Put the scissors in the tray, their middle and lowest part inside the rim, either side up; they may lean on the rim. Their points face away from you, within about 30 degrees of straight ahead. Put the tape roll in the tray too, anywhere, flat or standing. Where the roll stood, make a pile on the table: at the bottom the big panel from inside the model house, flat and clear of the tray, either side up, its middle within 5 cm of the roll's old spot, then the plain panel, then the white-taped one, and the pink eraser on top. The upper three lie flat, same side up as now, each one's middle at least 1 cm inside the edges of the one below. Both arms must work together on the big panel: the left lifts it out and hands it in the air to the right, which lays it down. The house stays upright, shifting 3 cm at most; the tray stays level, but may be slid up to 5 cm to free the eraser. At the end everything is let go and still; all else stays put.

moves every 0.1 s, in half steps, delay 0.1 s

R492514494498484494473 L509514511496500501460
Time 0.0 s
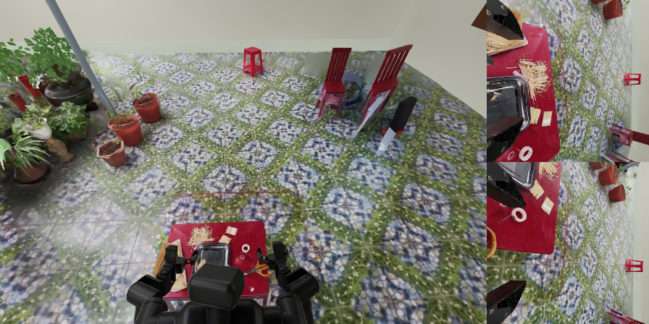C547 R532789366484558580598502518083e565775249 L423787362512558581599497487082e403778244

R484526487494470489474 L516528520490498500460
R486538483491466486476 L524532527487498500461
R485536484491464486487e609434517 L527528530490498500474e512516565
R485538481491464486500e607428524 L527528530490500500491e505510560
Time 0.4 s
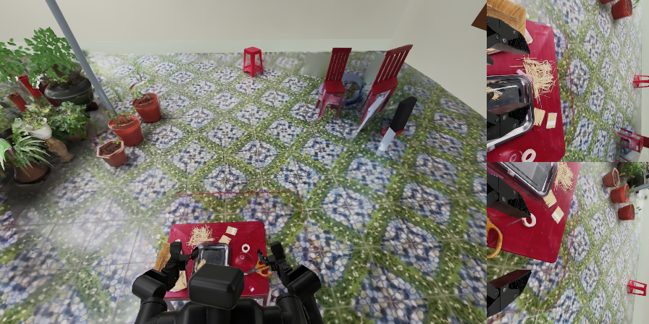C547 R528793364473562574593496538058e576769250 L425793365510564576599498489046e406780252

R488540482493464485500 L524532527487500500500
R485540481491464486500 L524532529487498500500
R484540480491464486500 L527532530489500499500
R486536486493464485500 L527532527488500502500
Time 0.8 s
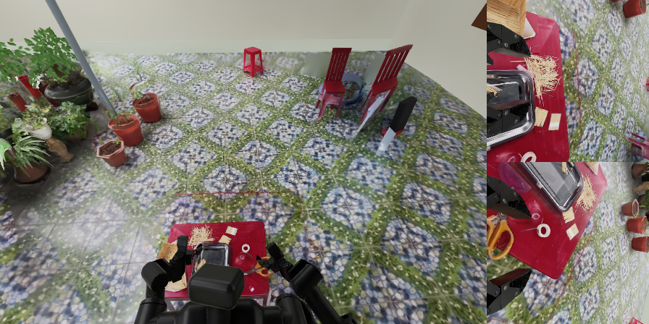C547 R525800360461569561579490561056e594756257 L429800370508570571600498491041e407782263

R485536484493464485500 L526532525488500502500
R483534485494464487500 L527532527487500500500
R483534483493464488500 L524532527487498500500
R485536484491464486500 L527532527487500500500
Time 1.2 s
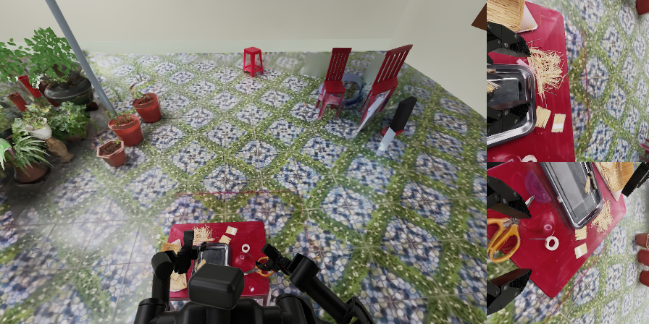C547 R521807357454575547559487580056e602746267 L433806375506576565600498492041e409782272

R486536486493464485500 L527532527488500502500e504494543
R483534485494464487500 L526532528488500502500e498492542
R483534485493464488500 L524532527488498502500
R485534484491464486500 L521532526488498502500
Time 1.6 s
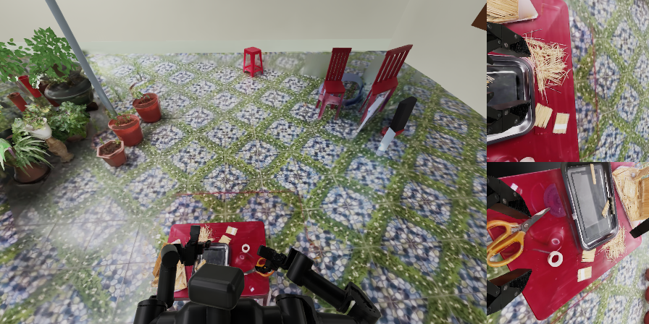C547 R518814353451582530535487593056e604741278 L438813380505582558600498494041e410781281

R486534486493464485500 L526532528489498499500e497488544
R480532485494464487500 L523532528488498502500e488484546
R480534485493464488500 L519532526487500503500
R482534484493464488500 L521532526488500502500
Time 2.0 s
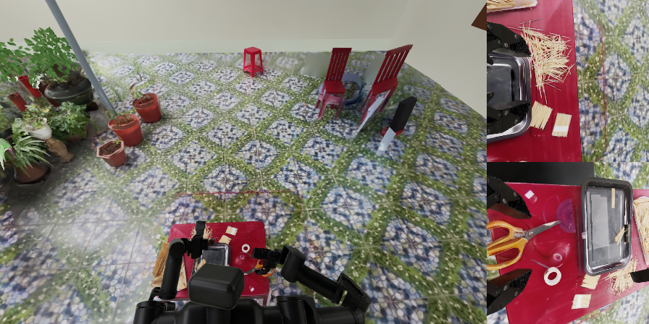C547 R515820350454588513508489599056e602743287 L442820385504586551600498495041e411779289

R483534485493466488500 L523530528488498502500
R483530485494468489500 L523528525488498502500e491478546
R487526490495472491500 L519522523491498502500e479478543
R491522492495478491500 L510520518493500503500
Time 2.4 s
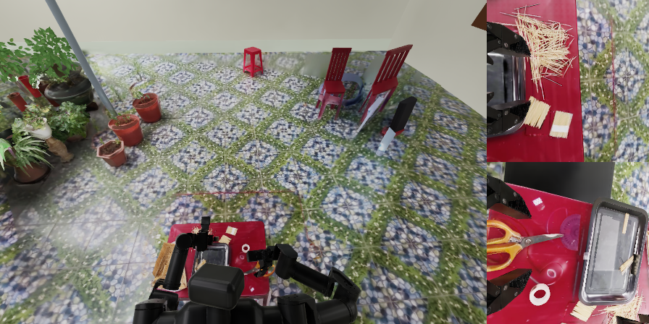C547 R511826347460591499484494598056e598746294 L446826390503590543600498497041e412776297

R495512497498488494500 L508512509
R496510498499490496500 L508508509
R496510498499488496500 L508510509497498500500e477484519
R493510495497488497500 L506510508e472480526
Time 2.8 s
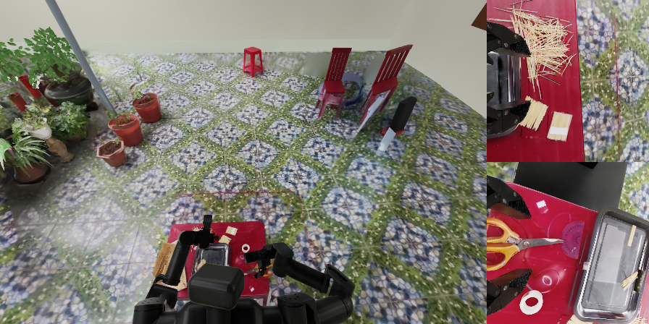C547 R510829346464593493473497596056e595748297 L448829392502591541600499497041e411774302

R495510497497490497500 L499510508495500504500
R496510498499490496500 L503510507
R496510498499490496500 L508508509496500501500
R496508498497492497500 L508508506e488486517
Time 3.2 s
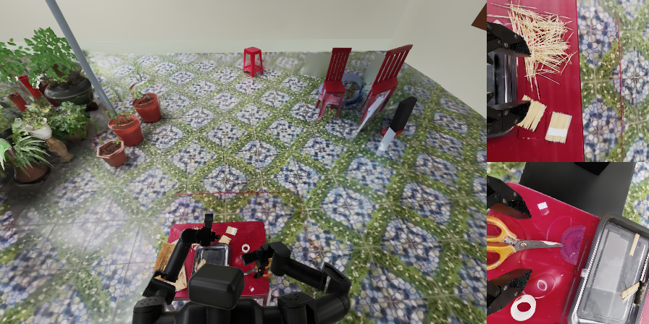C547 R509831345467594489465499594056e593749300 L449831394501593538600500498041e408771305

R500504500 L505504503e484488513
hold
hold
hold
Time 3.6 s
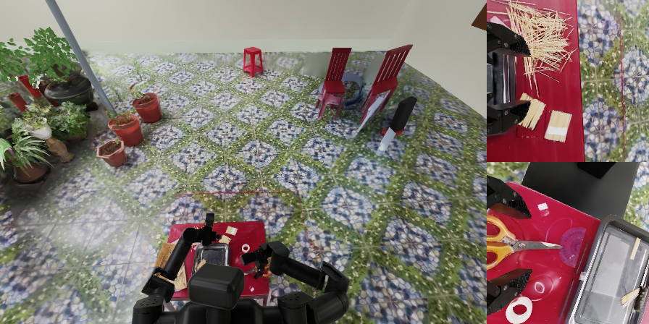C547 R509832344468594487464500593056e592750301 L450832394501593537600500498041e407770307

hold
R490530500500504500490 L505524503500498500479
R482558500500506500490 L512550506500498500479
R484554493500504500491 L511546501498498501483
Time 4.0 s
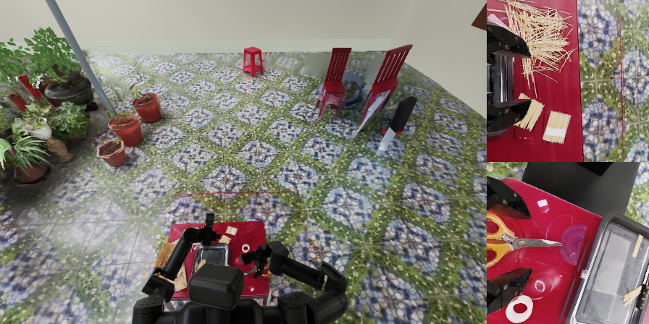C547 R507837345468594489465499594050e591751301 L450836395501593538600500499027e407770307

R495532494 L507528497498500501493
R497520500 L504514499
R497512500498500501460 L503508485e481500492
R499506498498500501460 L502504470e475506482
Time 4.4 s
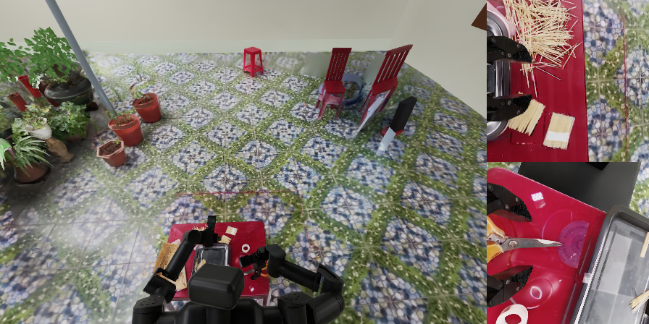C547 R507841345468594489466499594043e589754301 L451840395501593537600500499021e408770307

R497502497500502500462 L498504460
R497500497500502500479 L500504456
R499500498500500500479 L500504456
R499500498500500500479 L498502460
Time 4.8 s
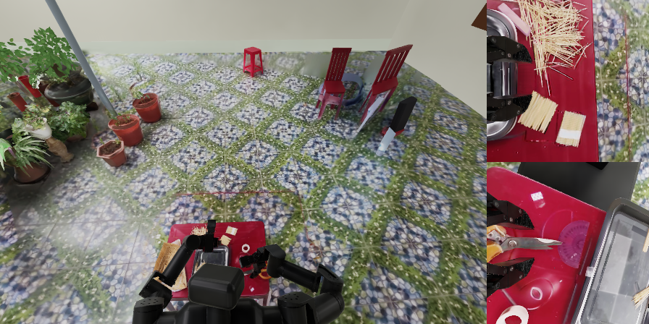C547 R506842345468594489466499594021e589754300 L451840387500593537600500499021e404772302

R499488498 L499502473
R499476498 L499502483
R498448501 L499468498
R501424504 L499436506
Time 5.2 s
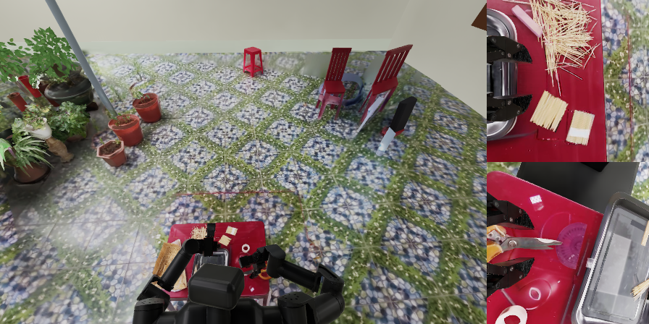C547 R506839344468594488466500594021e589753300 L451840383500593537600500499021e403773299

R498444507 L502448512
R498478507 L503478507e492494506
Le491496502
hold
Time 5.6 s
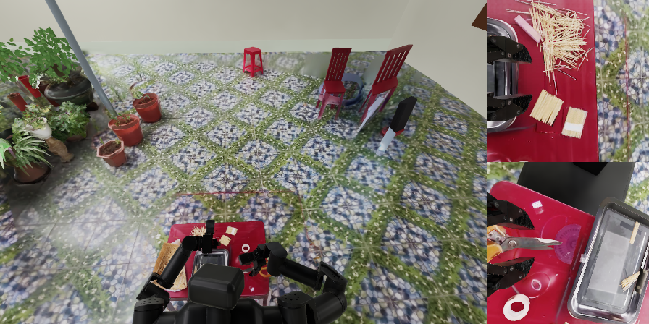C547 R506831344468594489466499594021e591751301 L451833384500593537600500499021e402772300

hold
hold
Re508476519
Re512454537
R504498505e511442545
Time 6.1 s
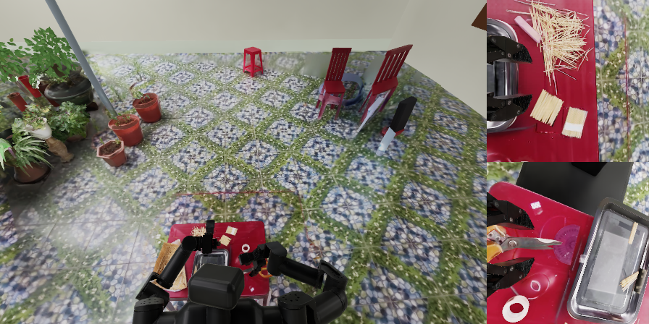C547 R506831344467594489467500594021e591748303 L451832384500593537600500499021e402772300

Re508438548
R506502501e505430550
R510502502e503424552
R513502503e499420552
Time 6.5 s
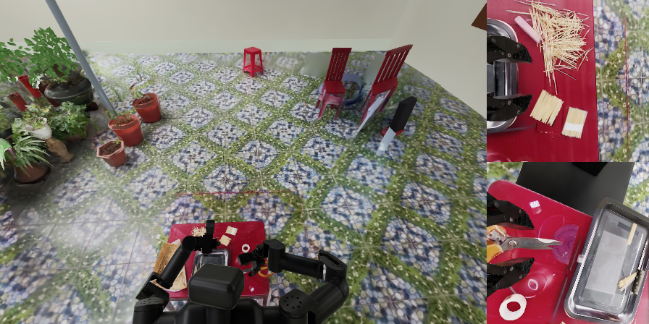C547 R504830344467594488465499594021e592738312 L451832384500593537600500499021e402772300

R514502504e493416552
R514502504e489408556
R513500503e481402559
R515500506
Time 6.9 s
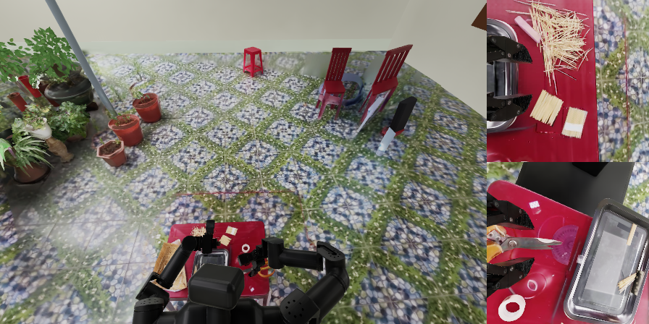C547 R504830344467594488465499594021e591729318 L451832384500593537600500499021e402772300

R516500507
R514502504e491454523
R511502504e492456522
R515500506
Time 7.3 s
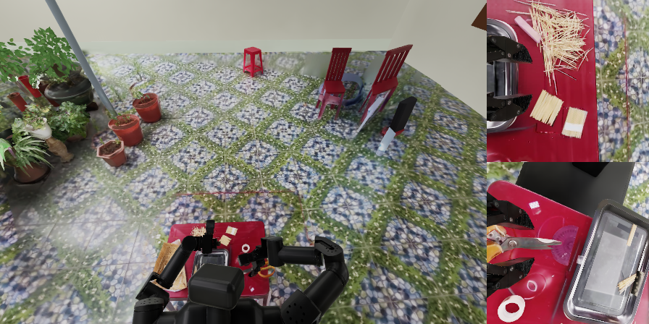C547 R504831344467594488464500593021e590725321 L451832384500593537600500499021e402772300

R516500507499506498490
R514500504
R512500506
R508500501
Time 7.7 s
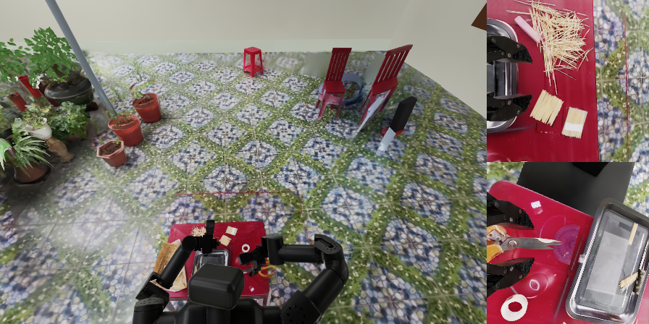C547 R506831344468594488466500594021e590722322 L451832384500593537600500499021e402772300

hold
hold
hold
hold
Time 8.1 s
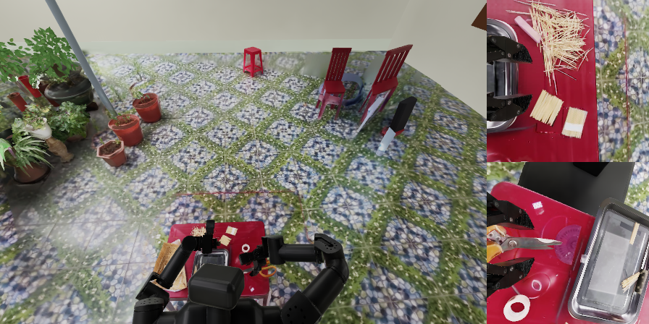C547 R506830344468594488466500594021e589721323 L451832384500593537600500499021e401772300

hold
R487500503500510500490 L479488484497508500500
R475500505500522500490 L455478467493514501500
R468500502500524500490 L438474462493516501500
R479500499500516500490 L459482474496510501500
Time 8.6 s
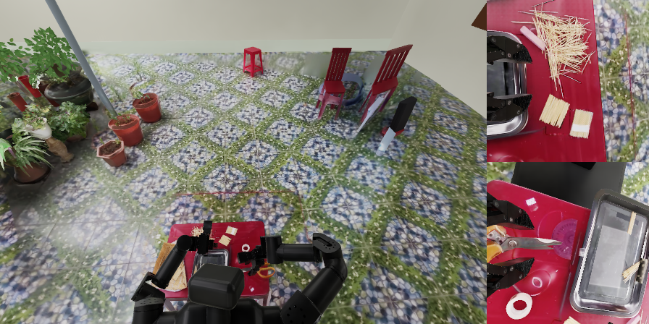C547 R504831345467594492476500597021e588722324 L446829379503594534600500492021e396771299

R477500501500516500490 L459488472494512502500
R473500501500522500490 L453488461491518502500e437466495
R466498502501524502490 L436486459493518503500e422454493
R477498501501516502490 L456490474495512504500
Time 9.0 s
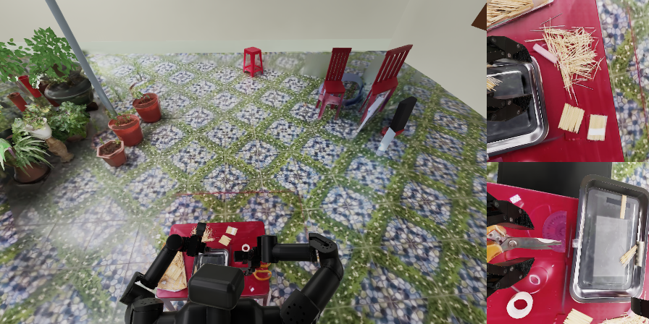C547 R498831346466594498493500600021e585726325 L435826372505596528598500481021e385765297

R479500499500516500490 L460496470494514502500
R476500502500522500490 L454498460491520502500
R467500504498524501490 L436498456491520505500e438450491
R480500504500516500490 L457496473494512502500e451454496
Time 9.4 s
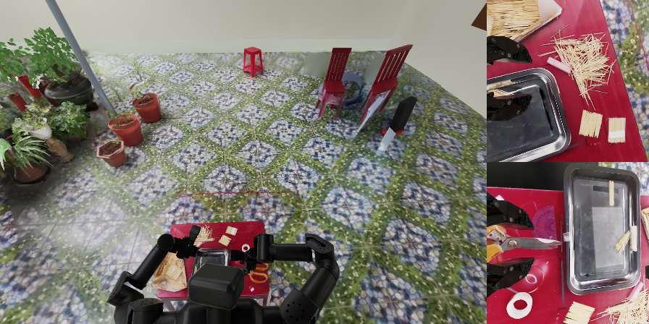C547 R493831346466594503508500600021e582731326 L426825364507597522595500469021e376759296

R480500504500516500490 L454496473495514504500
R475500505500522500490 L453498461493520503500
R468500505498524501490 L436498456492520506500
R480500504500516500490 L456498471495512504500e462456492
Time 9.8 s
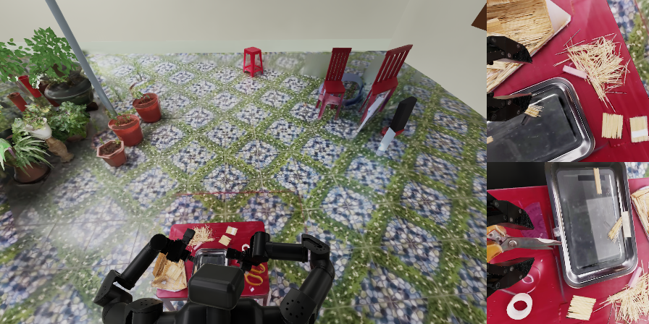C547 R488830347467594507521500598021e578736327 L417825357507598517590501457021e368751294

R481502505500518500490 L456500471494514502540e461450490
R476502502500524500490 L446500462491520505540
R470502504498526501490 L433498456491522508540
R481500502498516501490 L461496475495512504532
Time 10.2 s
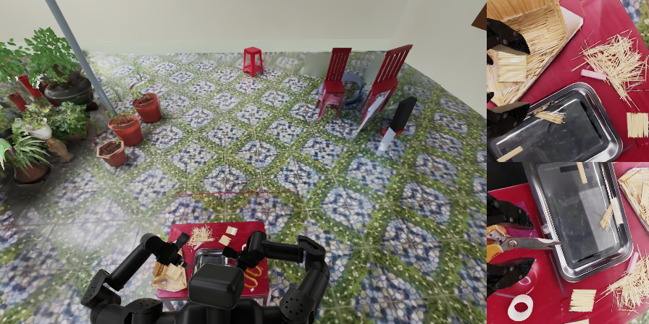C547 R484831348468594512534499594021e574741327 L408825351507599511586500448052e362744291

R474500506500522500490 L463500476497518505521e473456489
R461502506500534500490 L458504464493530503512e467440488
R450502502498540501490 L457504476496538508505
R455504505498542501490 L480506488499540506500
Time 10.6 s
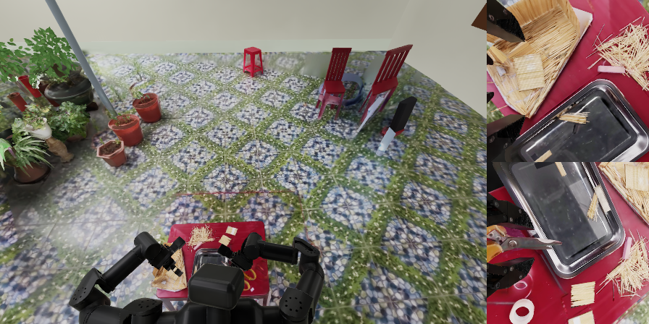C547 R477830350472594520555499583021e568748327 L399825345505600506574500432079e357735289

R453504505498540501490 L498508494498540504500
R454504504498540501490 L495508494499540506500
R454502504498540501490 L499508496501540504500
R454502504498540501490 L498510494498540504500
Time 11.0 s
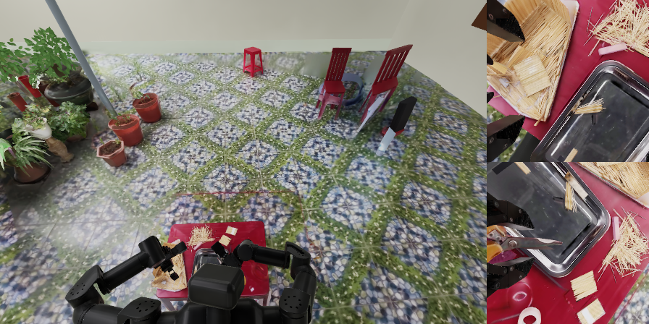C547 R468830351478594526575499567021e560754325 L399826344505600504554501416079e355730289

R453502502498540501490 L498510494498540504500
R452504501498542501490 L497510497498540504500
R453508499497540500490 L498510494498540504500
R454514501497538500490e442516495 L496510495498538504500
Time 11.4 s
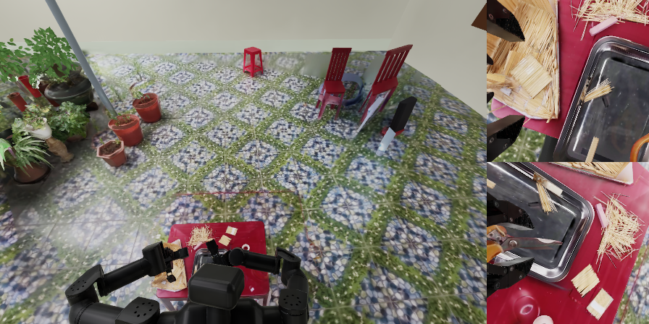C547 R459831353486594532591500542021e550761322 L399828343504600502528501404079e354727289

R460536504500534500490e448512496 L498510494498538504500
R467558504500528500490 L496510495500536503500
R482548500499516498490 L495508497500522503500
R496530495499506498490 L493508498498524504500
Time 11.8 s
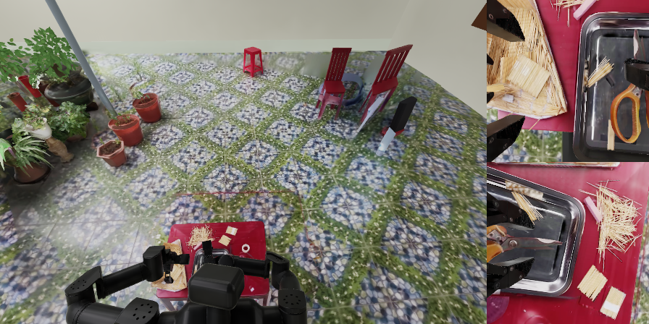C547 R451839353493594533598500520021e539764321 L399830342502600501502501400079e353726287

R500518500 L497508500500534503500
R500514497500500500521e500490513 L497514497500538503500
R500506497500500500521e501486517 L493518495498538504500
R501500502500500500519 L495524494498538504500
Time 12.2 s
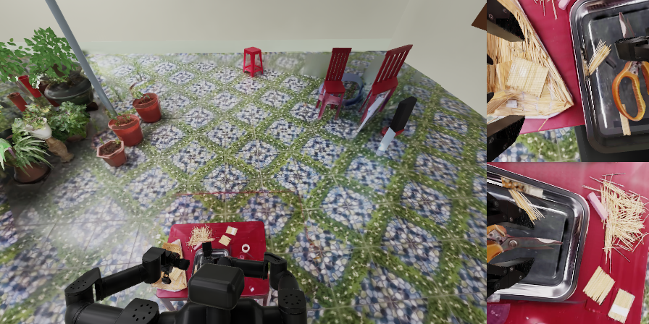C547 R451841353494594534598500519033e538764321 L400832342501600500475500403079e353725287

R500500500500500500509 L496530495500538503500
R512476506500482500500 L498534494498540501500
R523450512501466502500 L496534495500540500500
R536446528504460502528e559436553 L496522498500522500500
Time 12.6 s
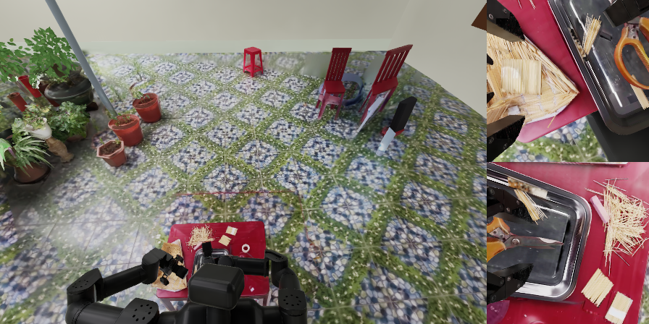C547 R453837354490594532595500530041e542759325 L399838341500600500449500414079e353726287

R538458528501460502528e558430549 L497508500
R556478534503458500522
R564490538503460500509
R570498538503460497500
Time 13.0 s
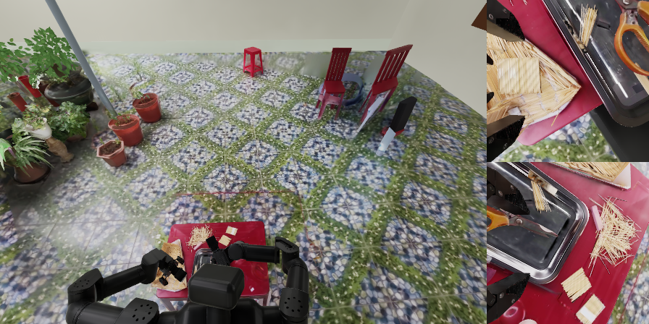C547 R463832359479594528582501557069e554747332 L399839341500600500447500415079e353726287

R566496537502460499500
R569496537502460499500
R570498538503460500500
R569498537502460499500
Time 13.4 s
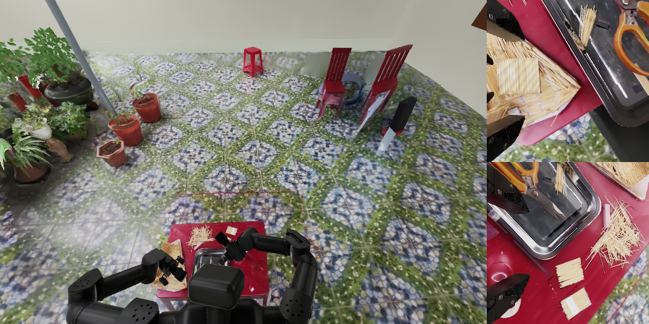C547 R475831367471593522561501579069e563737334 L399839341500600500447500415079e353726287

R569500534500462500500
R567498535500462500500
R569500531502462499500
R541498518502478499500
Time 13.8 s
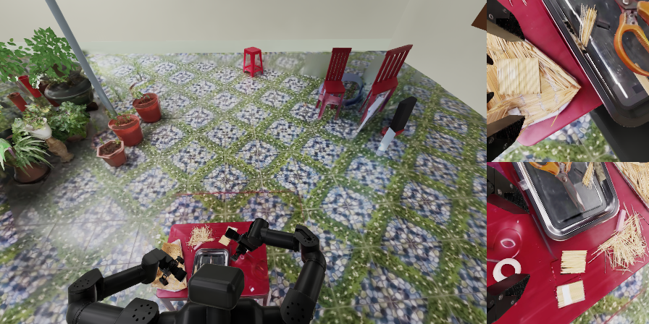C547 R487831373466593514540501592069e570730334 L399839341500600500447500415079e353726287

R536502512500482500500
R533504515498476501500
R542506520502478499500
R527504514502486499500
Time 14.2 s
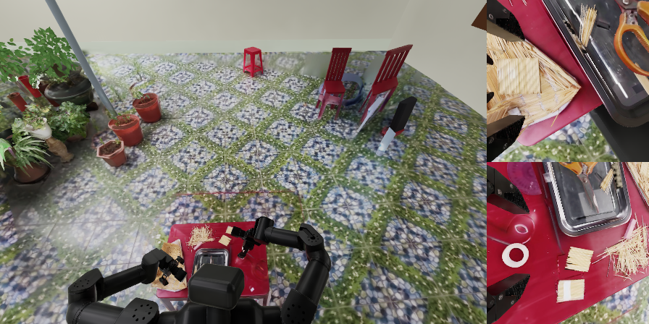C547 R495832377463593508522500598069e574725334 L399839341500600500447500415079e353726287

R521510506500488500500
R516512507500488500500
R518514506499490498500
R513512507500490500500
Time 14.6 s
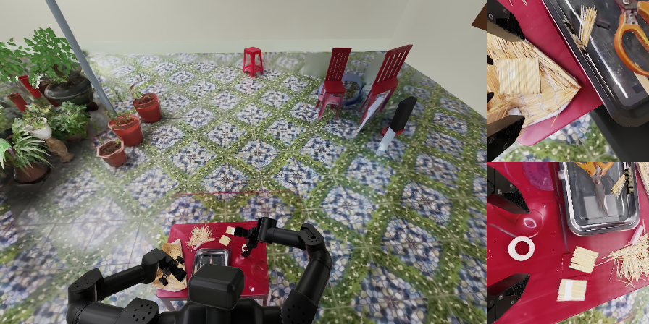C547 R498833378463593505515500599069e575724334 L399839341500600500447500415079e353726287

R509510505500490500500
R511510504500492500500
R509508505500492500500
R509508505500492500500
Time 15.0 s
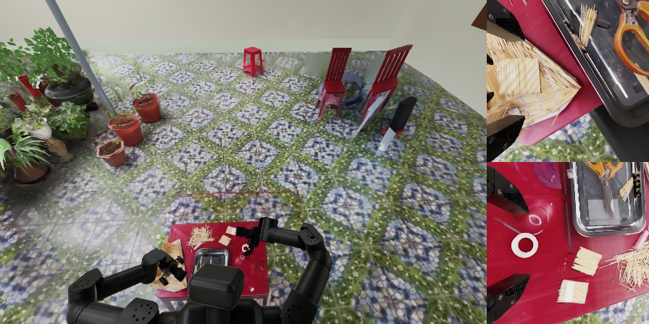C547 R500835379462593503507500600069e574724334 L399839341500600500447500415079e353726287

R507506502
hold
hold
hold
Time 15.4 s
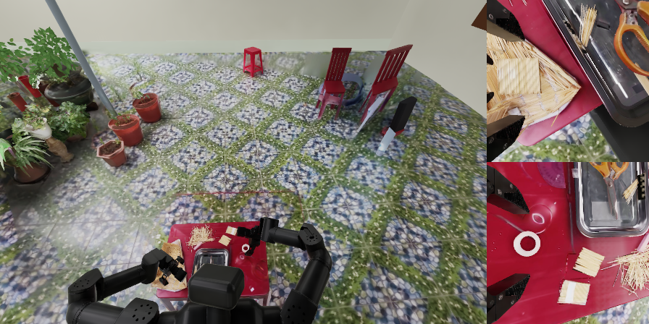C547 R501836380463593502505500600069e574725334 L399839341500600500447500415079e353726287

L501504502500498500500
L504510505500494500500
L505512503500490500500
L504508502
L506508501500496500500
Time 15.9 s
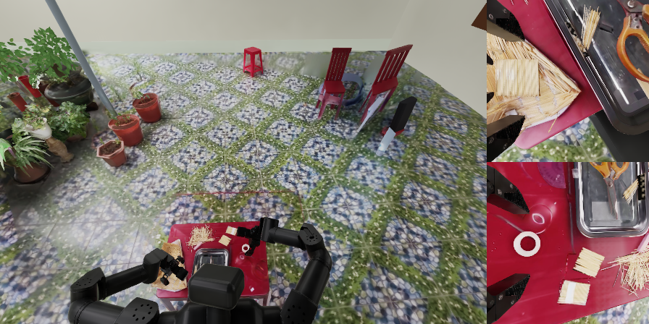C547 R501836380463593502505500600069e574725334 L399841342500600500451500413079e354728289

L505510503500494500500
L507512505499492498500
L504508502500494500500
L501506502
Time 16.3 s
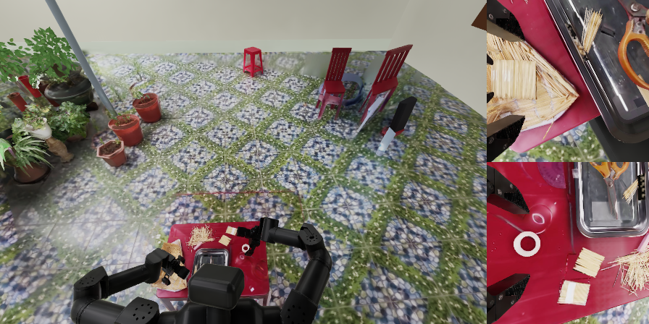C547 R501836380463593502505500600069e574725334 L400843342499600500454500411079e355729290

L502506499
L502508499
L502508499
L502508499
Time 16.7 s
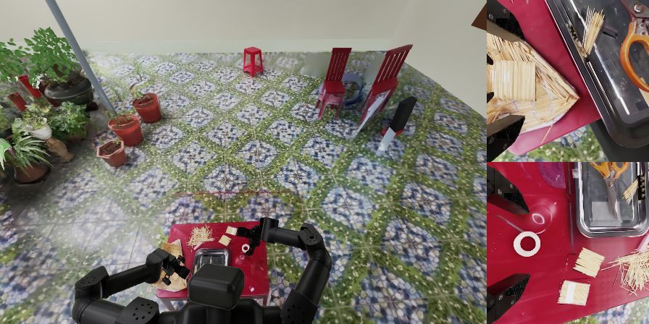C547 R501836380463593502505500600069e574725334 L400844343499600500454500411079e355729291

L500510497
L499510496
L501510494
L502510496
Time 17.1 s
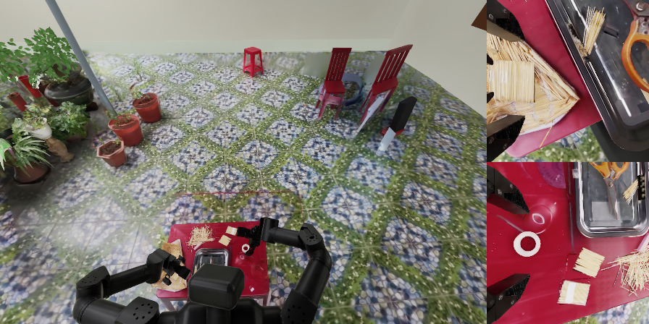C547 R501836380463593502505500600069e574725334 L400845343499600500455500411079e356730291

L502510496
L500510497
L499510496
L500500500
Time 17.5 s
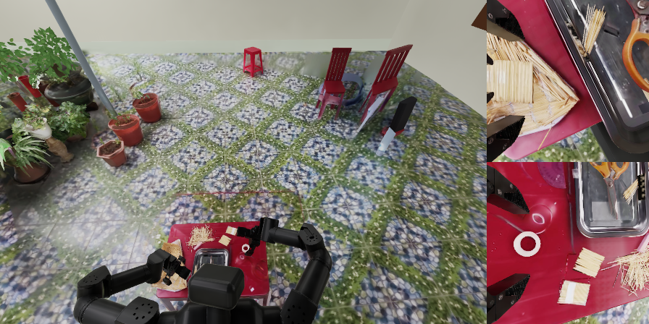C547 R501836380463593502505500600069e574725334 L400846343499600501455500411081e356731291

L500500500
hold
hold
R500520500
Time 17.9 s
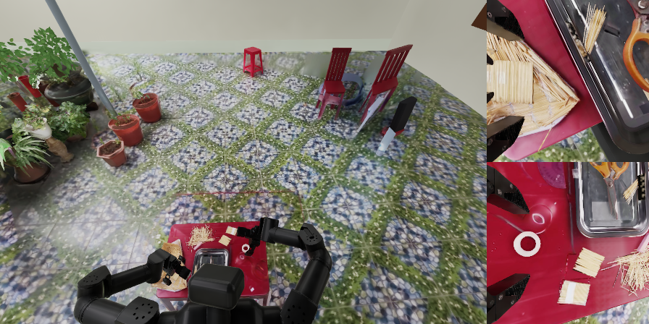C547 R501836380463593502505500600069e574725334 L400846343499600500454500411081e356731292

R500542500
R502542496 L500498500500500500493
R502528496 L500494500500500500493
R498512501500500500472 L502492499500500500489
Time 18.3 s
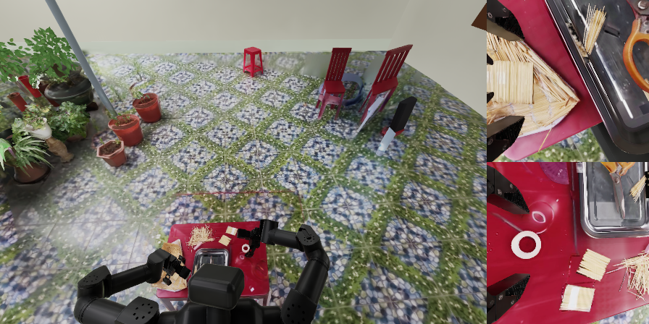C547 R501842380462593502505500600069e573728334 L400846344499600500454500411078e356730292

R498506501500500500472 L500492497500500500491
R500502500500500500477 L499494496500500500488
R499502498500500500490 L496496495500500500491
R499492498500500500493 L497498497500500500489
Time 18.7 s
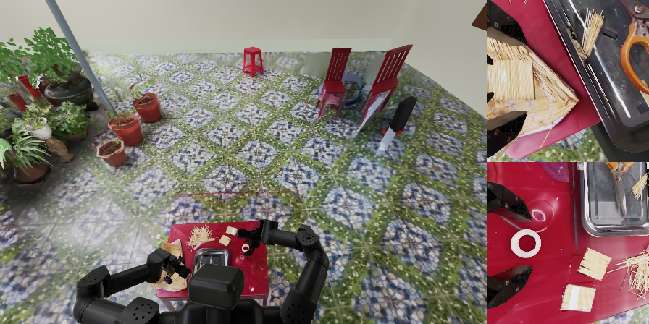C547 R501842380462593502505500600048e573728334 L401844344500600501454500411069e356730291

R499482498500500500493 L497498497500500500491
R500458500500500500493 L499492498500500500493
R500446503 L497488497500500500494
R497452505 L496488498500498500495
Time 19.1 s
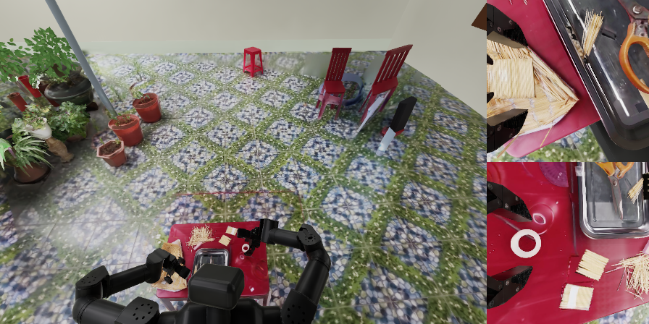C547 R501838379463593502505500600048e574726334 L401843343500600501454500411066e355729291

R497474503 L498478501500498500495
R500492500 L500470503500500500505
L499468506
L498474504
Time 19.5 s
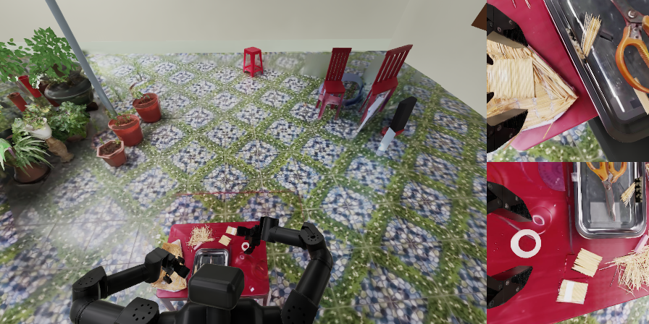C547 R501834379463593502504500600048e575723334 L401839343500600500454500411066e354728289

L498480501
L498482501
L498484501
L500484503
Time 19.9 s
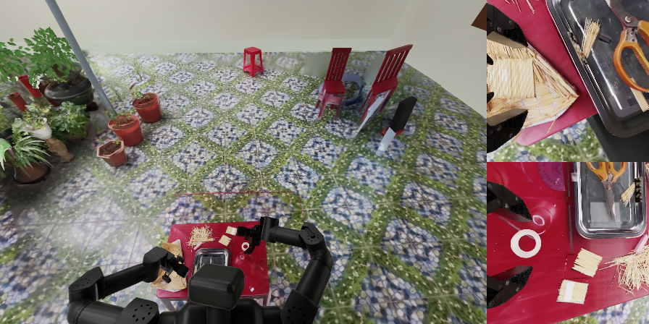C547 R501834379463593502505500600048e575723334 L400836343500600500454500411066e354726288

L501484502
L501486502
L498492501
L497496503
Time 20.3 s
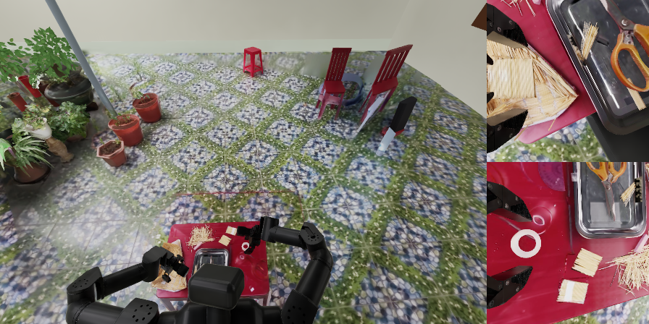C547 R501833379463593502505500600048e575723334 L401834343500600500454500411066e353725288

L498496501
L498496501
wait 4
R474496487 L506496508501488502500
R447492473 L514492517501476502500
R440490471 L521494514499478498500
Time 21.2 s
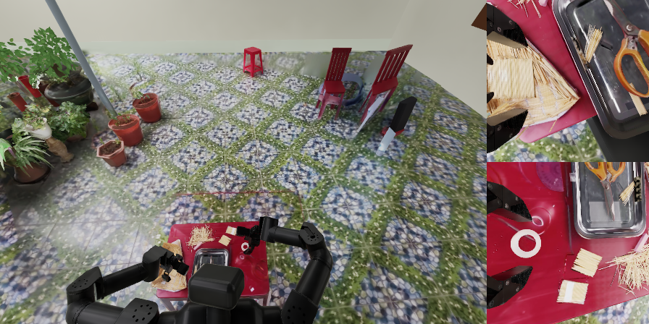C547 R498833378463593502506500600048e574723334 L400833344499600501460500408066e353726288

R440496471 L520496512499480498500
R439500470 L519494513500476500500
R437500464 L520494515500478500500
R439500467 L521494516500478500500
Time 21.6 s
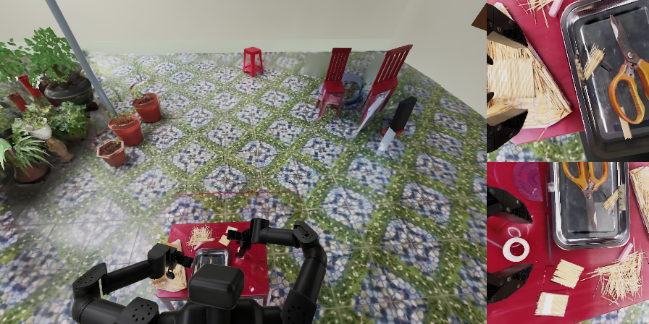C547 R486832372463593502505500600041e569724337 L403831347499600500476500403066e355728292

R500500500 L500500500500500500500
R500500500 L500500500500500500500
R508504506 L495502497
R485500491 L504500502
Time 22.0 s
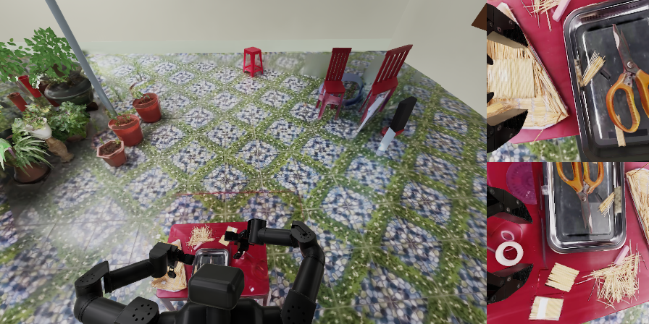C547 R483831371463593502505500600041e567724337 L404831348498600500483500402066e356728294

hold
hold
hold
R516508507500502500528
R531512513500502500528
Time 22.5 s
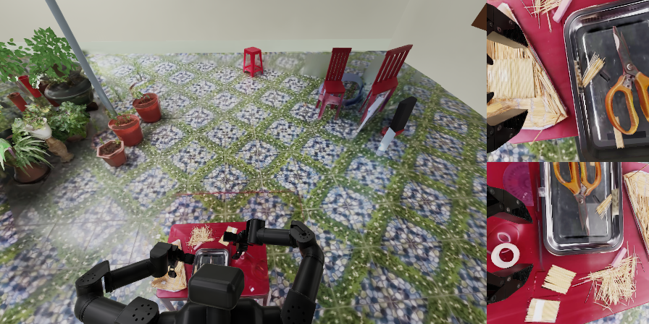C547 R483832371462592502505500600046e567724337 L404831349498600500483500402066e356729294

R541512518502502499522
R526508510500500497509
R519508508
R518508509
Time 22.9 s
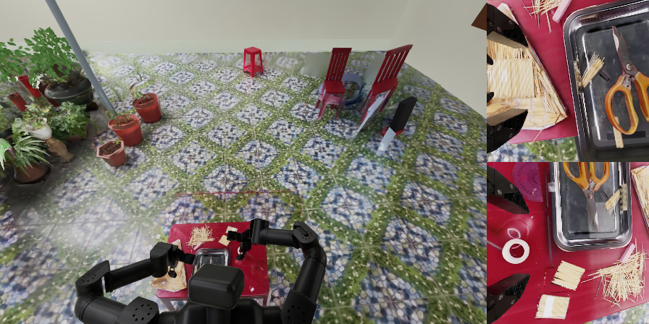C547 R488833373463593502505500600069e569724336 L404831349498600500482500402066e356729294

R519510510
R516510507
R515508506
R514508504
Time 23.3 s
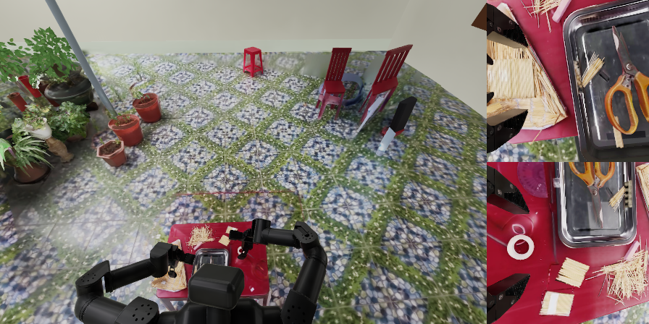C547 R491835374463593503505499600069e570724336 L404831348498600500482500402066e356729294

R515508506
R514508504
R510508502
R506504501
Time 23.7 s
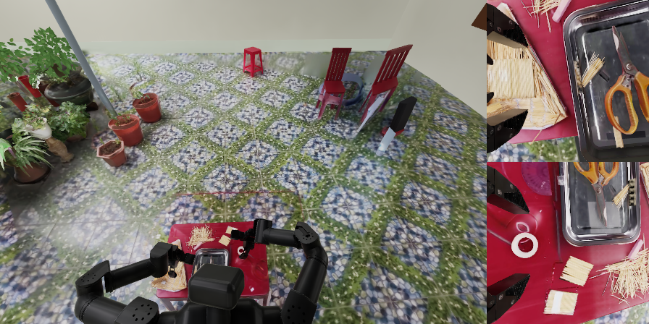C547 R493836375463593503506499600069e571725336 L404831348498600500482500402066e356729294

R503502500
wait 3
R504522502
R503544503
R503542497
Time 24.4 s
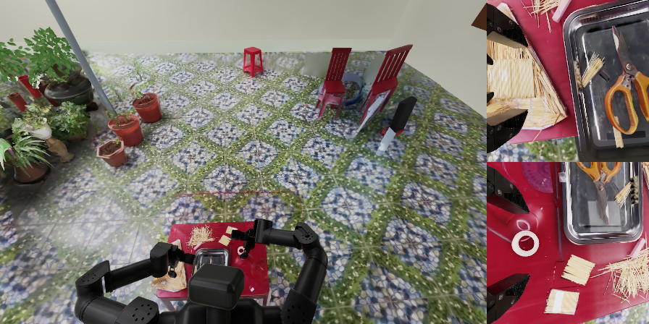C547 R493838376463593503506499600069e570726336 L404831348498600500482500402066e356729294

R502526496
R500510500501500502473
R497504500501500502472
R500502500500500500477
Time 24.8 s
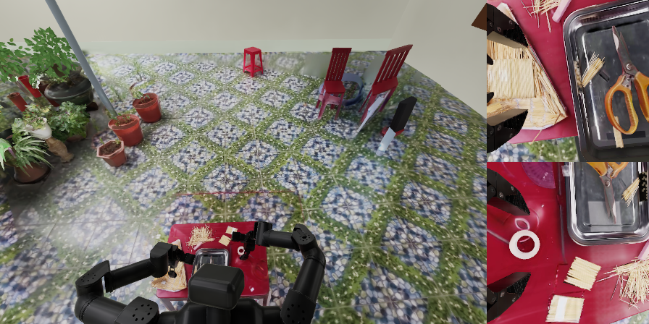C547 R493843376463593503506499600051e569729335 L404831348498600500482500402066e356729294

R500500500500500500490
R502500499500500500494
R500500500500500500494
R500500500500500500494
R500500500500500500504
hold
R500490500
R500480500
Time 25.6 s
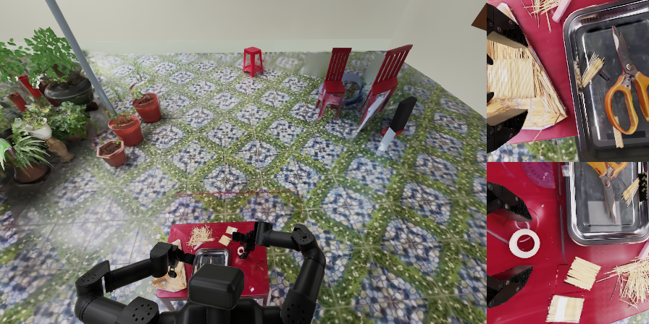C547 R493842375463593503505499600048e570727335 L404831348498600500482500402066e356729294

R500454503
R500436503
R495452504
R494480502
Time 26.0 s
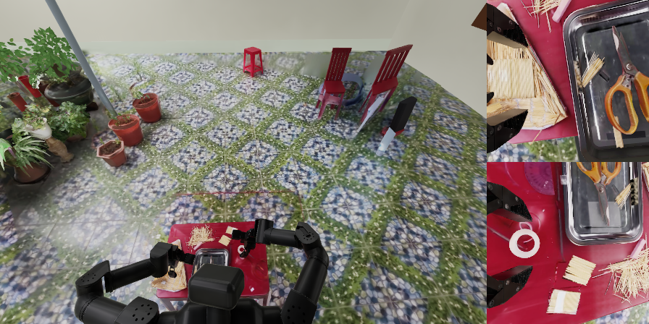C547 R494835376463593503506499600048e571724335 L404831348498600500482500402066e357729294

hold
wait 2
R473498486 L508498506500490500500
R446496472 L513496513500480500500
R431496466 L517494517502478499500
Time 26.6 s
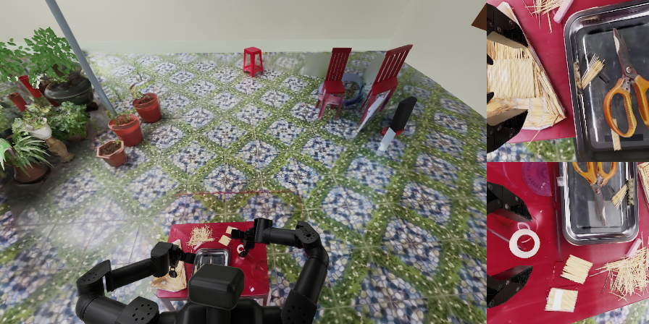C547 R491833374463593503506499600048e570723336 L405830349498600500487499401066e357730295

R434498466 L514494517500478500500
R434498466 L515494516500478500500
R434496466 L515492516502480499500
R437502466 L515492516502478499500
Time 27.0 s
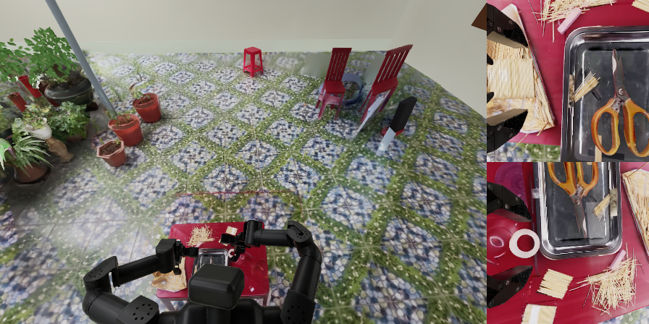C547 R476833367463593503506499600048e562726339 L409829353499600500505500400066e361733300

R435508468 L517492517500474500500
R445510470 L517494517500478500500
R451524475 L517494517500478500500
R454542478 L517494517500474500500
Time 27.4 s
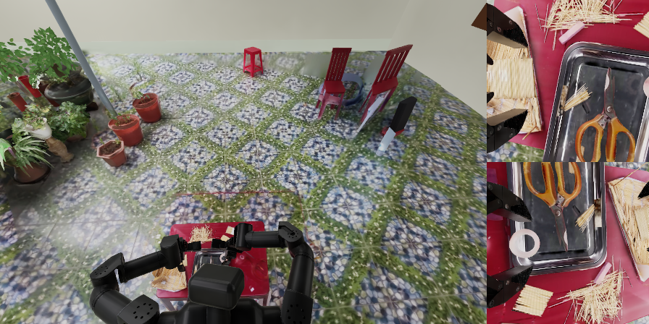C547 R466835362463593503505499600048e555729340 L411828355499600500519500402066e364736304

R462538479 L515494516502480499500
R484526490 L517492517502478499500
R498520501 L518492519499470498500
R500512500500498500514 L526490523500466497500
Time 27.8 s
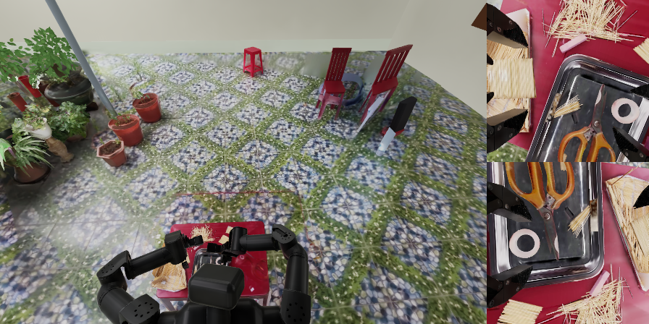C547 R461841359463593503506499600048e549734340 L415827359499600499538500408066e369739308

R499506498500498500513 L525492524502466499500
R498500501500500500511e502512496 L521484526500466500500
R498500501500500500505e503512495 L524480529501462502500e531450560
R499474498 L530478530500456500500e536466553
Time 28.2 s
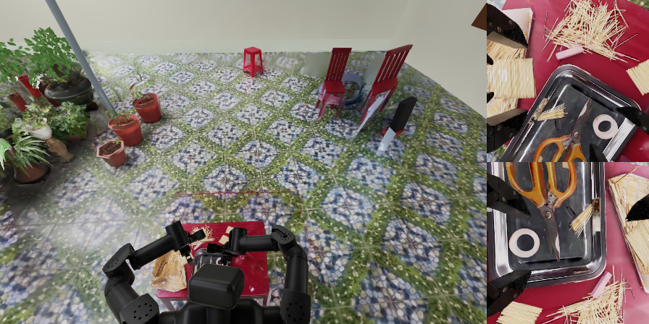C547 R461842359463593502505500600060e550735340 L418827363499600500555500417066e374737315

R499450498 L537478532499454498500e539484545
R502452512505516506500 L541480534499454498500e540498537
R506468513509530511500 L544482531500458497500
R512482506509536511522 L543490524500462497500
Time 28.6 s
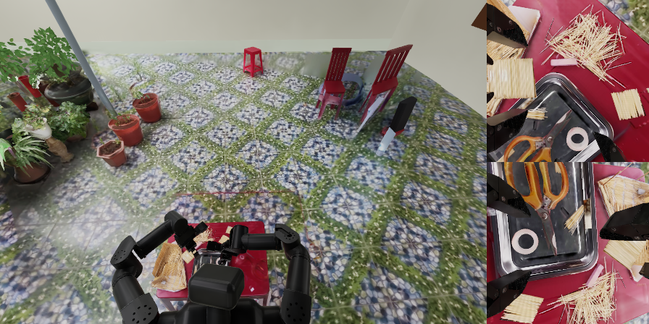C547 R462834361461591509516497599060e554735338 L425824368499600500576501436066e380735322

R507480502507536512523 L541498518499464498500
R508480504509536514519 L543502514497466500500e518484519
R509482505509536514509 L544500516500468500500e515484519
R508482501507536512500 L542500520501468502500
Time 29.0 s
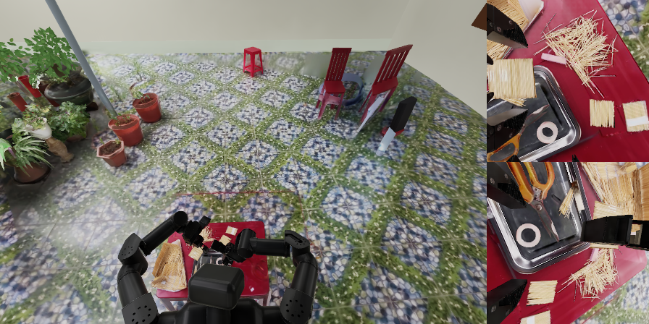C547 R464831362458587527542493590083e563741333 L434823372500600500590500457066e385735325

R508480504509536514500 L547504516500468500500
R508480506509536514500 L553504514500468500500
R511482504507536512500 L554506510497468500500
R508482504509536514500 L557508510497468500500
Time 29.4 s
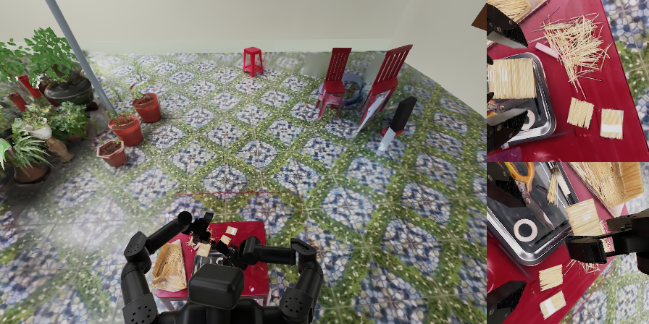C547 R466826364460581543565492576083e569747326 L444823376500600500598500479066e389737327

R511482504509536514500 L556508511500468500500
R511482504507536512500 L556506511500468500500
R511482507509536514500 L559502512499468498500
R509484505507532512500 L556502511499470498500
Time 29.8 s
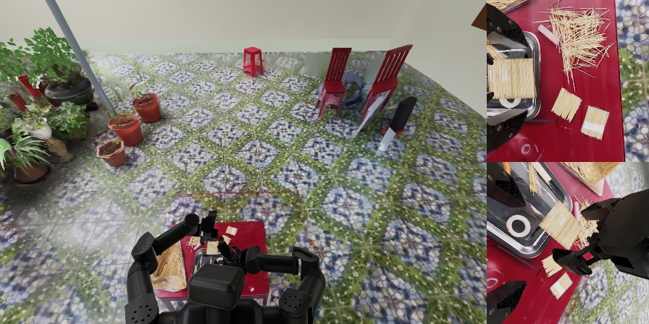C547 R468823366466575556581494558083e571753320 L453824378499600500600501500066e394740328

R511488501505528509500 L546504512500474500500
R505486503506522508500 L536502509500480500500e519494510
R500492500504512505500 L521500504502490499500e507484512
R501494502504510505500 L512500506503492500500
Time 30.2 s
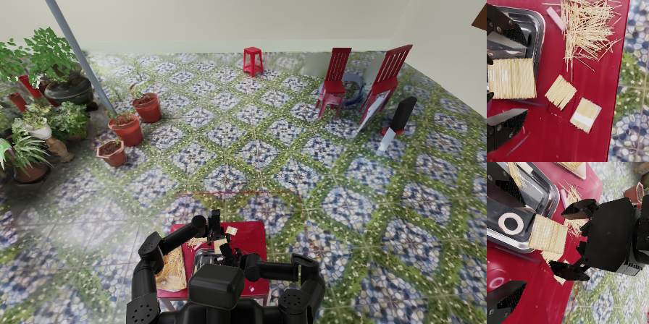C547 R470821366473571565591497542083e571758315 L463825380500600500599500517066e399742330

R502492506504512505500 L515500506500490500500
R501494502504512505500 L517500505500490500500
R503492503503510503500 L515502503500492500500
R503494503503508503500 L513502503500492500500e509484511
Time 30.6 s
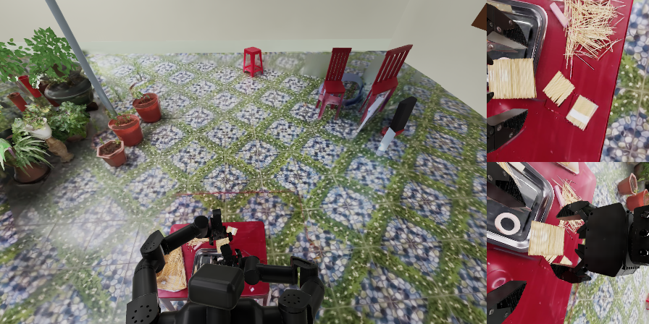C547 R471820367476569568594498535083e570760314 L465825381500600500597500523066e401741331

R501492504503508503500 L514500504500492500500e509480514
R501494502503508503500 L511498507501494502500
R500494503503506503500 L511500504
R500496503 L504500502
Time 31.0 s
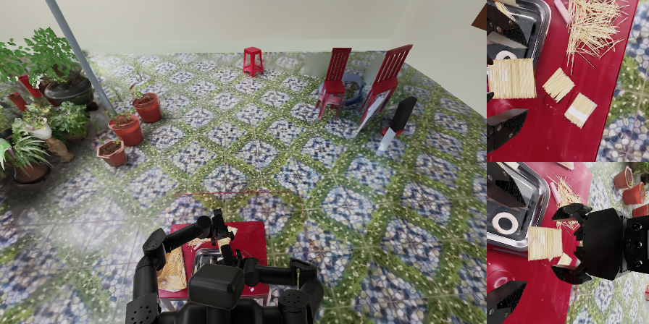C547 R472819367479568570596500529083e569761313 L468825382500600500596500528066e402739332

R500496503
R500498503
R500498503
hold
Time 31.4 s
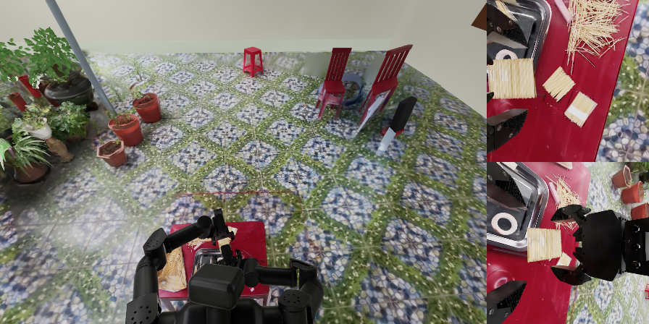C547 R471819367479567571596500529083e569762312 L468825382500600500596500528066e403739332

hold
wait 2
R498510510
R495516519
R496518521
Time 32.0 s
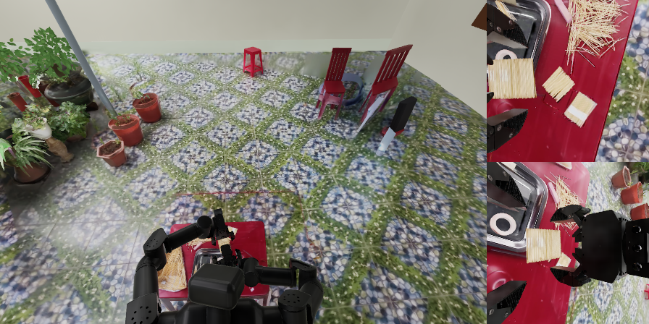C547 R471820369478567571596500529083e569762313 L468825382500600500596500528066e403739332

R495514519
R497510518
R499508514500498500500
R499506511
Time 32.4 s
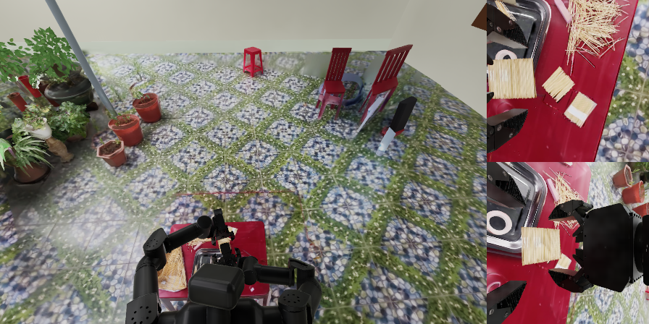C547 R470823372478567571596500530083e567763313 L468825382500600500596500528066e403739332

R499506511
R499508511
R499508511
R499504508
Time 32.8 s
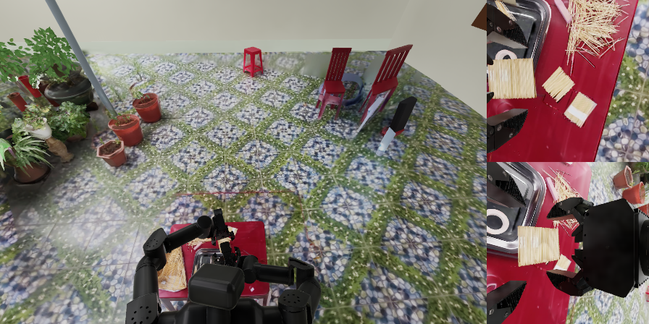C547 R469824373478568570595500530083e566762314 L468825382500600500596500528066e403739332

R499500506
R500498503
R501498504503500500477
R500498503503500500477
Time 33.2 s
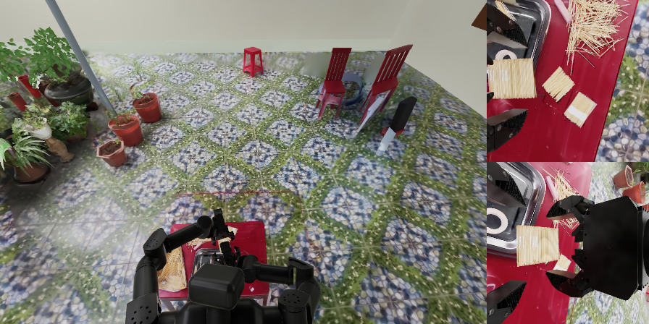C547 R469825374478567571595500530082e566763314 L468825382500600500596500528066e403739332

R502502499500500500480
R502502499500500500489
R499500498500500500494 L504500499
R500500500500500500494 L504500499
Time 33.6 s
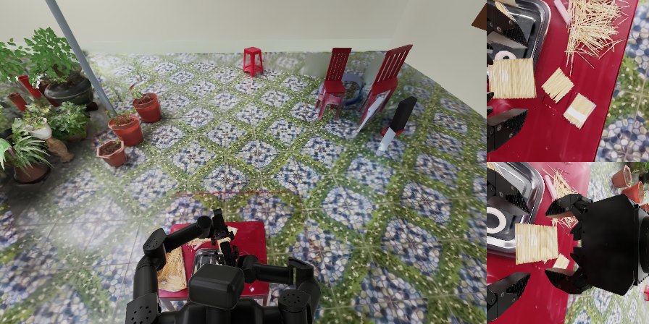C547 R470824374478567571595500530066e566763314 L467825382500600500596500528066e403739332

R500500500500500500494 L504500499
R500500500500500500504 L504500499
L504500499
L504498499
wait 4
L503500500500498500515
L503500500500498500515
L502498499500500500513
L496500501500500500507
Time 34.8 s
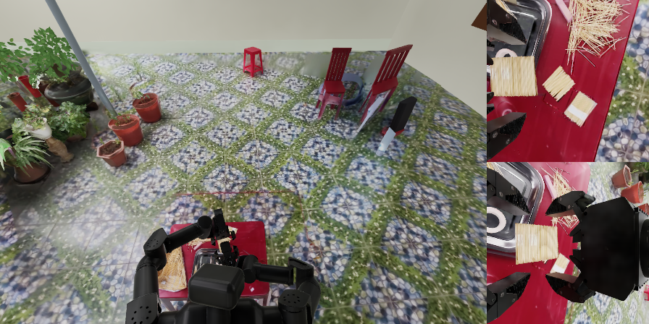C547 R470824374478567571596500530066e566762314 L469825382500600500596500528076e403739332

L491502502
L491502502
L494502502
L497502503
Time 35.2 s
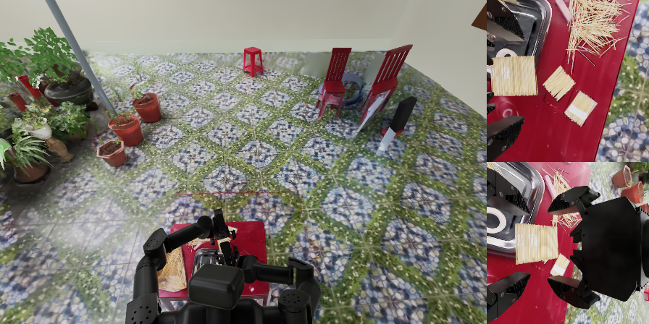C547 R469824374478567571595500530066e566763314 L468825382501600500596499528081e403739332

L494484508
L492464512
R530508502 L491468515506506501500
R558518505 L496486514510512502500
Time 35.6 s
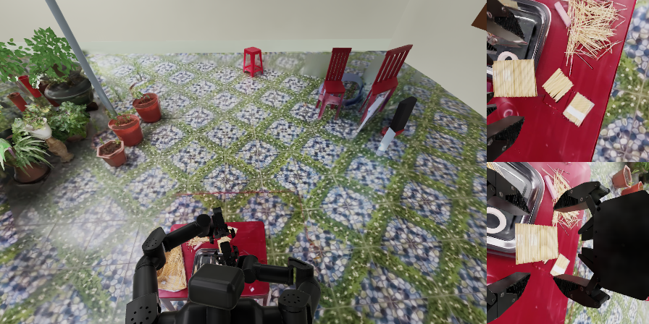C547 R470824374477567571595500530066e567762313 L467822383500600500596500528081e402737333

R569522506 L498500507508514504500e496476508
R564522502 L498502507508514501500e498474510
R567522503 L495502509510516502500
R567522503 L494504508510514502500
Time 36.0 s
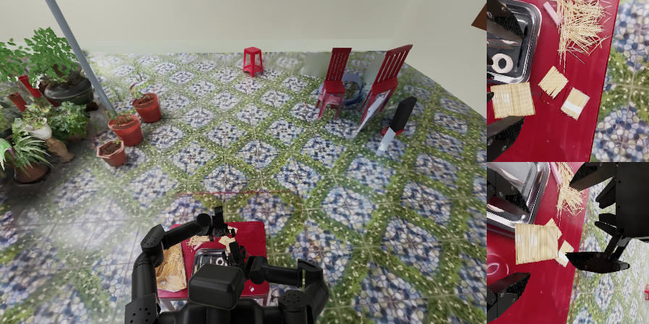C547 R482828375477567571595500530066e576759310 L467821385500600507598499519081e401734334

R561526502 L498508507510514502500
R562532504 L499512508511516501500
R559532503 L499512506508516501500
R552542501 L499516506510516500500
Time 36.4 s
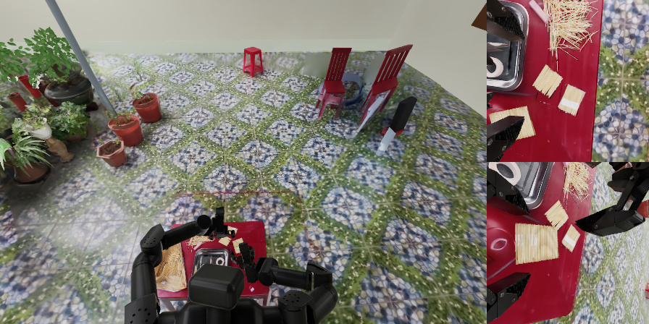C547 R494833376477567571595500530066e583756306 L467822387500599514600498509081e400733334

R547552501 L499520508512516498500
R546552499 L498518504507514499500
R527536499 L500522503508516501500
R508522501 L501526507513518500500
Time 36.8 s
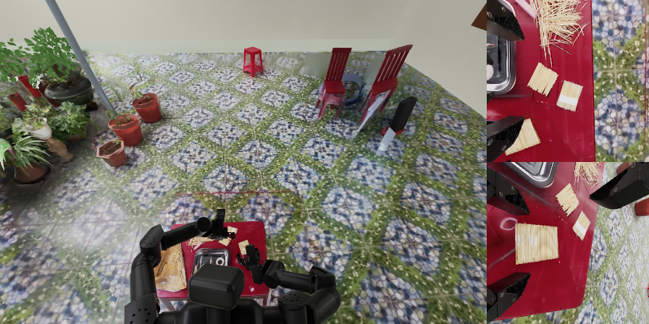C547 R503842377478567571595500530066e586756303 L467826390504598522600497497081e399733333

R502512499500500500514 L501530504514522499500
R502506499500500500512 L500532503514522499500
R502502499500500500509 L499532506514522499500
L501532504513522500500
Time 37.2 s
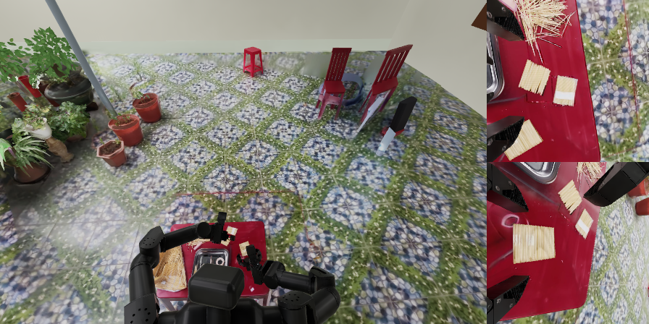C547 R503844377478567571595500530075e586756302 L468830392509595531599496483081e398734332

R513474494 L498528504512520498500
R522446490 L500526503512518498500
R522446495 L498522501508514501500
R529452494 L503522500507514499500
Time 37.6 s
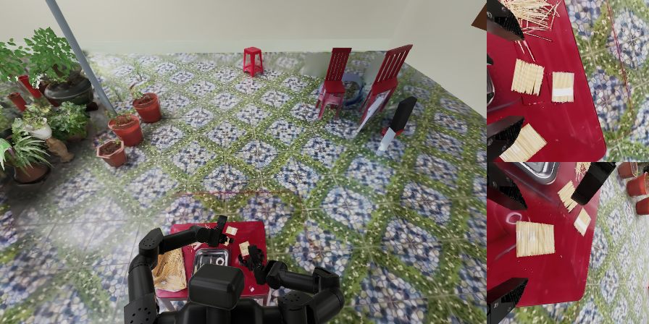C547 R506837375478567571595500530077e591751301 L468836393515591538595497469081e396736331

R548456489 L504522505510516500500
R549462494 L500520503510512500500
R548464492 L497520503509512498500
R554468490 L500520503509514498500
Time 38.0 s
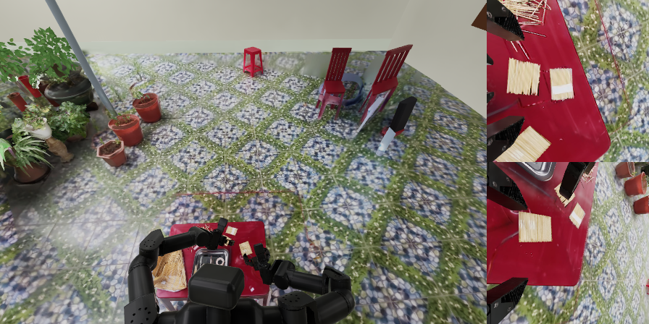C547 R515830373477567571595500530077e598744297 L469839395520588542591498460081e396737330

R558470492 L498522501508514501500
R533480496 L497516500504508502500
R526484497 L497508500
R527484496 Le498510494
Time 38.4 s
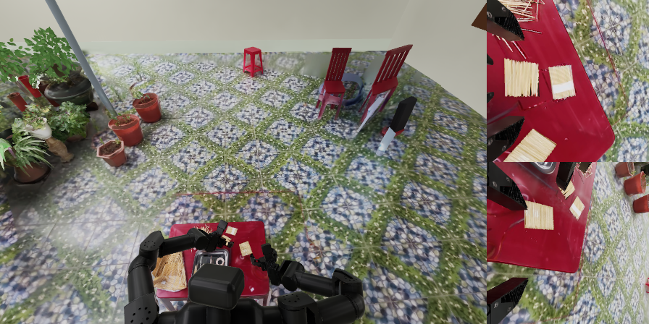C547 R523826372478567571595500530077e603737293 L469841395523587544589500454081e395738330

R532484498 Le498510494
R523486497
R517488499
R516490500
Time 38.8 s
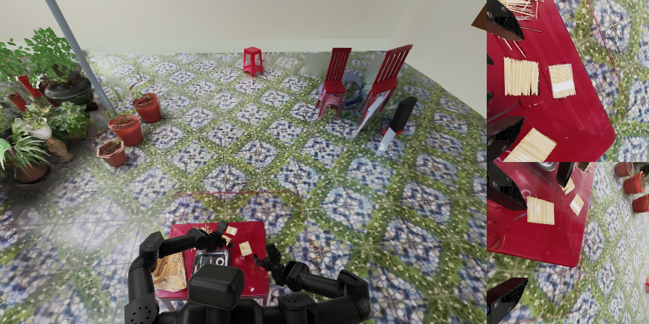C547 R528824371478567571595500530077e605733291 L469841395523587544589500454081e395739329

R516490500
R513490500
R513492500
R513492500
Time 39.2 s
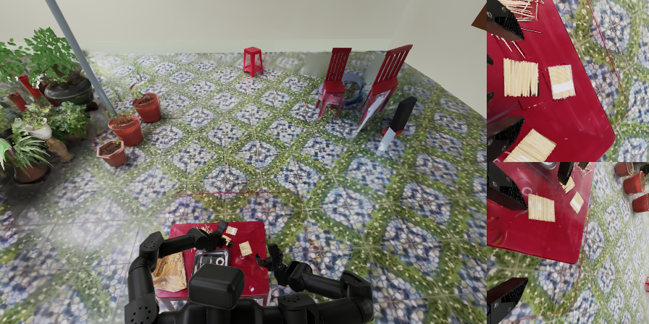C547 R530822370478567571595500530077e606730289 L469841395523587544589500454081e395739329

R508494501
R504496502
hold
hold
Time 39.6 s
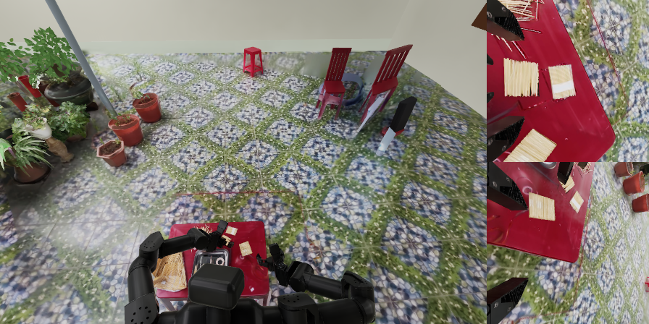C547 R532821370478567571595500530077e607729288 L469841395523587544589500454081e395739329

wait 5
L500506500
L500512500
L504512499
L509510498
L506512498
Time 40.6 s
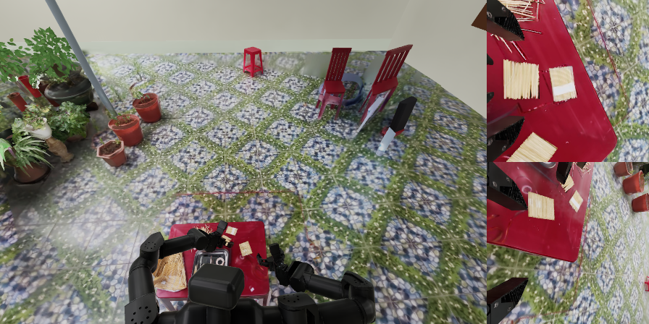C547 R532821370478567571595500530077e607729288 L469843396522587544589501454081e396740329

L506512498
L505512496
L506508498
L505508496
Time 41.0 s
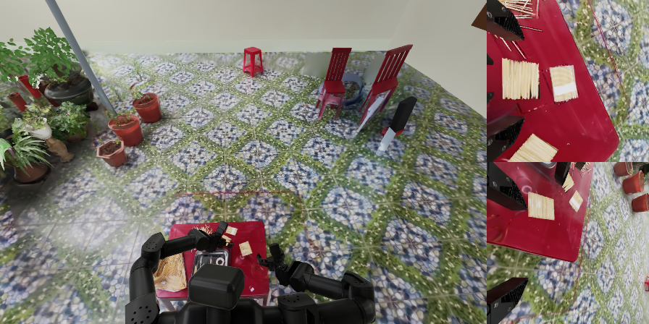C547 R532821370478567571595500530077e607729288 L469845396522587544589501454081e397741329

L506508498
L505510496
L505508496
L506508498
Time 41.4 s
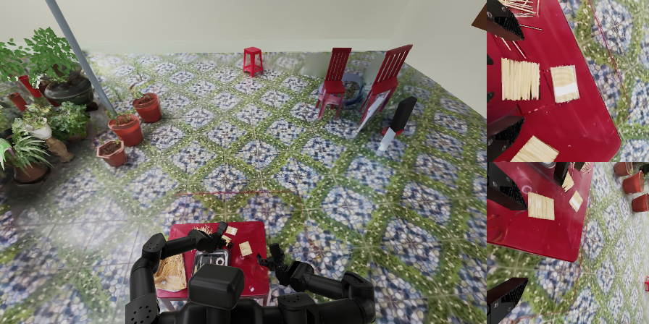C547 R532821370478567571595500530077e607729288 L469846396522587544589501454081e397741329

L506508498
L506510495
L505512493
L500500500
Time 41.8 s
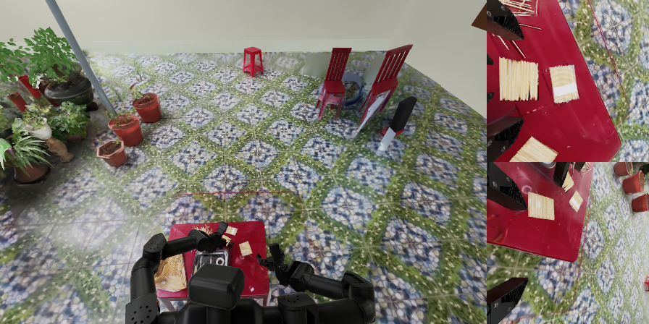C547 R532821370478567571595500530077e607729288 L469847397522586545589501455082e398742329

L500500500500500500500
L500500500500500500495
hold
hold
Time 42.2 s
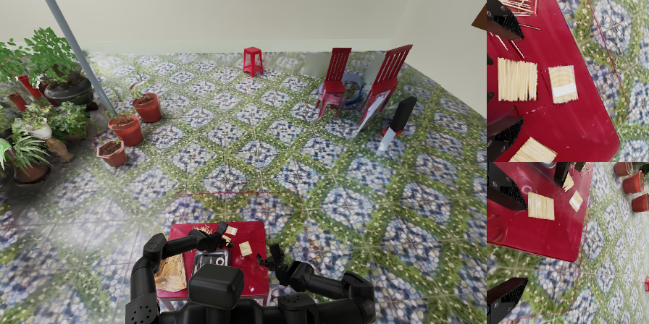C547 R532821370478567571595500530077e607729288 L469847397522586545589501455081e398742329

L502502496500500500507
L501500494500500500504
L499496493
L498494491500500500490
L501494492499500498491
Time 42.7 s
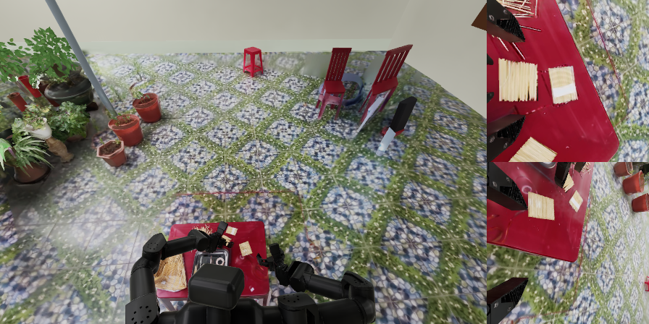C547 R532821370478567571595500530077e607729288 L469846397522586546589501455077e397741329

L501496494499500498487
L501496494498502501489
L501498494498502501488
L499500496500500500491
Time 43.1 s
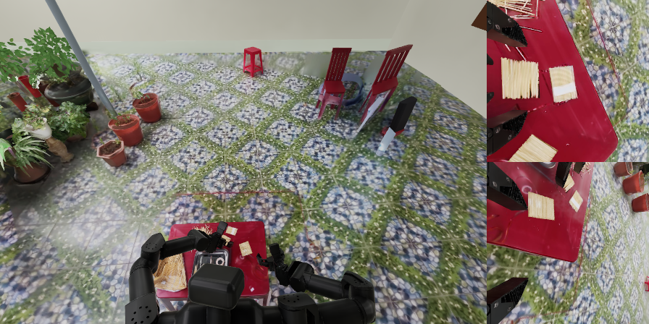C547 R532821370478567571595500530077e607729288 L469845396522586545589501454067e396741329

L499494496500500500494
L499488496498500501495
L500464497498500501495
L503440503502500499505
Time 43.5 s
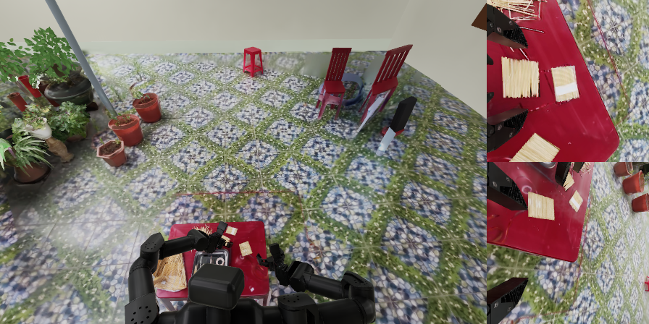C547 R532821370478567571595500530077e607729288 L468843395521587544589501454065e395739329

L503454507
L504480505
hold
hold
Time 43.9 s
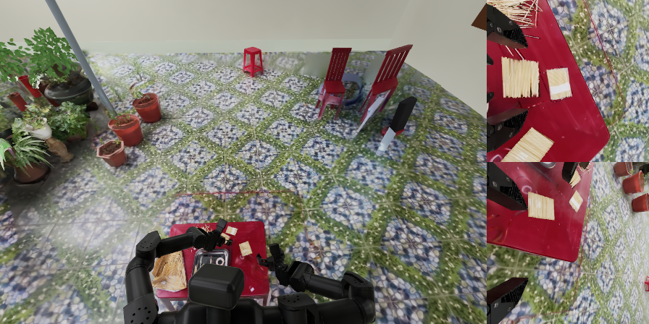C547 R532821370478567571595500530077e607729288 L468837396522586545589501454065e393737329

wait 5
L525488490500516500500
L552476478498530501500
L544478485500524500500
L547488485500522500500
L555500476500528500500
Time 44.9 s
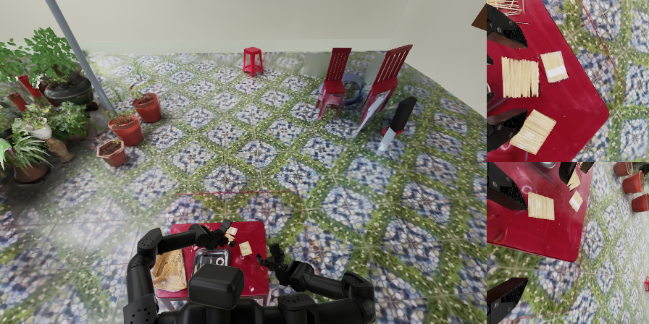C547 R532821370478567571595500530077e607729288 L476833392529587540580501440065e396734332

L558498476500526500500
L554500477500524500500
L559502475500528500500e536506509
L555502476500526500500e532508508
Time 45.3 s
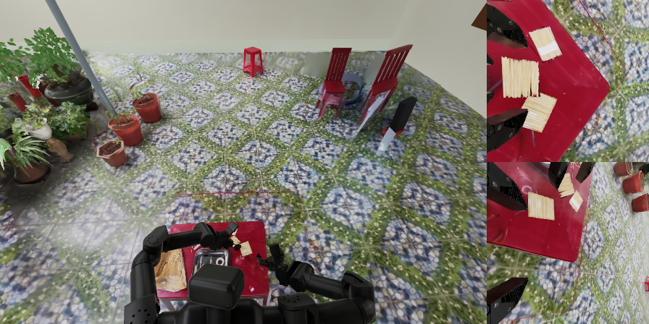C547 R532821370478567571595500530077e607729288 L488833387537587534567500426065e402733334

L556508477500526500500
L564514474498532501500
L548514479498524501500
L535530487500524500500
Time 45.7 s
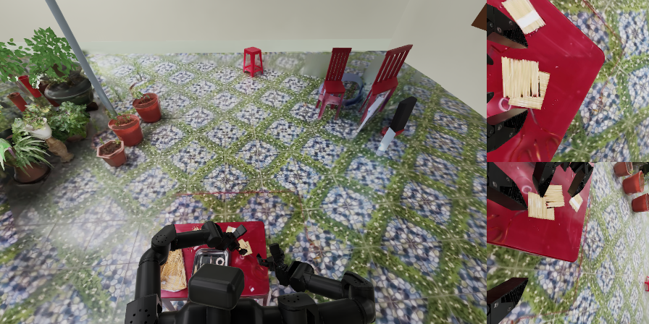C547 R532821370478567571595500530077e607729288 L500835382543587525552499415065e409734336

L534550488500532500500
L527542486501524502500e533528493
L511528491501508502500e514528491
L505518496
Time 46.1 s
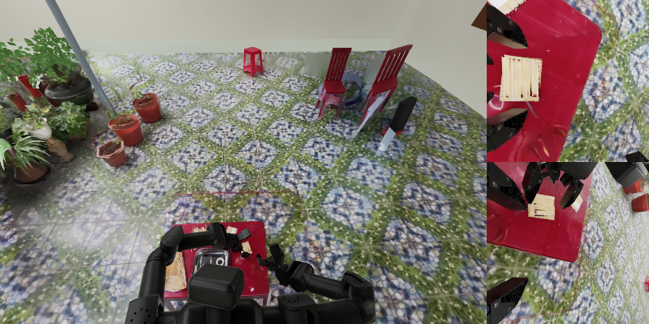C547 R532821370478567571595500530077e607729288 L504841380545587520539501408065e415736336

L502512499499500498514
L506504498499502498513
L505502496500502500511
L503502497500500500505
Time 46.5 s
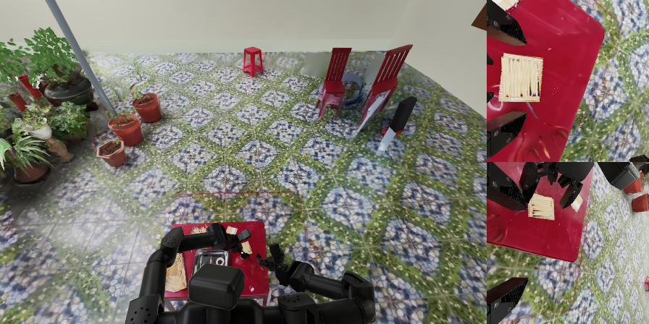C547 R532821370478567571595500530077e607729288 L504843380546587519539500408076e415738335

hold
L503502497
hold
hold
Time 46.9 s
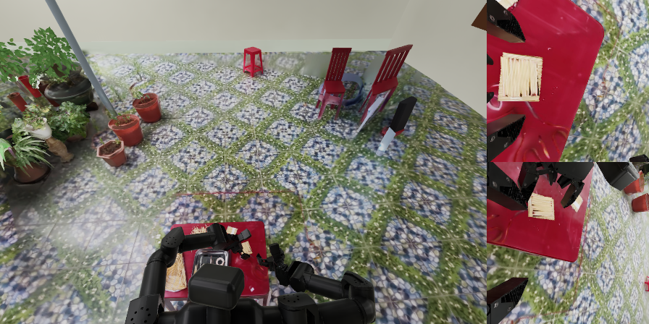C547 R532821370478567571595500530077e607729288 L504843380546587519539500408077e415738335

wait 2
L490474500500484500500
L478450502500468500500
L473440504499462498500
L468444505499460498500
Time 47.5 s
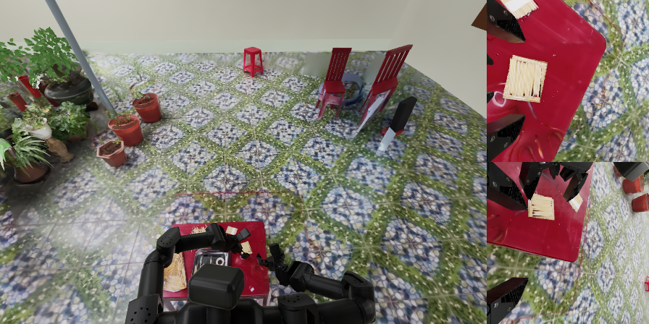C547 R532821370478567571595500530077e607729288 L500836381541587527555500417077e410739334

L458464503499460498500e449526475
L449480500499462498500e448536468
R475504517497490497500 L448494499499466498500
R452510536496478495500 L452496501500470497500
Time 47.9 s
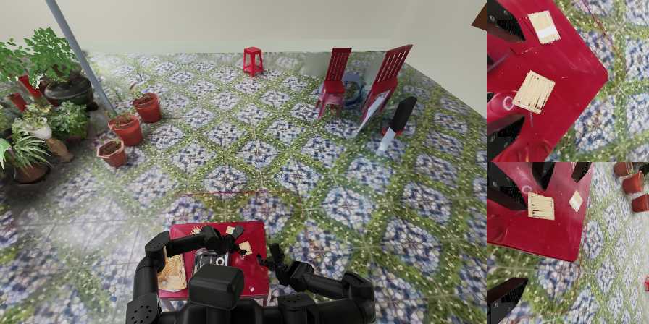C547 R530822371477568569595499532077e606730290 L491831382532587537576501435077e401742330

R444506548497476497500 L458496503500474497500
R451508548496476495486 L456498503499474498500
R447508549496474495486 L454498504500472500500
R449506549499476496488 L456500503500474500500
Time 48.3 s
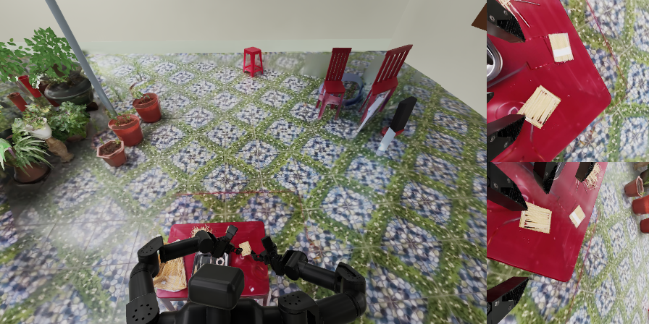C547 R518824379466571561587499550069e601734299 L481831382524587543587500450077e394745325

R449508549498476494494 L457500501499474498500
R448512547495476494500 L454498504499472498500
R449506549496476495500 L454498504500474500500
R452508549498476494500 L456498503502474499500e479522471
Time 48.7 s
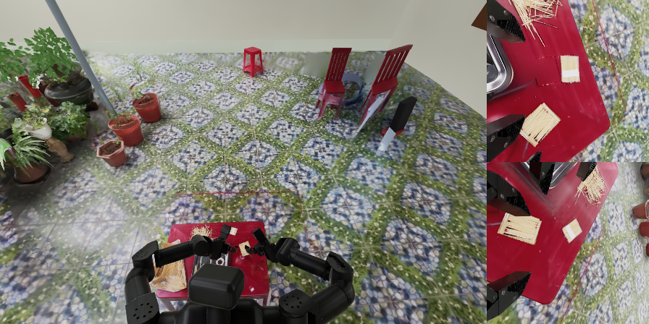C547 R508826386458574553578498563063e595737308 L474831383517587546594500465077e390748321

R451512550498476494500 L454498504502472499500e480524470
R451512545496478495500 L456500503499472498500
R453512546496476495500 L456498503499474498500
R451512548498474494500 L453498505500472500500
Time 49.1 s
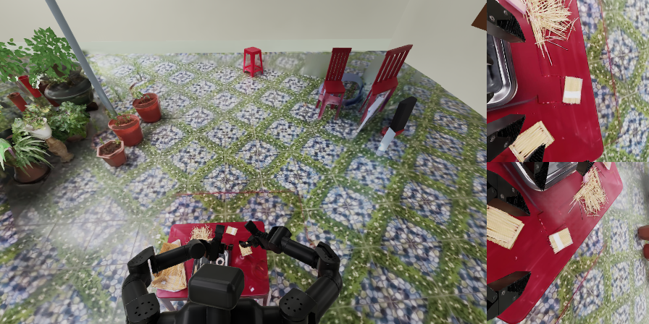C547 R496828396451576542563498578063e584739320 L464831383507587549599500486077e386751316

R453512546498478494500 L454498504500474500500
R454518545497476493500 L453498502500472500500
R454526545495474494500 L448498503500470500500
R462522542495478494500 L456500503502474499500
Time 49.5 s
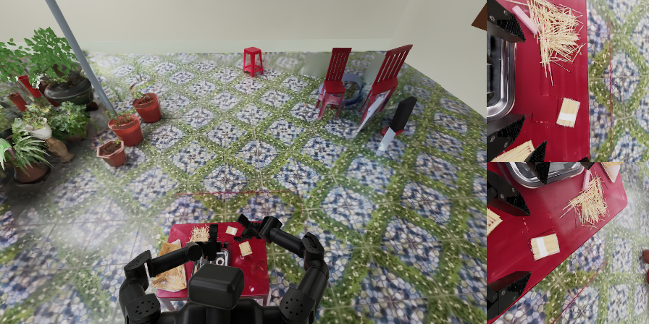C547 R485831404446579530547499588063e569740330 L454831384497587549600500506077e384753312

R472538536497478493500 L454500504502474499500
R472552533497474493500 L448498503500470500500
R481552524497480493500 L454498504500474500500
R498530517499492496500 L451498504500472500500e494514479
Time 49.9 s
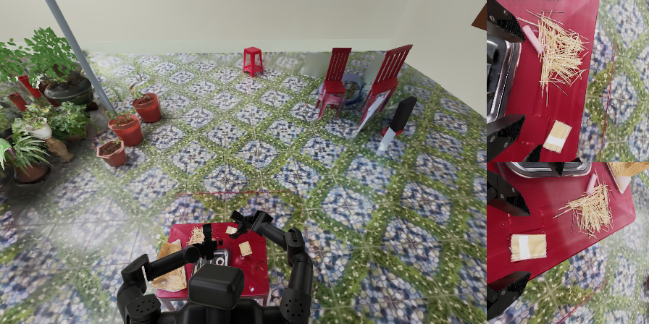C547 R477839409445581518531500595063e555741336 L445831385488587548597500524077e382755309

R509512508 L438498504500464500500
R506506501 L430498506502458499500
R500504497 L430500506500460500500
R500504497 L456500503500476500500
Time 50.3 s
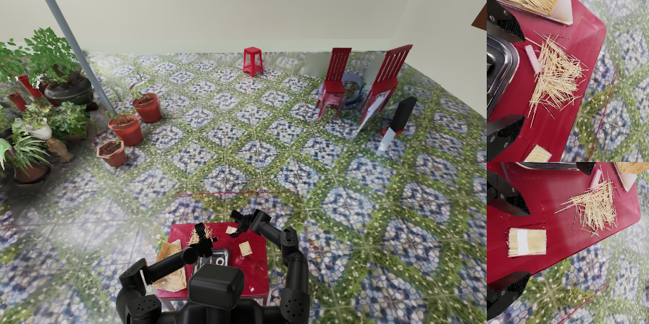C547 R478839411445582518531500595063e550742336 L434831385478587544589500546077e382757306

R500504497 L464506503500478500500
R500504497 L463510502500474500500
L464512503500474500500
L477514503500480500500
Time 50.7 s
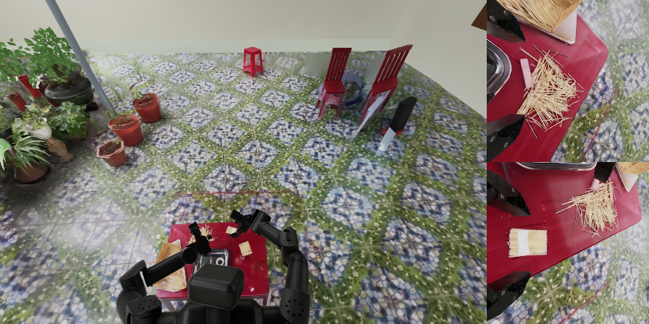C547 R479840411445582518530500595063e550742336 L426833386469587538578500562077e383759305

L484514503501484502500
L490514500501488502500
L491512502500490500500e505498509
L491510502500490500500e503496510
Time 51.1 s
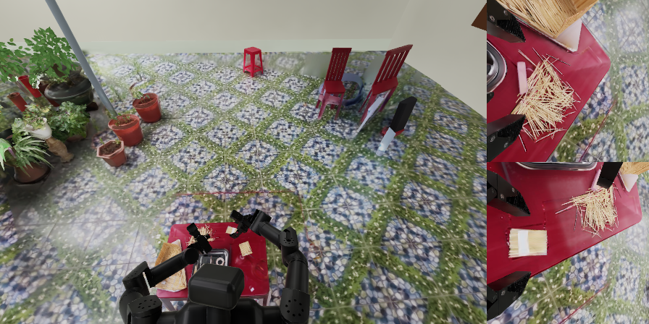C547 R479840410445582518530500595063e550742336 L423836385466587535572500570077e385760305

L493508503502492499500
L494510502502492499500
L493510501500492500500
L497504503
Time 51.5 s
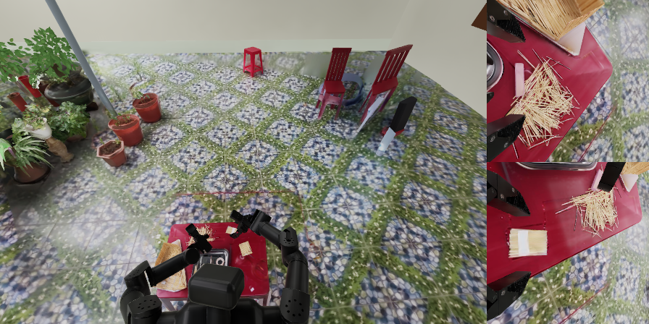C547 R479840410445582518530500595063e550742336 L422838386464587533568500574077e386760306

hold
L500498503
L498496501
L497496503
hold
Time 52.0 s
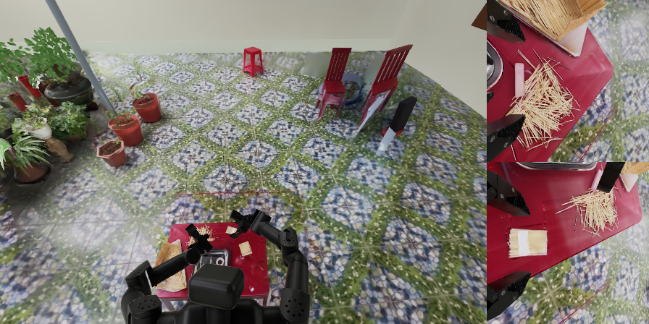C547 R479840410445582518530500595063e550742336 L422838386464587533567500574077e386761306

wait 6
R499504498
R499510498
R500512497
R502512496
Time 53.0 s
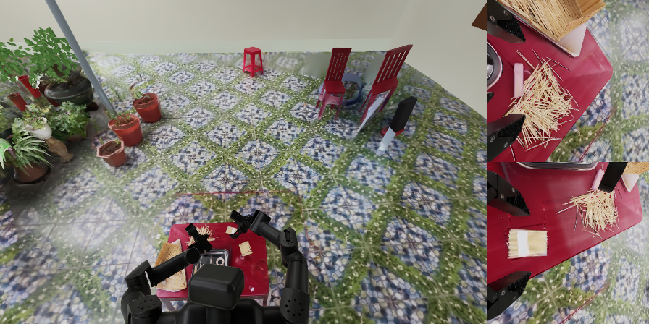C547 R478841410445582518530500595063e550743336 L422838386464587533567500574077e386761306

R502512496500502500500
R500512497
R500510500 Le496488511
R500506503 Le496486514
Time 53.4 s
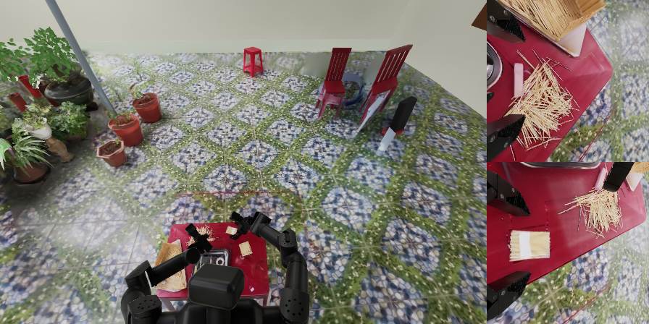C547 R478844409445582518531500595063e549744336 L422838386464587533567500574077e386760306

R501506502
R500506500
R500508500
R500508500
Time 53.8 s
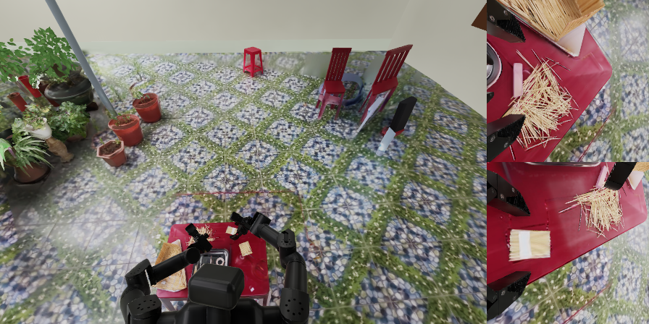C547 R478845410445582518531500595063e548744335 L422838386464587533567500574077e386759307

R502510499
R500500500
R500500500
hold
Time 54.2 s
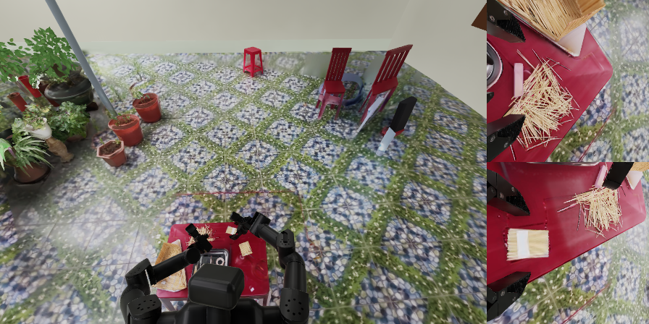C547 R478845410445582518531500595064e547745335 L422838386464587533567500574077e386759307

hold
L501522502
L501542502500496500500
R503498500501500502494 L500540497
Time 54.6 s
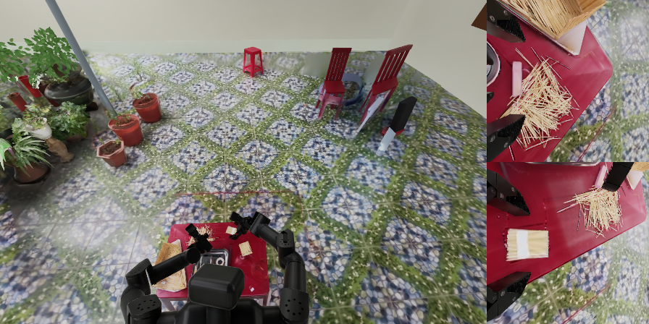C547 R478845410445582518531500595064e547745336 L422840387464587534567499574077e386759308

R504496499501500502494 L502526496
R506496501500500500490 L503508497500500500477
R506496501500500500492 L506498495500500500477
R506496501500500500489 L506494495500500500480
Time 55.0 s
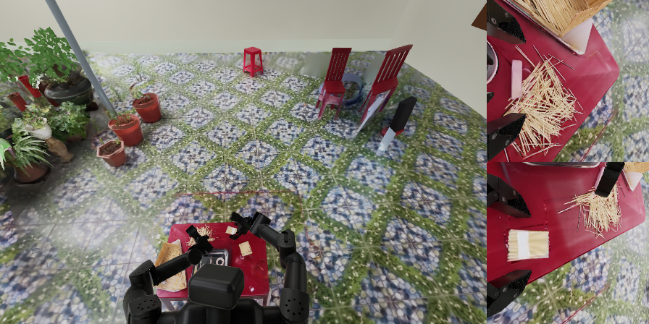C547 R478844410445581518531500595057e548744335 L422844386463587533566499575070e388761308

R504496502500500500491 L503496495498500501490
R503498500500500500490 L500490497498500501493
R503498500500500500493 L502480499500500500493e489484512
R503494500500502500494 L500462500500500500493e482476512
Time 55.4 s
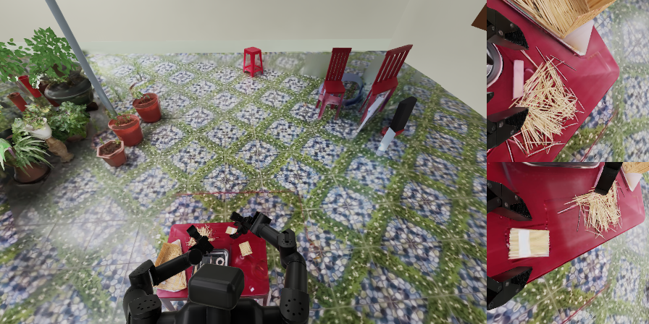C547 R478844410445581518530500595050e549744336 L423842386463587532566500575061e388760308

R503488500500502500494 L498454501
R501486502500500500504 L500458503
R497486503 L500472503
R497482503 L498486501
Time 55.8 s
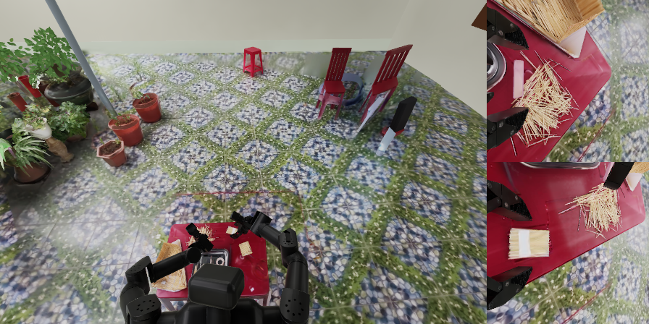C547 R479842410445582518531500595050e551743336 L423834386463587532566500575061e385757309

R497476503 L498496501
R498474504
R495478504 Le494484512
R497480503 Le494482515
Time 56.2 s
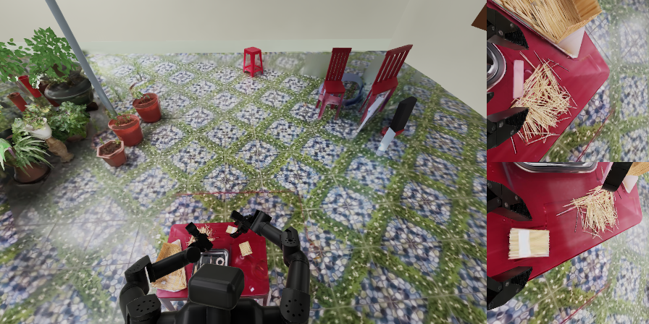C547 R479839409446582517531500595050e552741336 L423834386463587532566500575061e385756310

R497480503
R498480504
R497482505
R497488505
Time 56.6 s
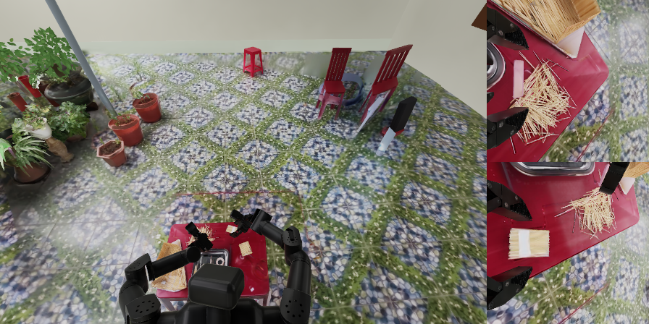C547 R479837409446582517531500595050e554740337 L422834386463587532566500575061e384754311

R497492503 Le498488510
R498494501 Le496490508
R500494503
R498494504
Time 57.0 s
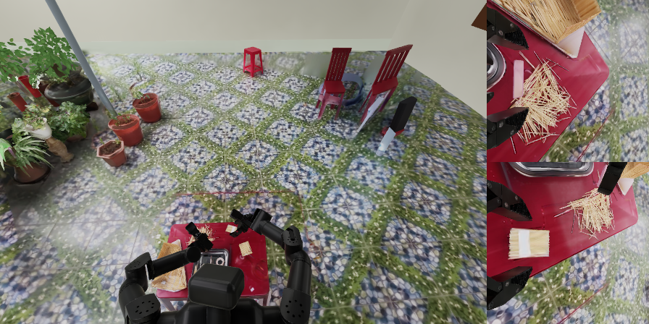C547 R479836409445582517531500595050e554740337 L423834386463587532566500575061e384753312

R498494504
R498496501
hold
hold
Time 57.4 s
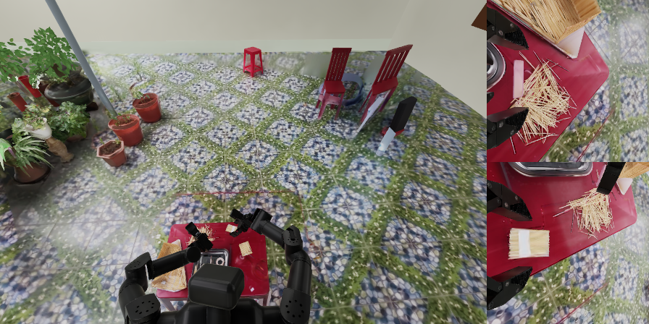C547 R479835410445582518531500595050e555739337 L422834386463587532566500575061e384753312

hold
hold
R518496478500492500500
R536492453500484500500
R542494450500484500500
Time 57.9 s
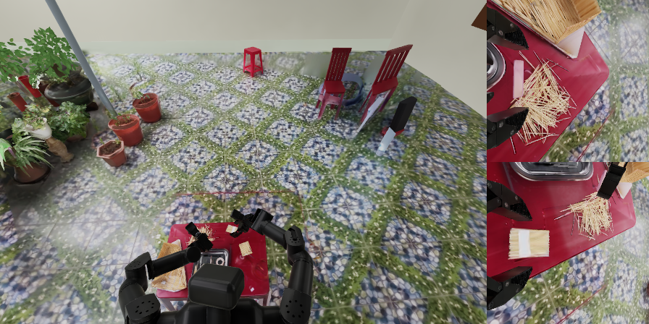C547 R481835407444581516528500596050e558739336 L422834386463587532566500575061e384753312

R535498445500484500500
R536500440500482500500 Le496486511
R542502440500482500500 Le497482513
R540504439500482500500 L521492501501514502490
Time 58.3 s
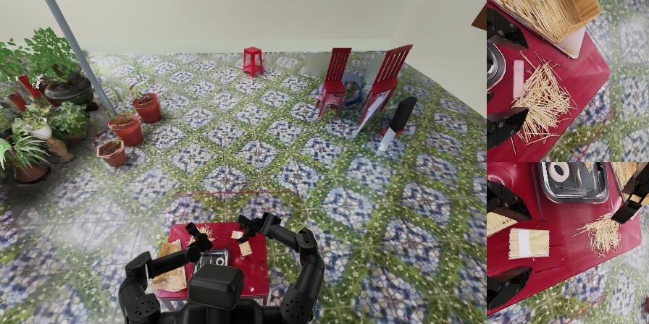C547 R491834395443581509516499599050e571736331 L422834386463587532566500575061e384752313

R542508437499482498500 L544488497500524500490
R539510443499484498500 L549486496500526500504
R535522448500482500500 L556492499500528500500
R537534447500478500500 L567498497500532500490
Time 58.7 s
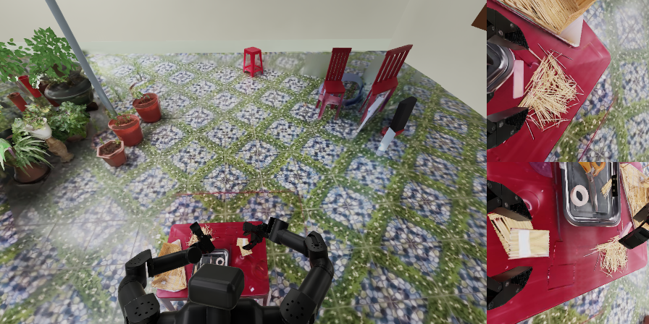C547 R498835385442581503503499600050e579735327 L431832386469587538578500563061e384750315

R531536456499484498500 L559500496500524500490
R519528479499494498500 L559500496500524500504
R505520493 L568500498500530500500e517484525
R502516496 L557500497500526500490e515484524
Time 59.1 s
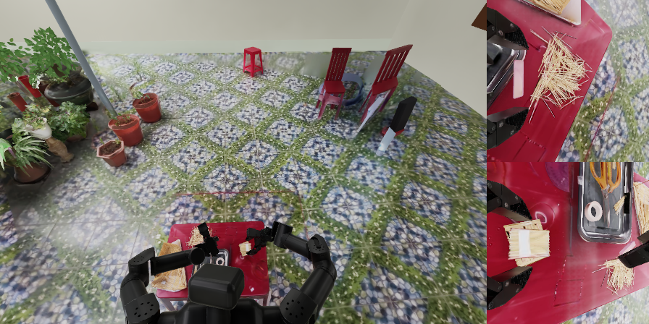C547 R502840380442581499497499600050e581736325 L442832385476587543587500549061e386750317

R501510494499500498514 L557500497500526500490
R501506494499500498512 L566502495500530500504
R499504496499500498510 L556502496500524500500
R499504496 L553502498498524501490
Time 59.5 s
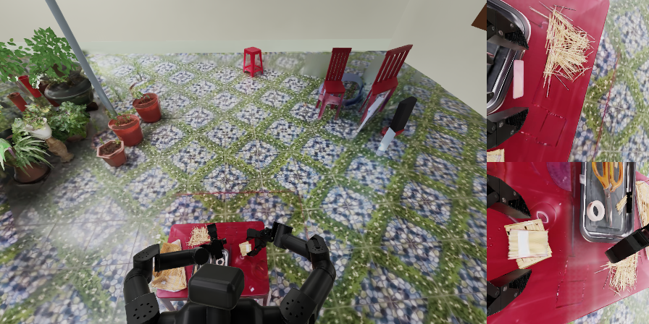C547 R502841380442582499497499600061e580736325 L456831384486587548595499530061e390748321

R499502496 L563502498498530501490
L556500496500526500504
R509474495 L553502495500524500500
R521448491 L562504496498528501490
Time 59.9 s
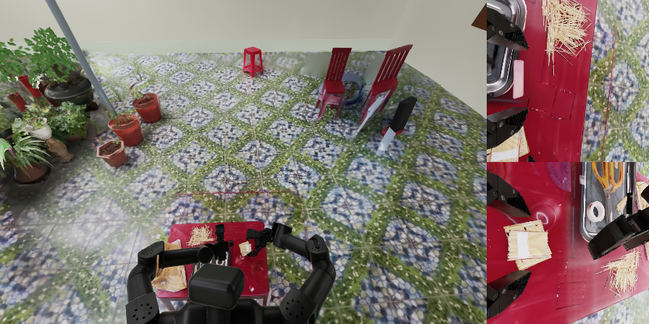C547 R503840379443582498497500600061e582735325 L467832384495587549599499512061e395747324

R519448495 L556500499500524500490
R526454491 L553500498501524502504
R540454486 L560502498501530502500
R541462493 L554500497500526500490
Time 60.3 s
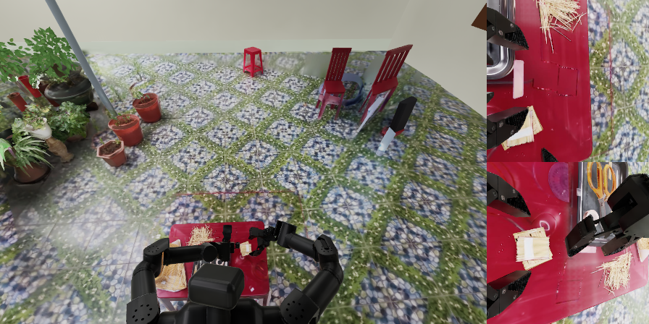C547 R508831377442582498497500600061e587730322 L478832383503587550600499495061e399746327

R541468490 L548500499500522503490e527498511
R553466485 L556504499500526503504e534500511
R556472490 L560500498499524498500
R551470490 L551506500500524500490
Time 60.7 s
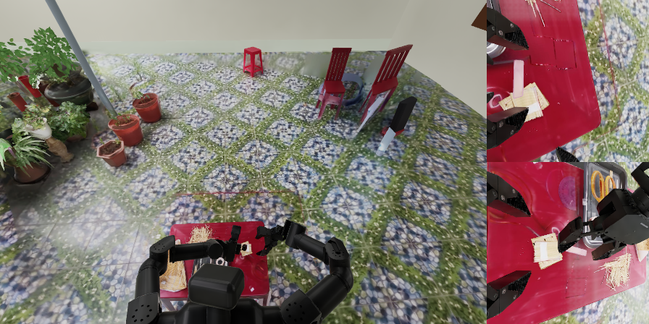C547 R517825375443582499497500600061e594725316 L490832383512587548597500476061e405745330

R555466486 L551512502501528502490
R554470490 L544514497501526502504
R526484497 L537532498501528502500
R504494499 L537552501501534502490
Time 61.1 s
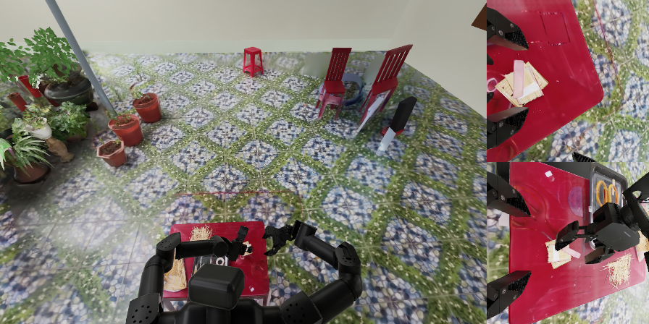C547 R527819373443582499497500600061e600721310 L502835382523586545590499456061e412744332

L520540499500522503490e527510499
L501522502500506503504e511514494
L498516501
L497512500500500500514
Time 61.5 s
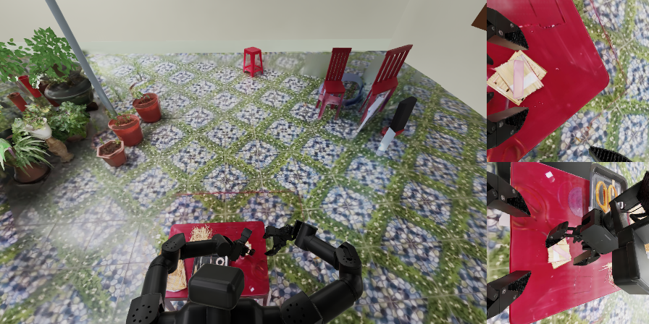C547 R527819373443582499497500600061e600721310 L504841382526587542585500448061e416746332

L500504500500500500514
L502502499500500500512
L502502499500500500506
hold
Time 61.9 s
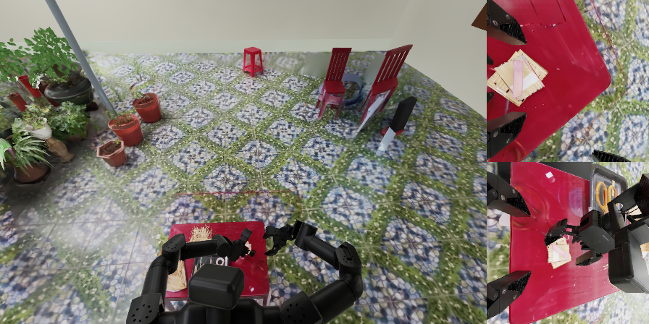C547 R527819373443582499497500600061e600721310 L504841382526587542585500448074e416746331

hold
hold
hold
hold
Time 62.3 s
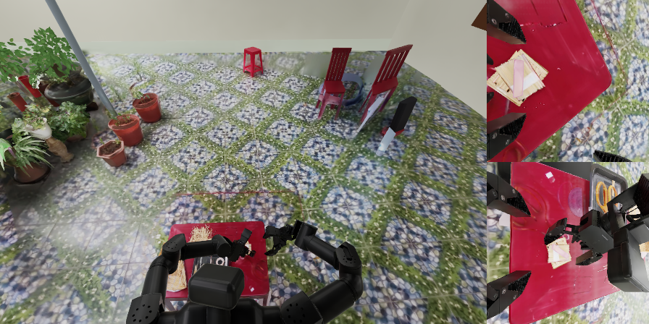C547 R527819373443582499497500600061e600721310 L504842382526587543585500448074e416746331

hold
L491472495
L481444490
L482448497
L471454496
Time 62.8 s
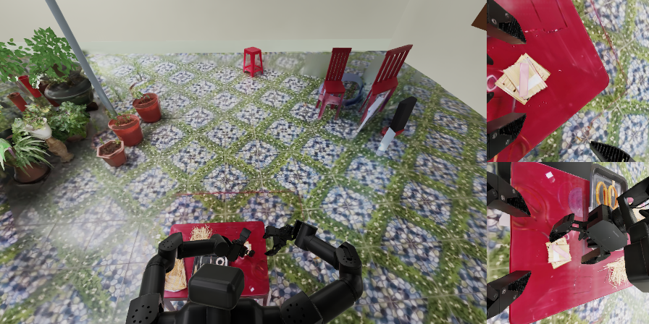C547 R527819373443582499497500600061e600721310 L502835381526587543585500448074e411743332

L455454485e440492490
L460462489e450496489
L458468490
L451472484
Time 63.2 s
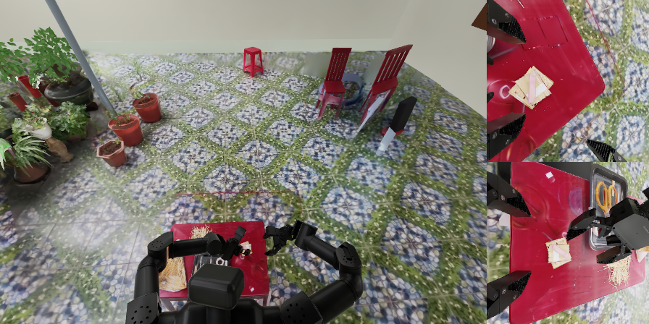C547 R527819373443582499497500600061e600721310 L495828378526587542585500448074e403741331

L447472489
L469480494
L475484495
L474484493
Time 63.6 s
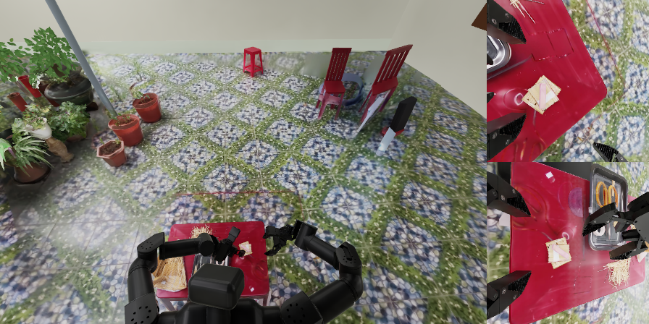C547 R527819373443582499497500600061e600721310 L487824376526587542585500448074e394739329

L473484496
L479486496
L480488498e481504490
L483490498e484504490
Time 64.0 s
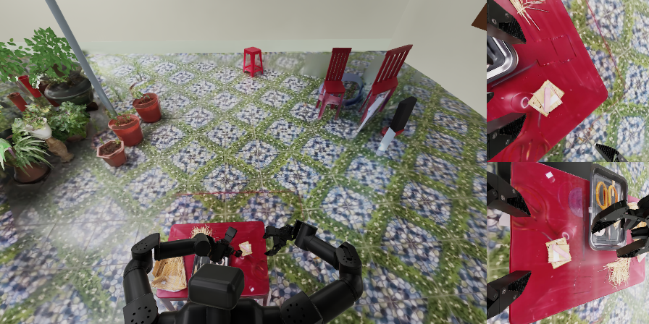C547 R527819373443582499497500600061e600721310 L483821375526587542585500448074e390737327

L487492497
L486492496
L486492496
L486492499
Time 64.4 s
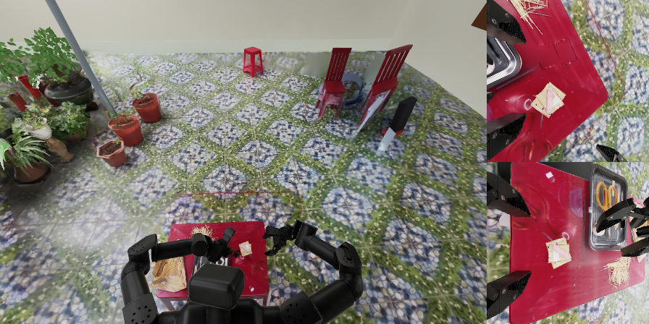C547 R527819373443582499497500600061e600721310 L480820374526587542585500448074e387737326

L493494501
L496496501
hold
hold
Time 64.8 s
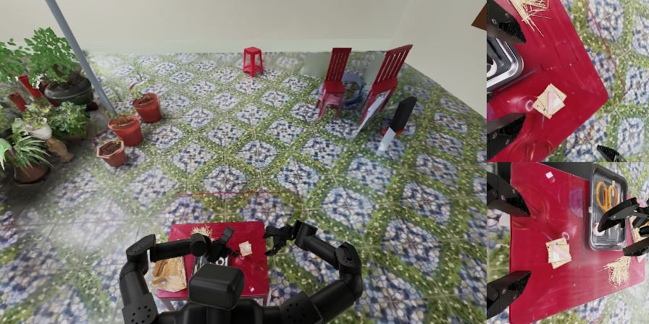C547 R527819373443582499497500600061e600721310 L480819374526587542585500448074e387737325

L497498503
hold
hold
hold
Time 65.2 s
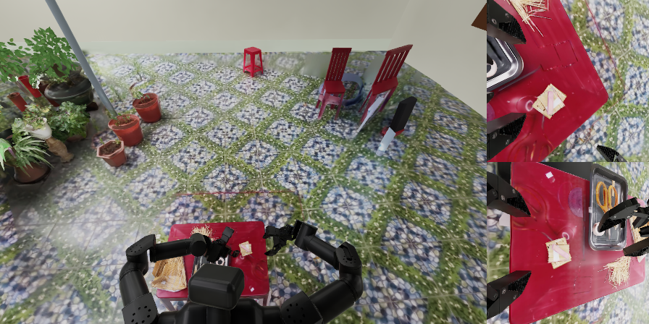C547 R527819373443582499497500600061e600721310 L480819374526587542585500448074e386737325

hold
hold
hold
hold
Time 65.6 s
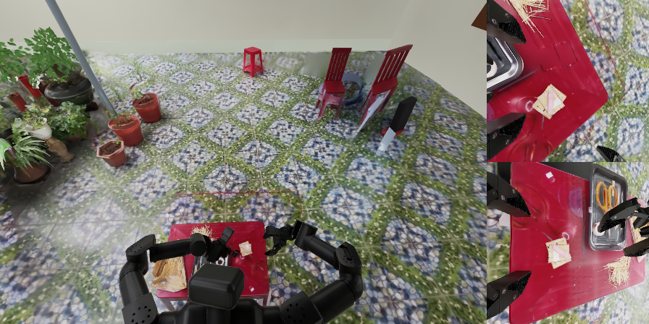C547 R527819373443582499497500600061e600721310 L479819374526587542585500448074e386737325

hold
hold
hold
hold
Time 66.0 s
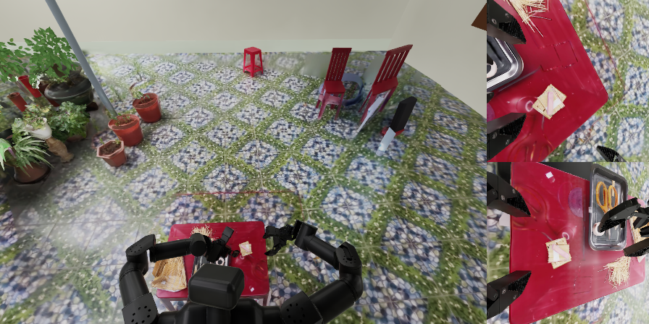C547 R527819373443582499497500600061e600721310 L479819374526587542585500448074e386737325

done
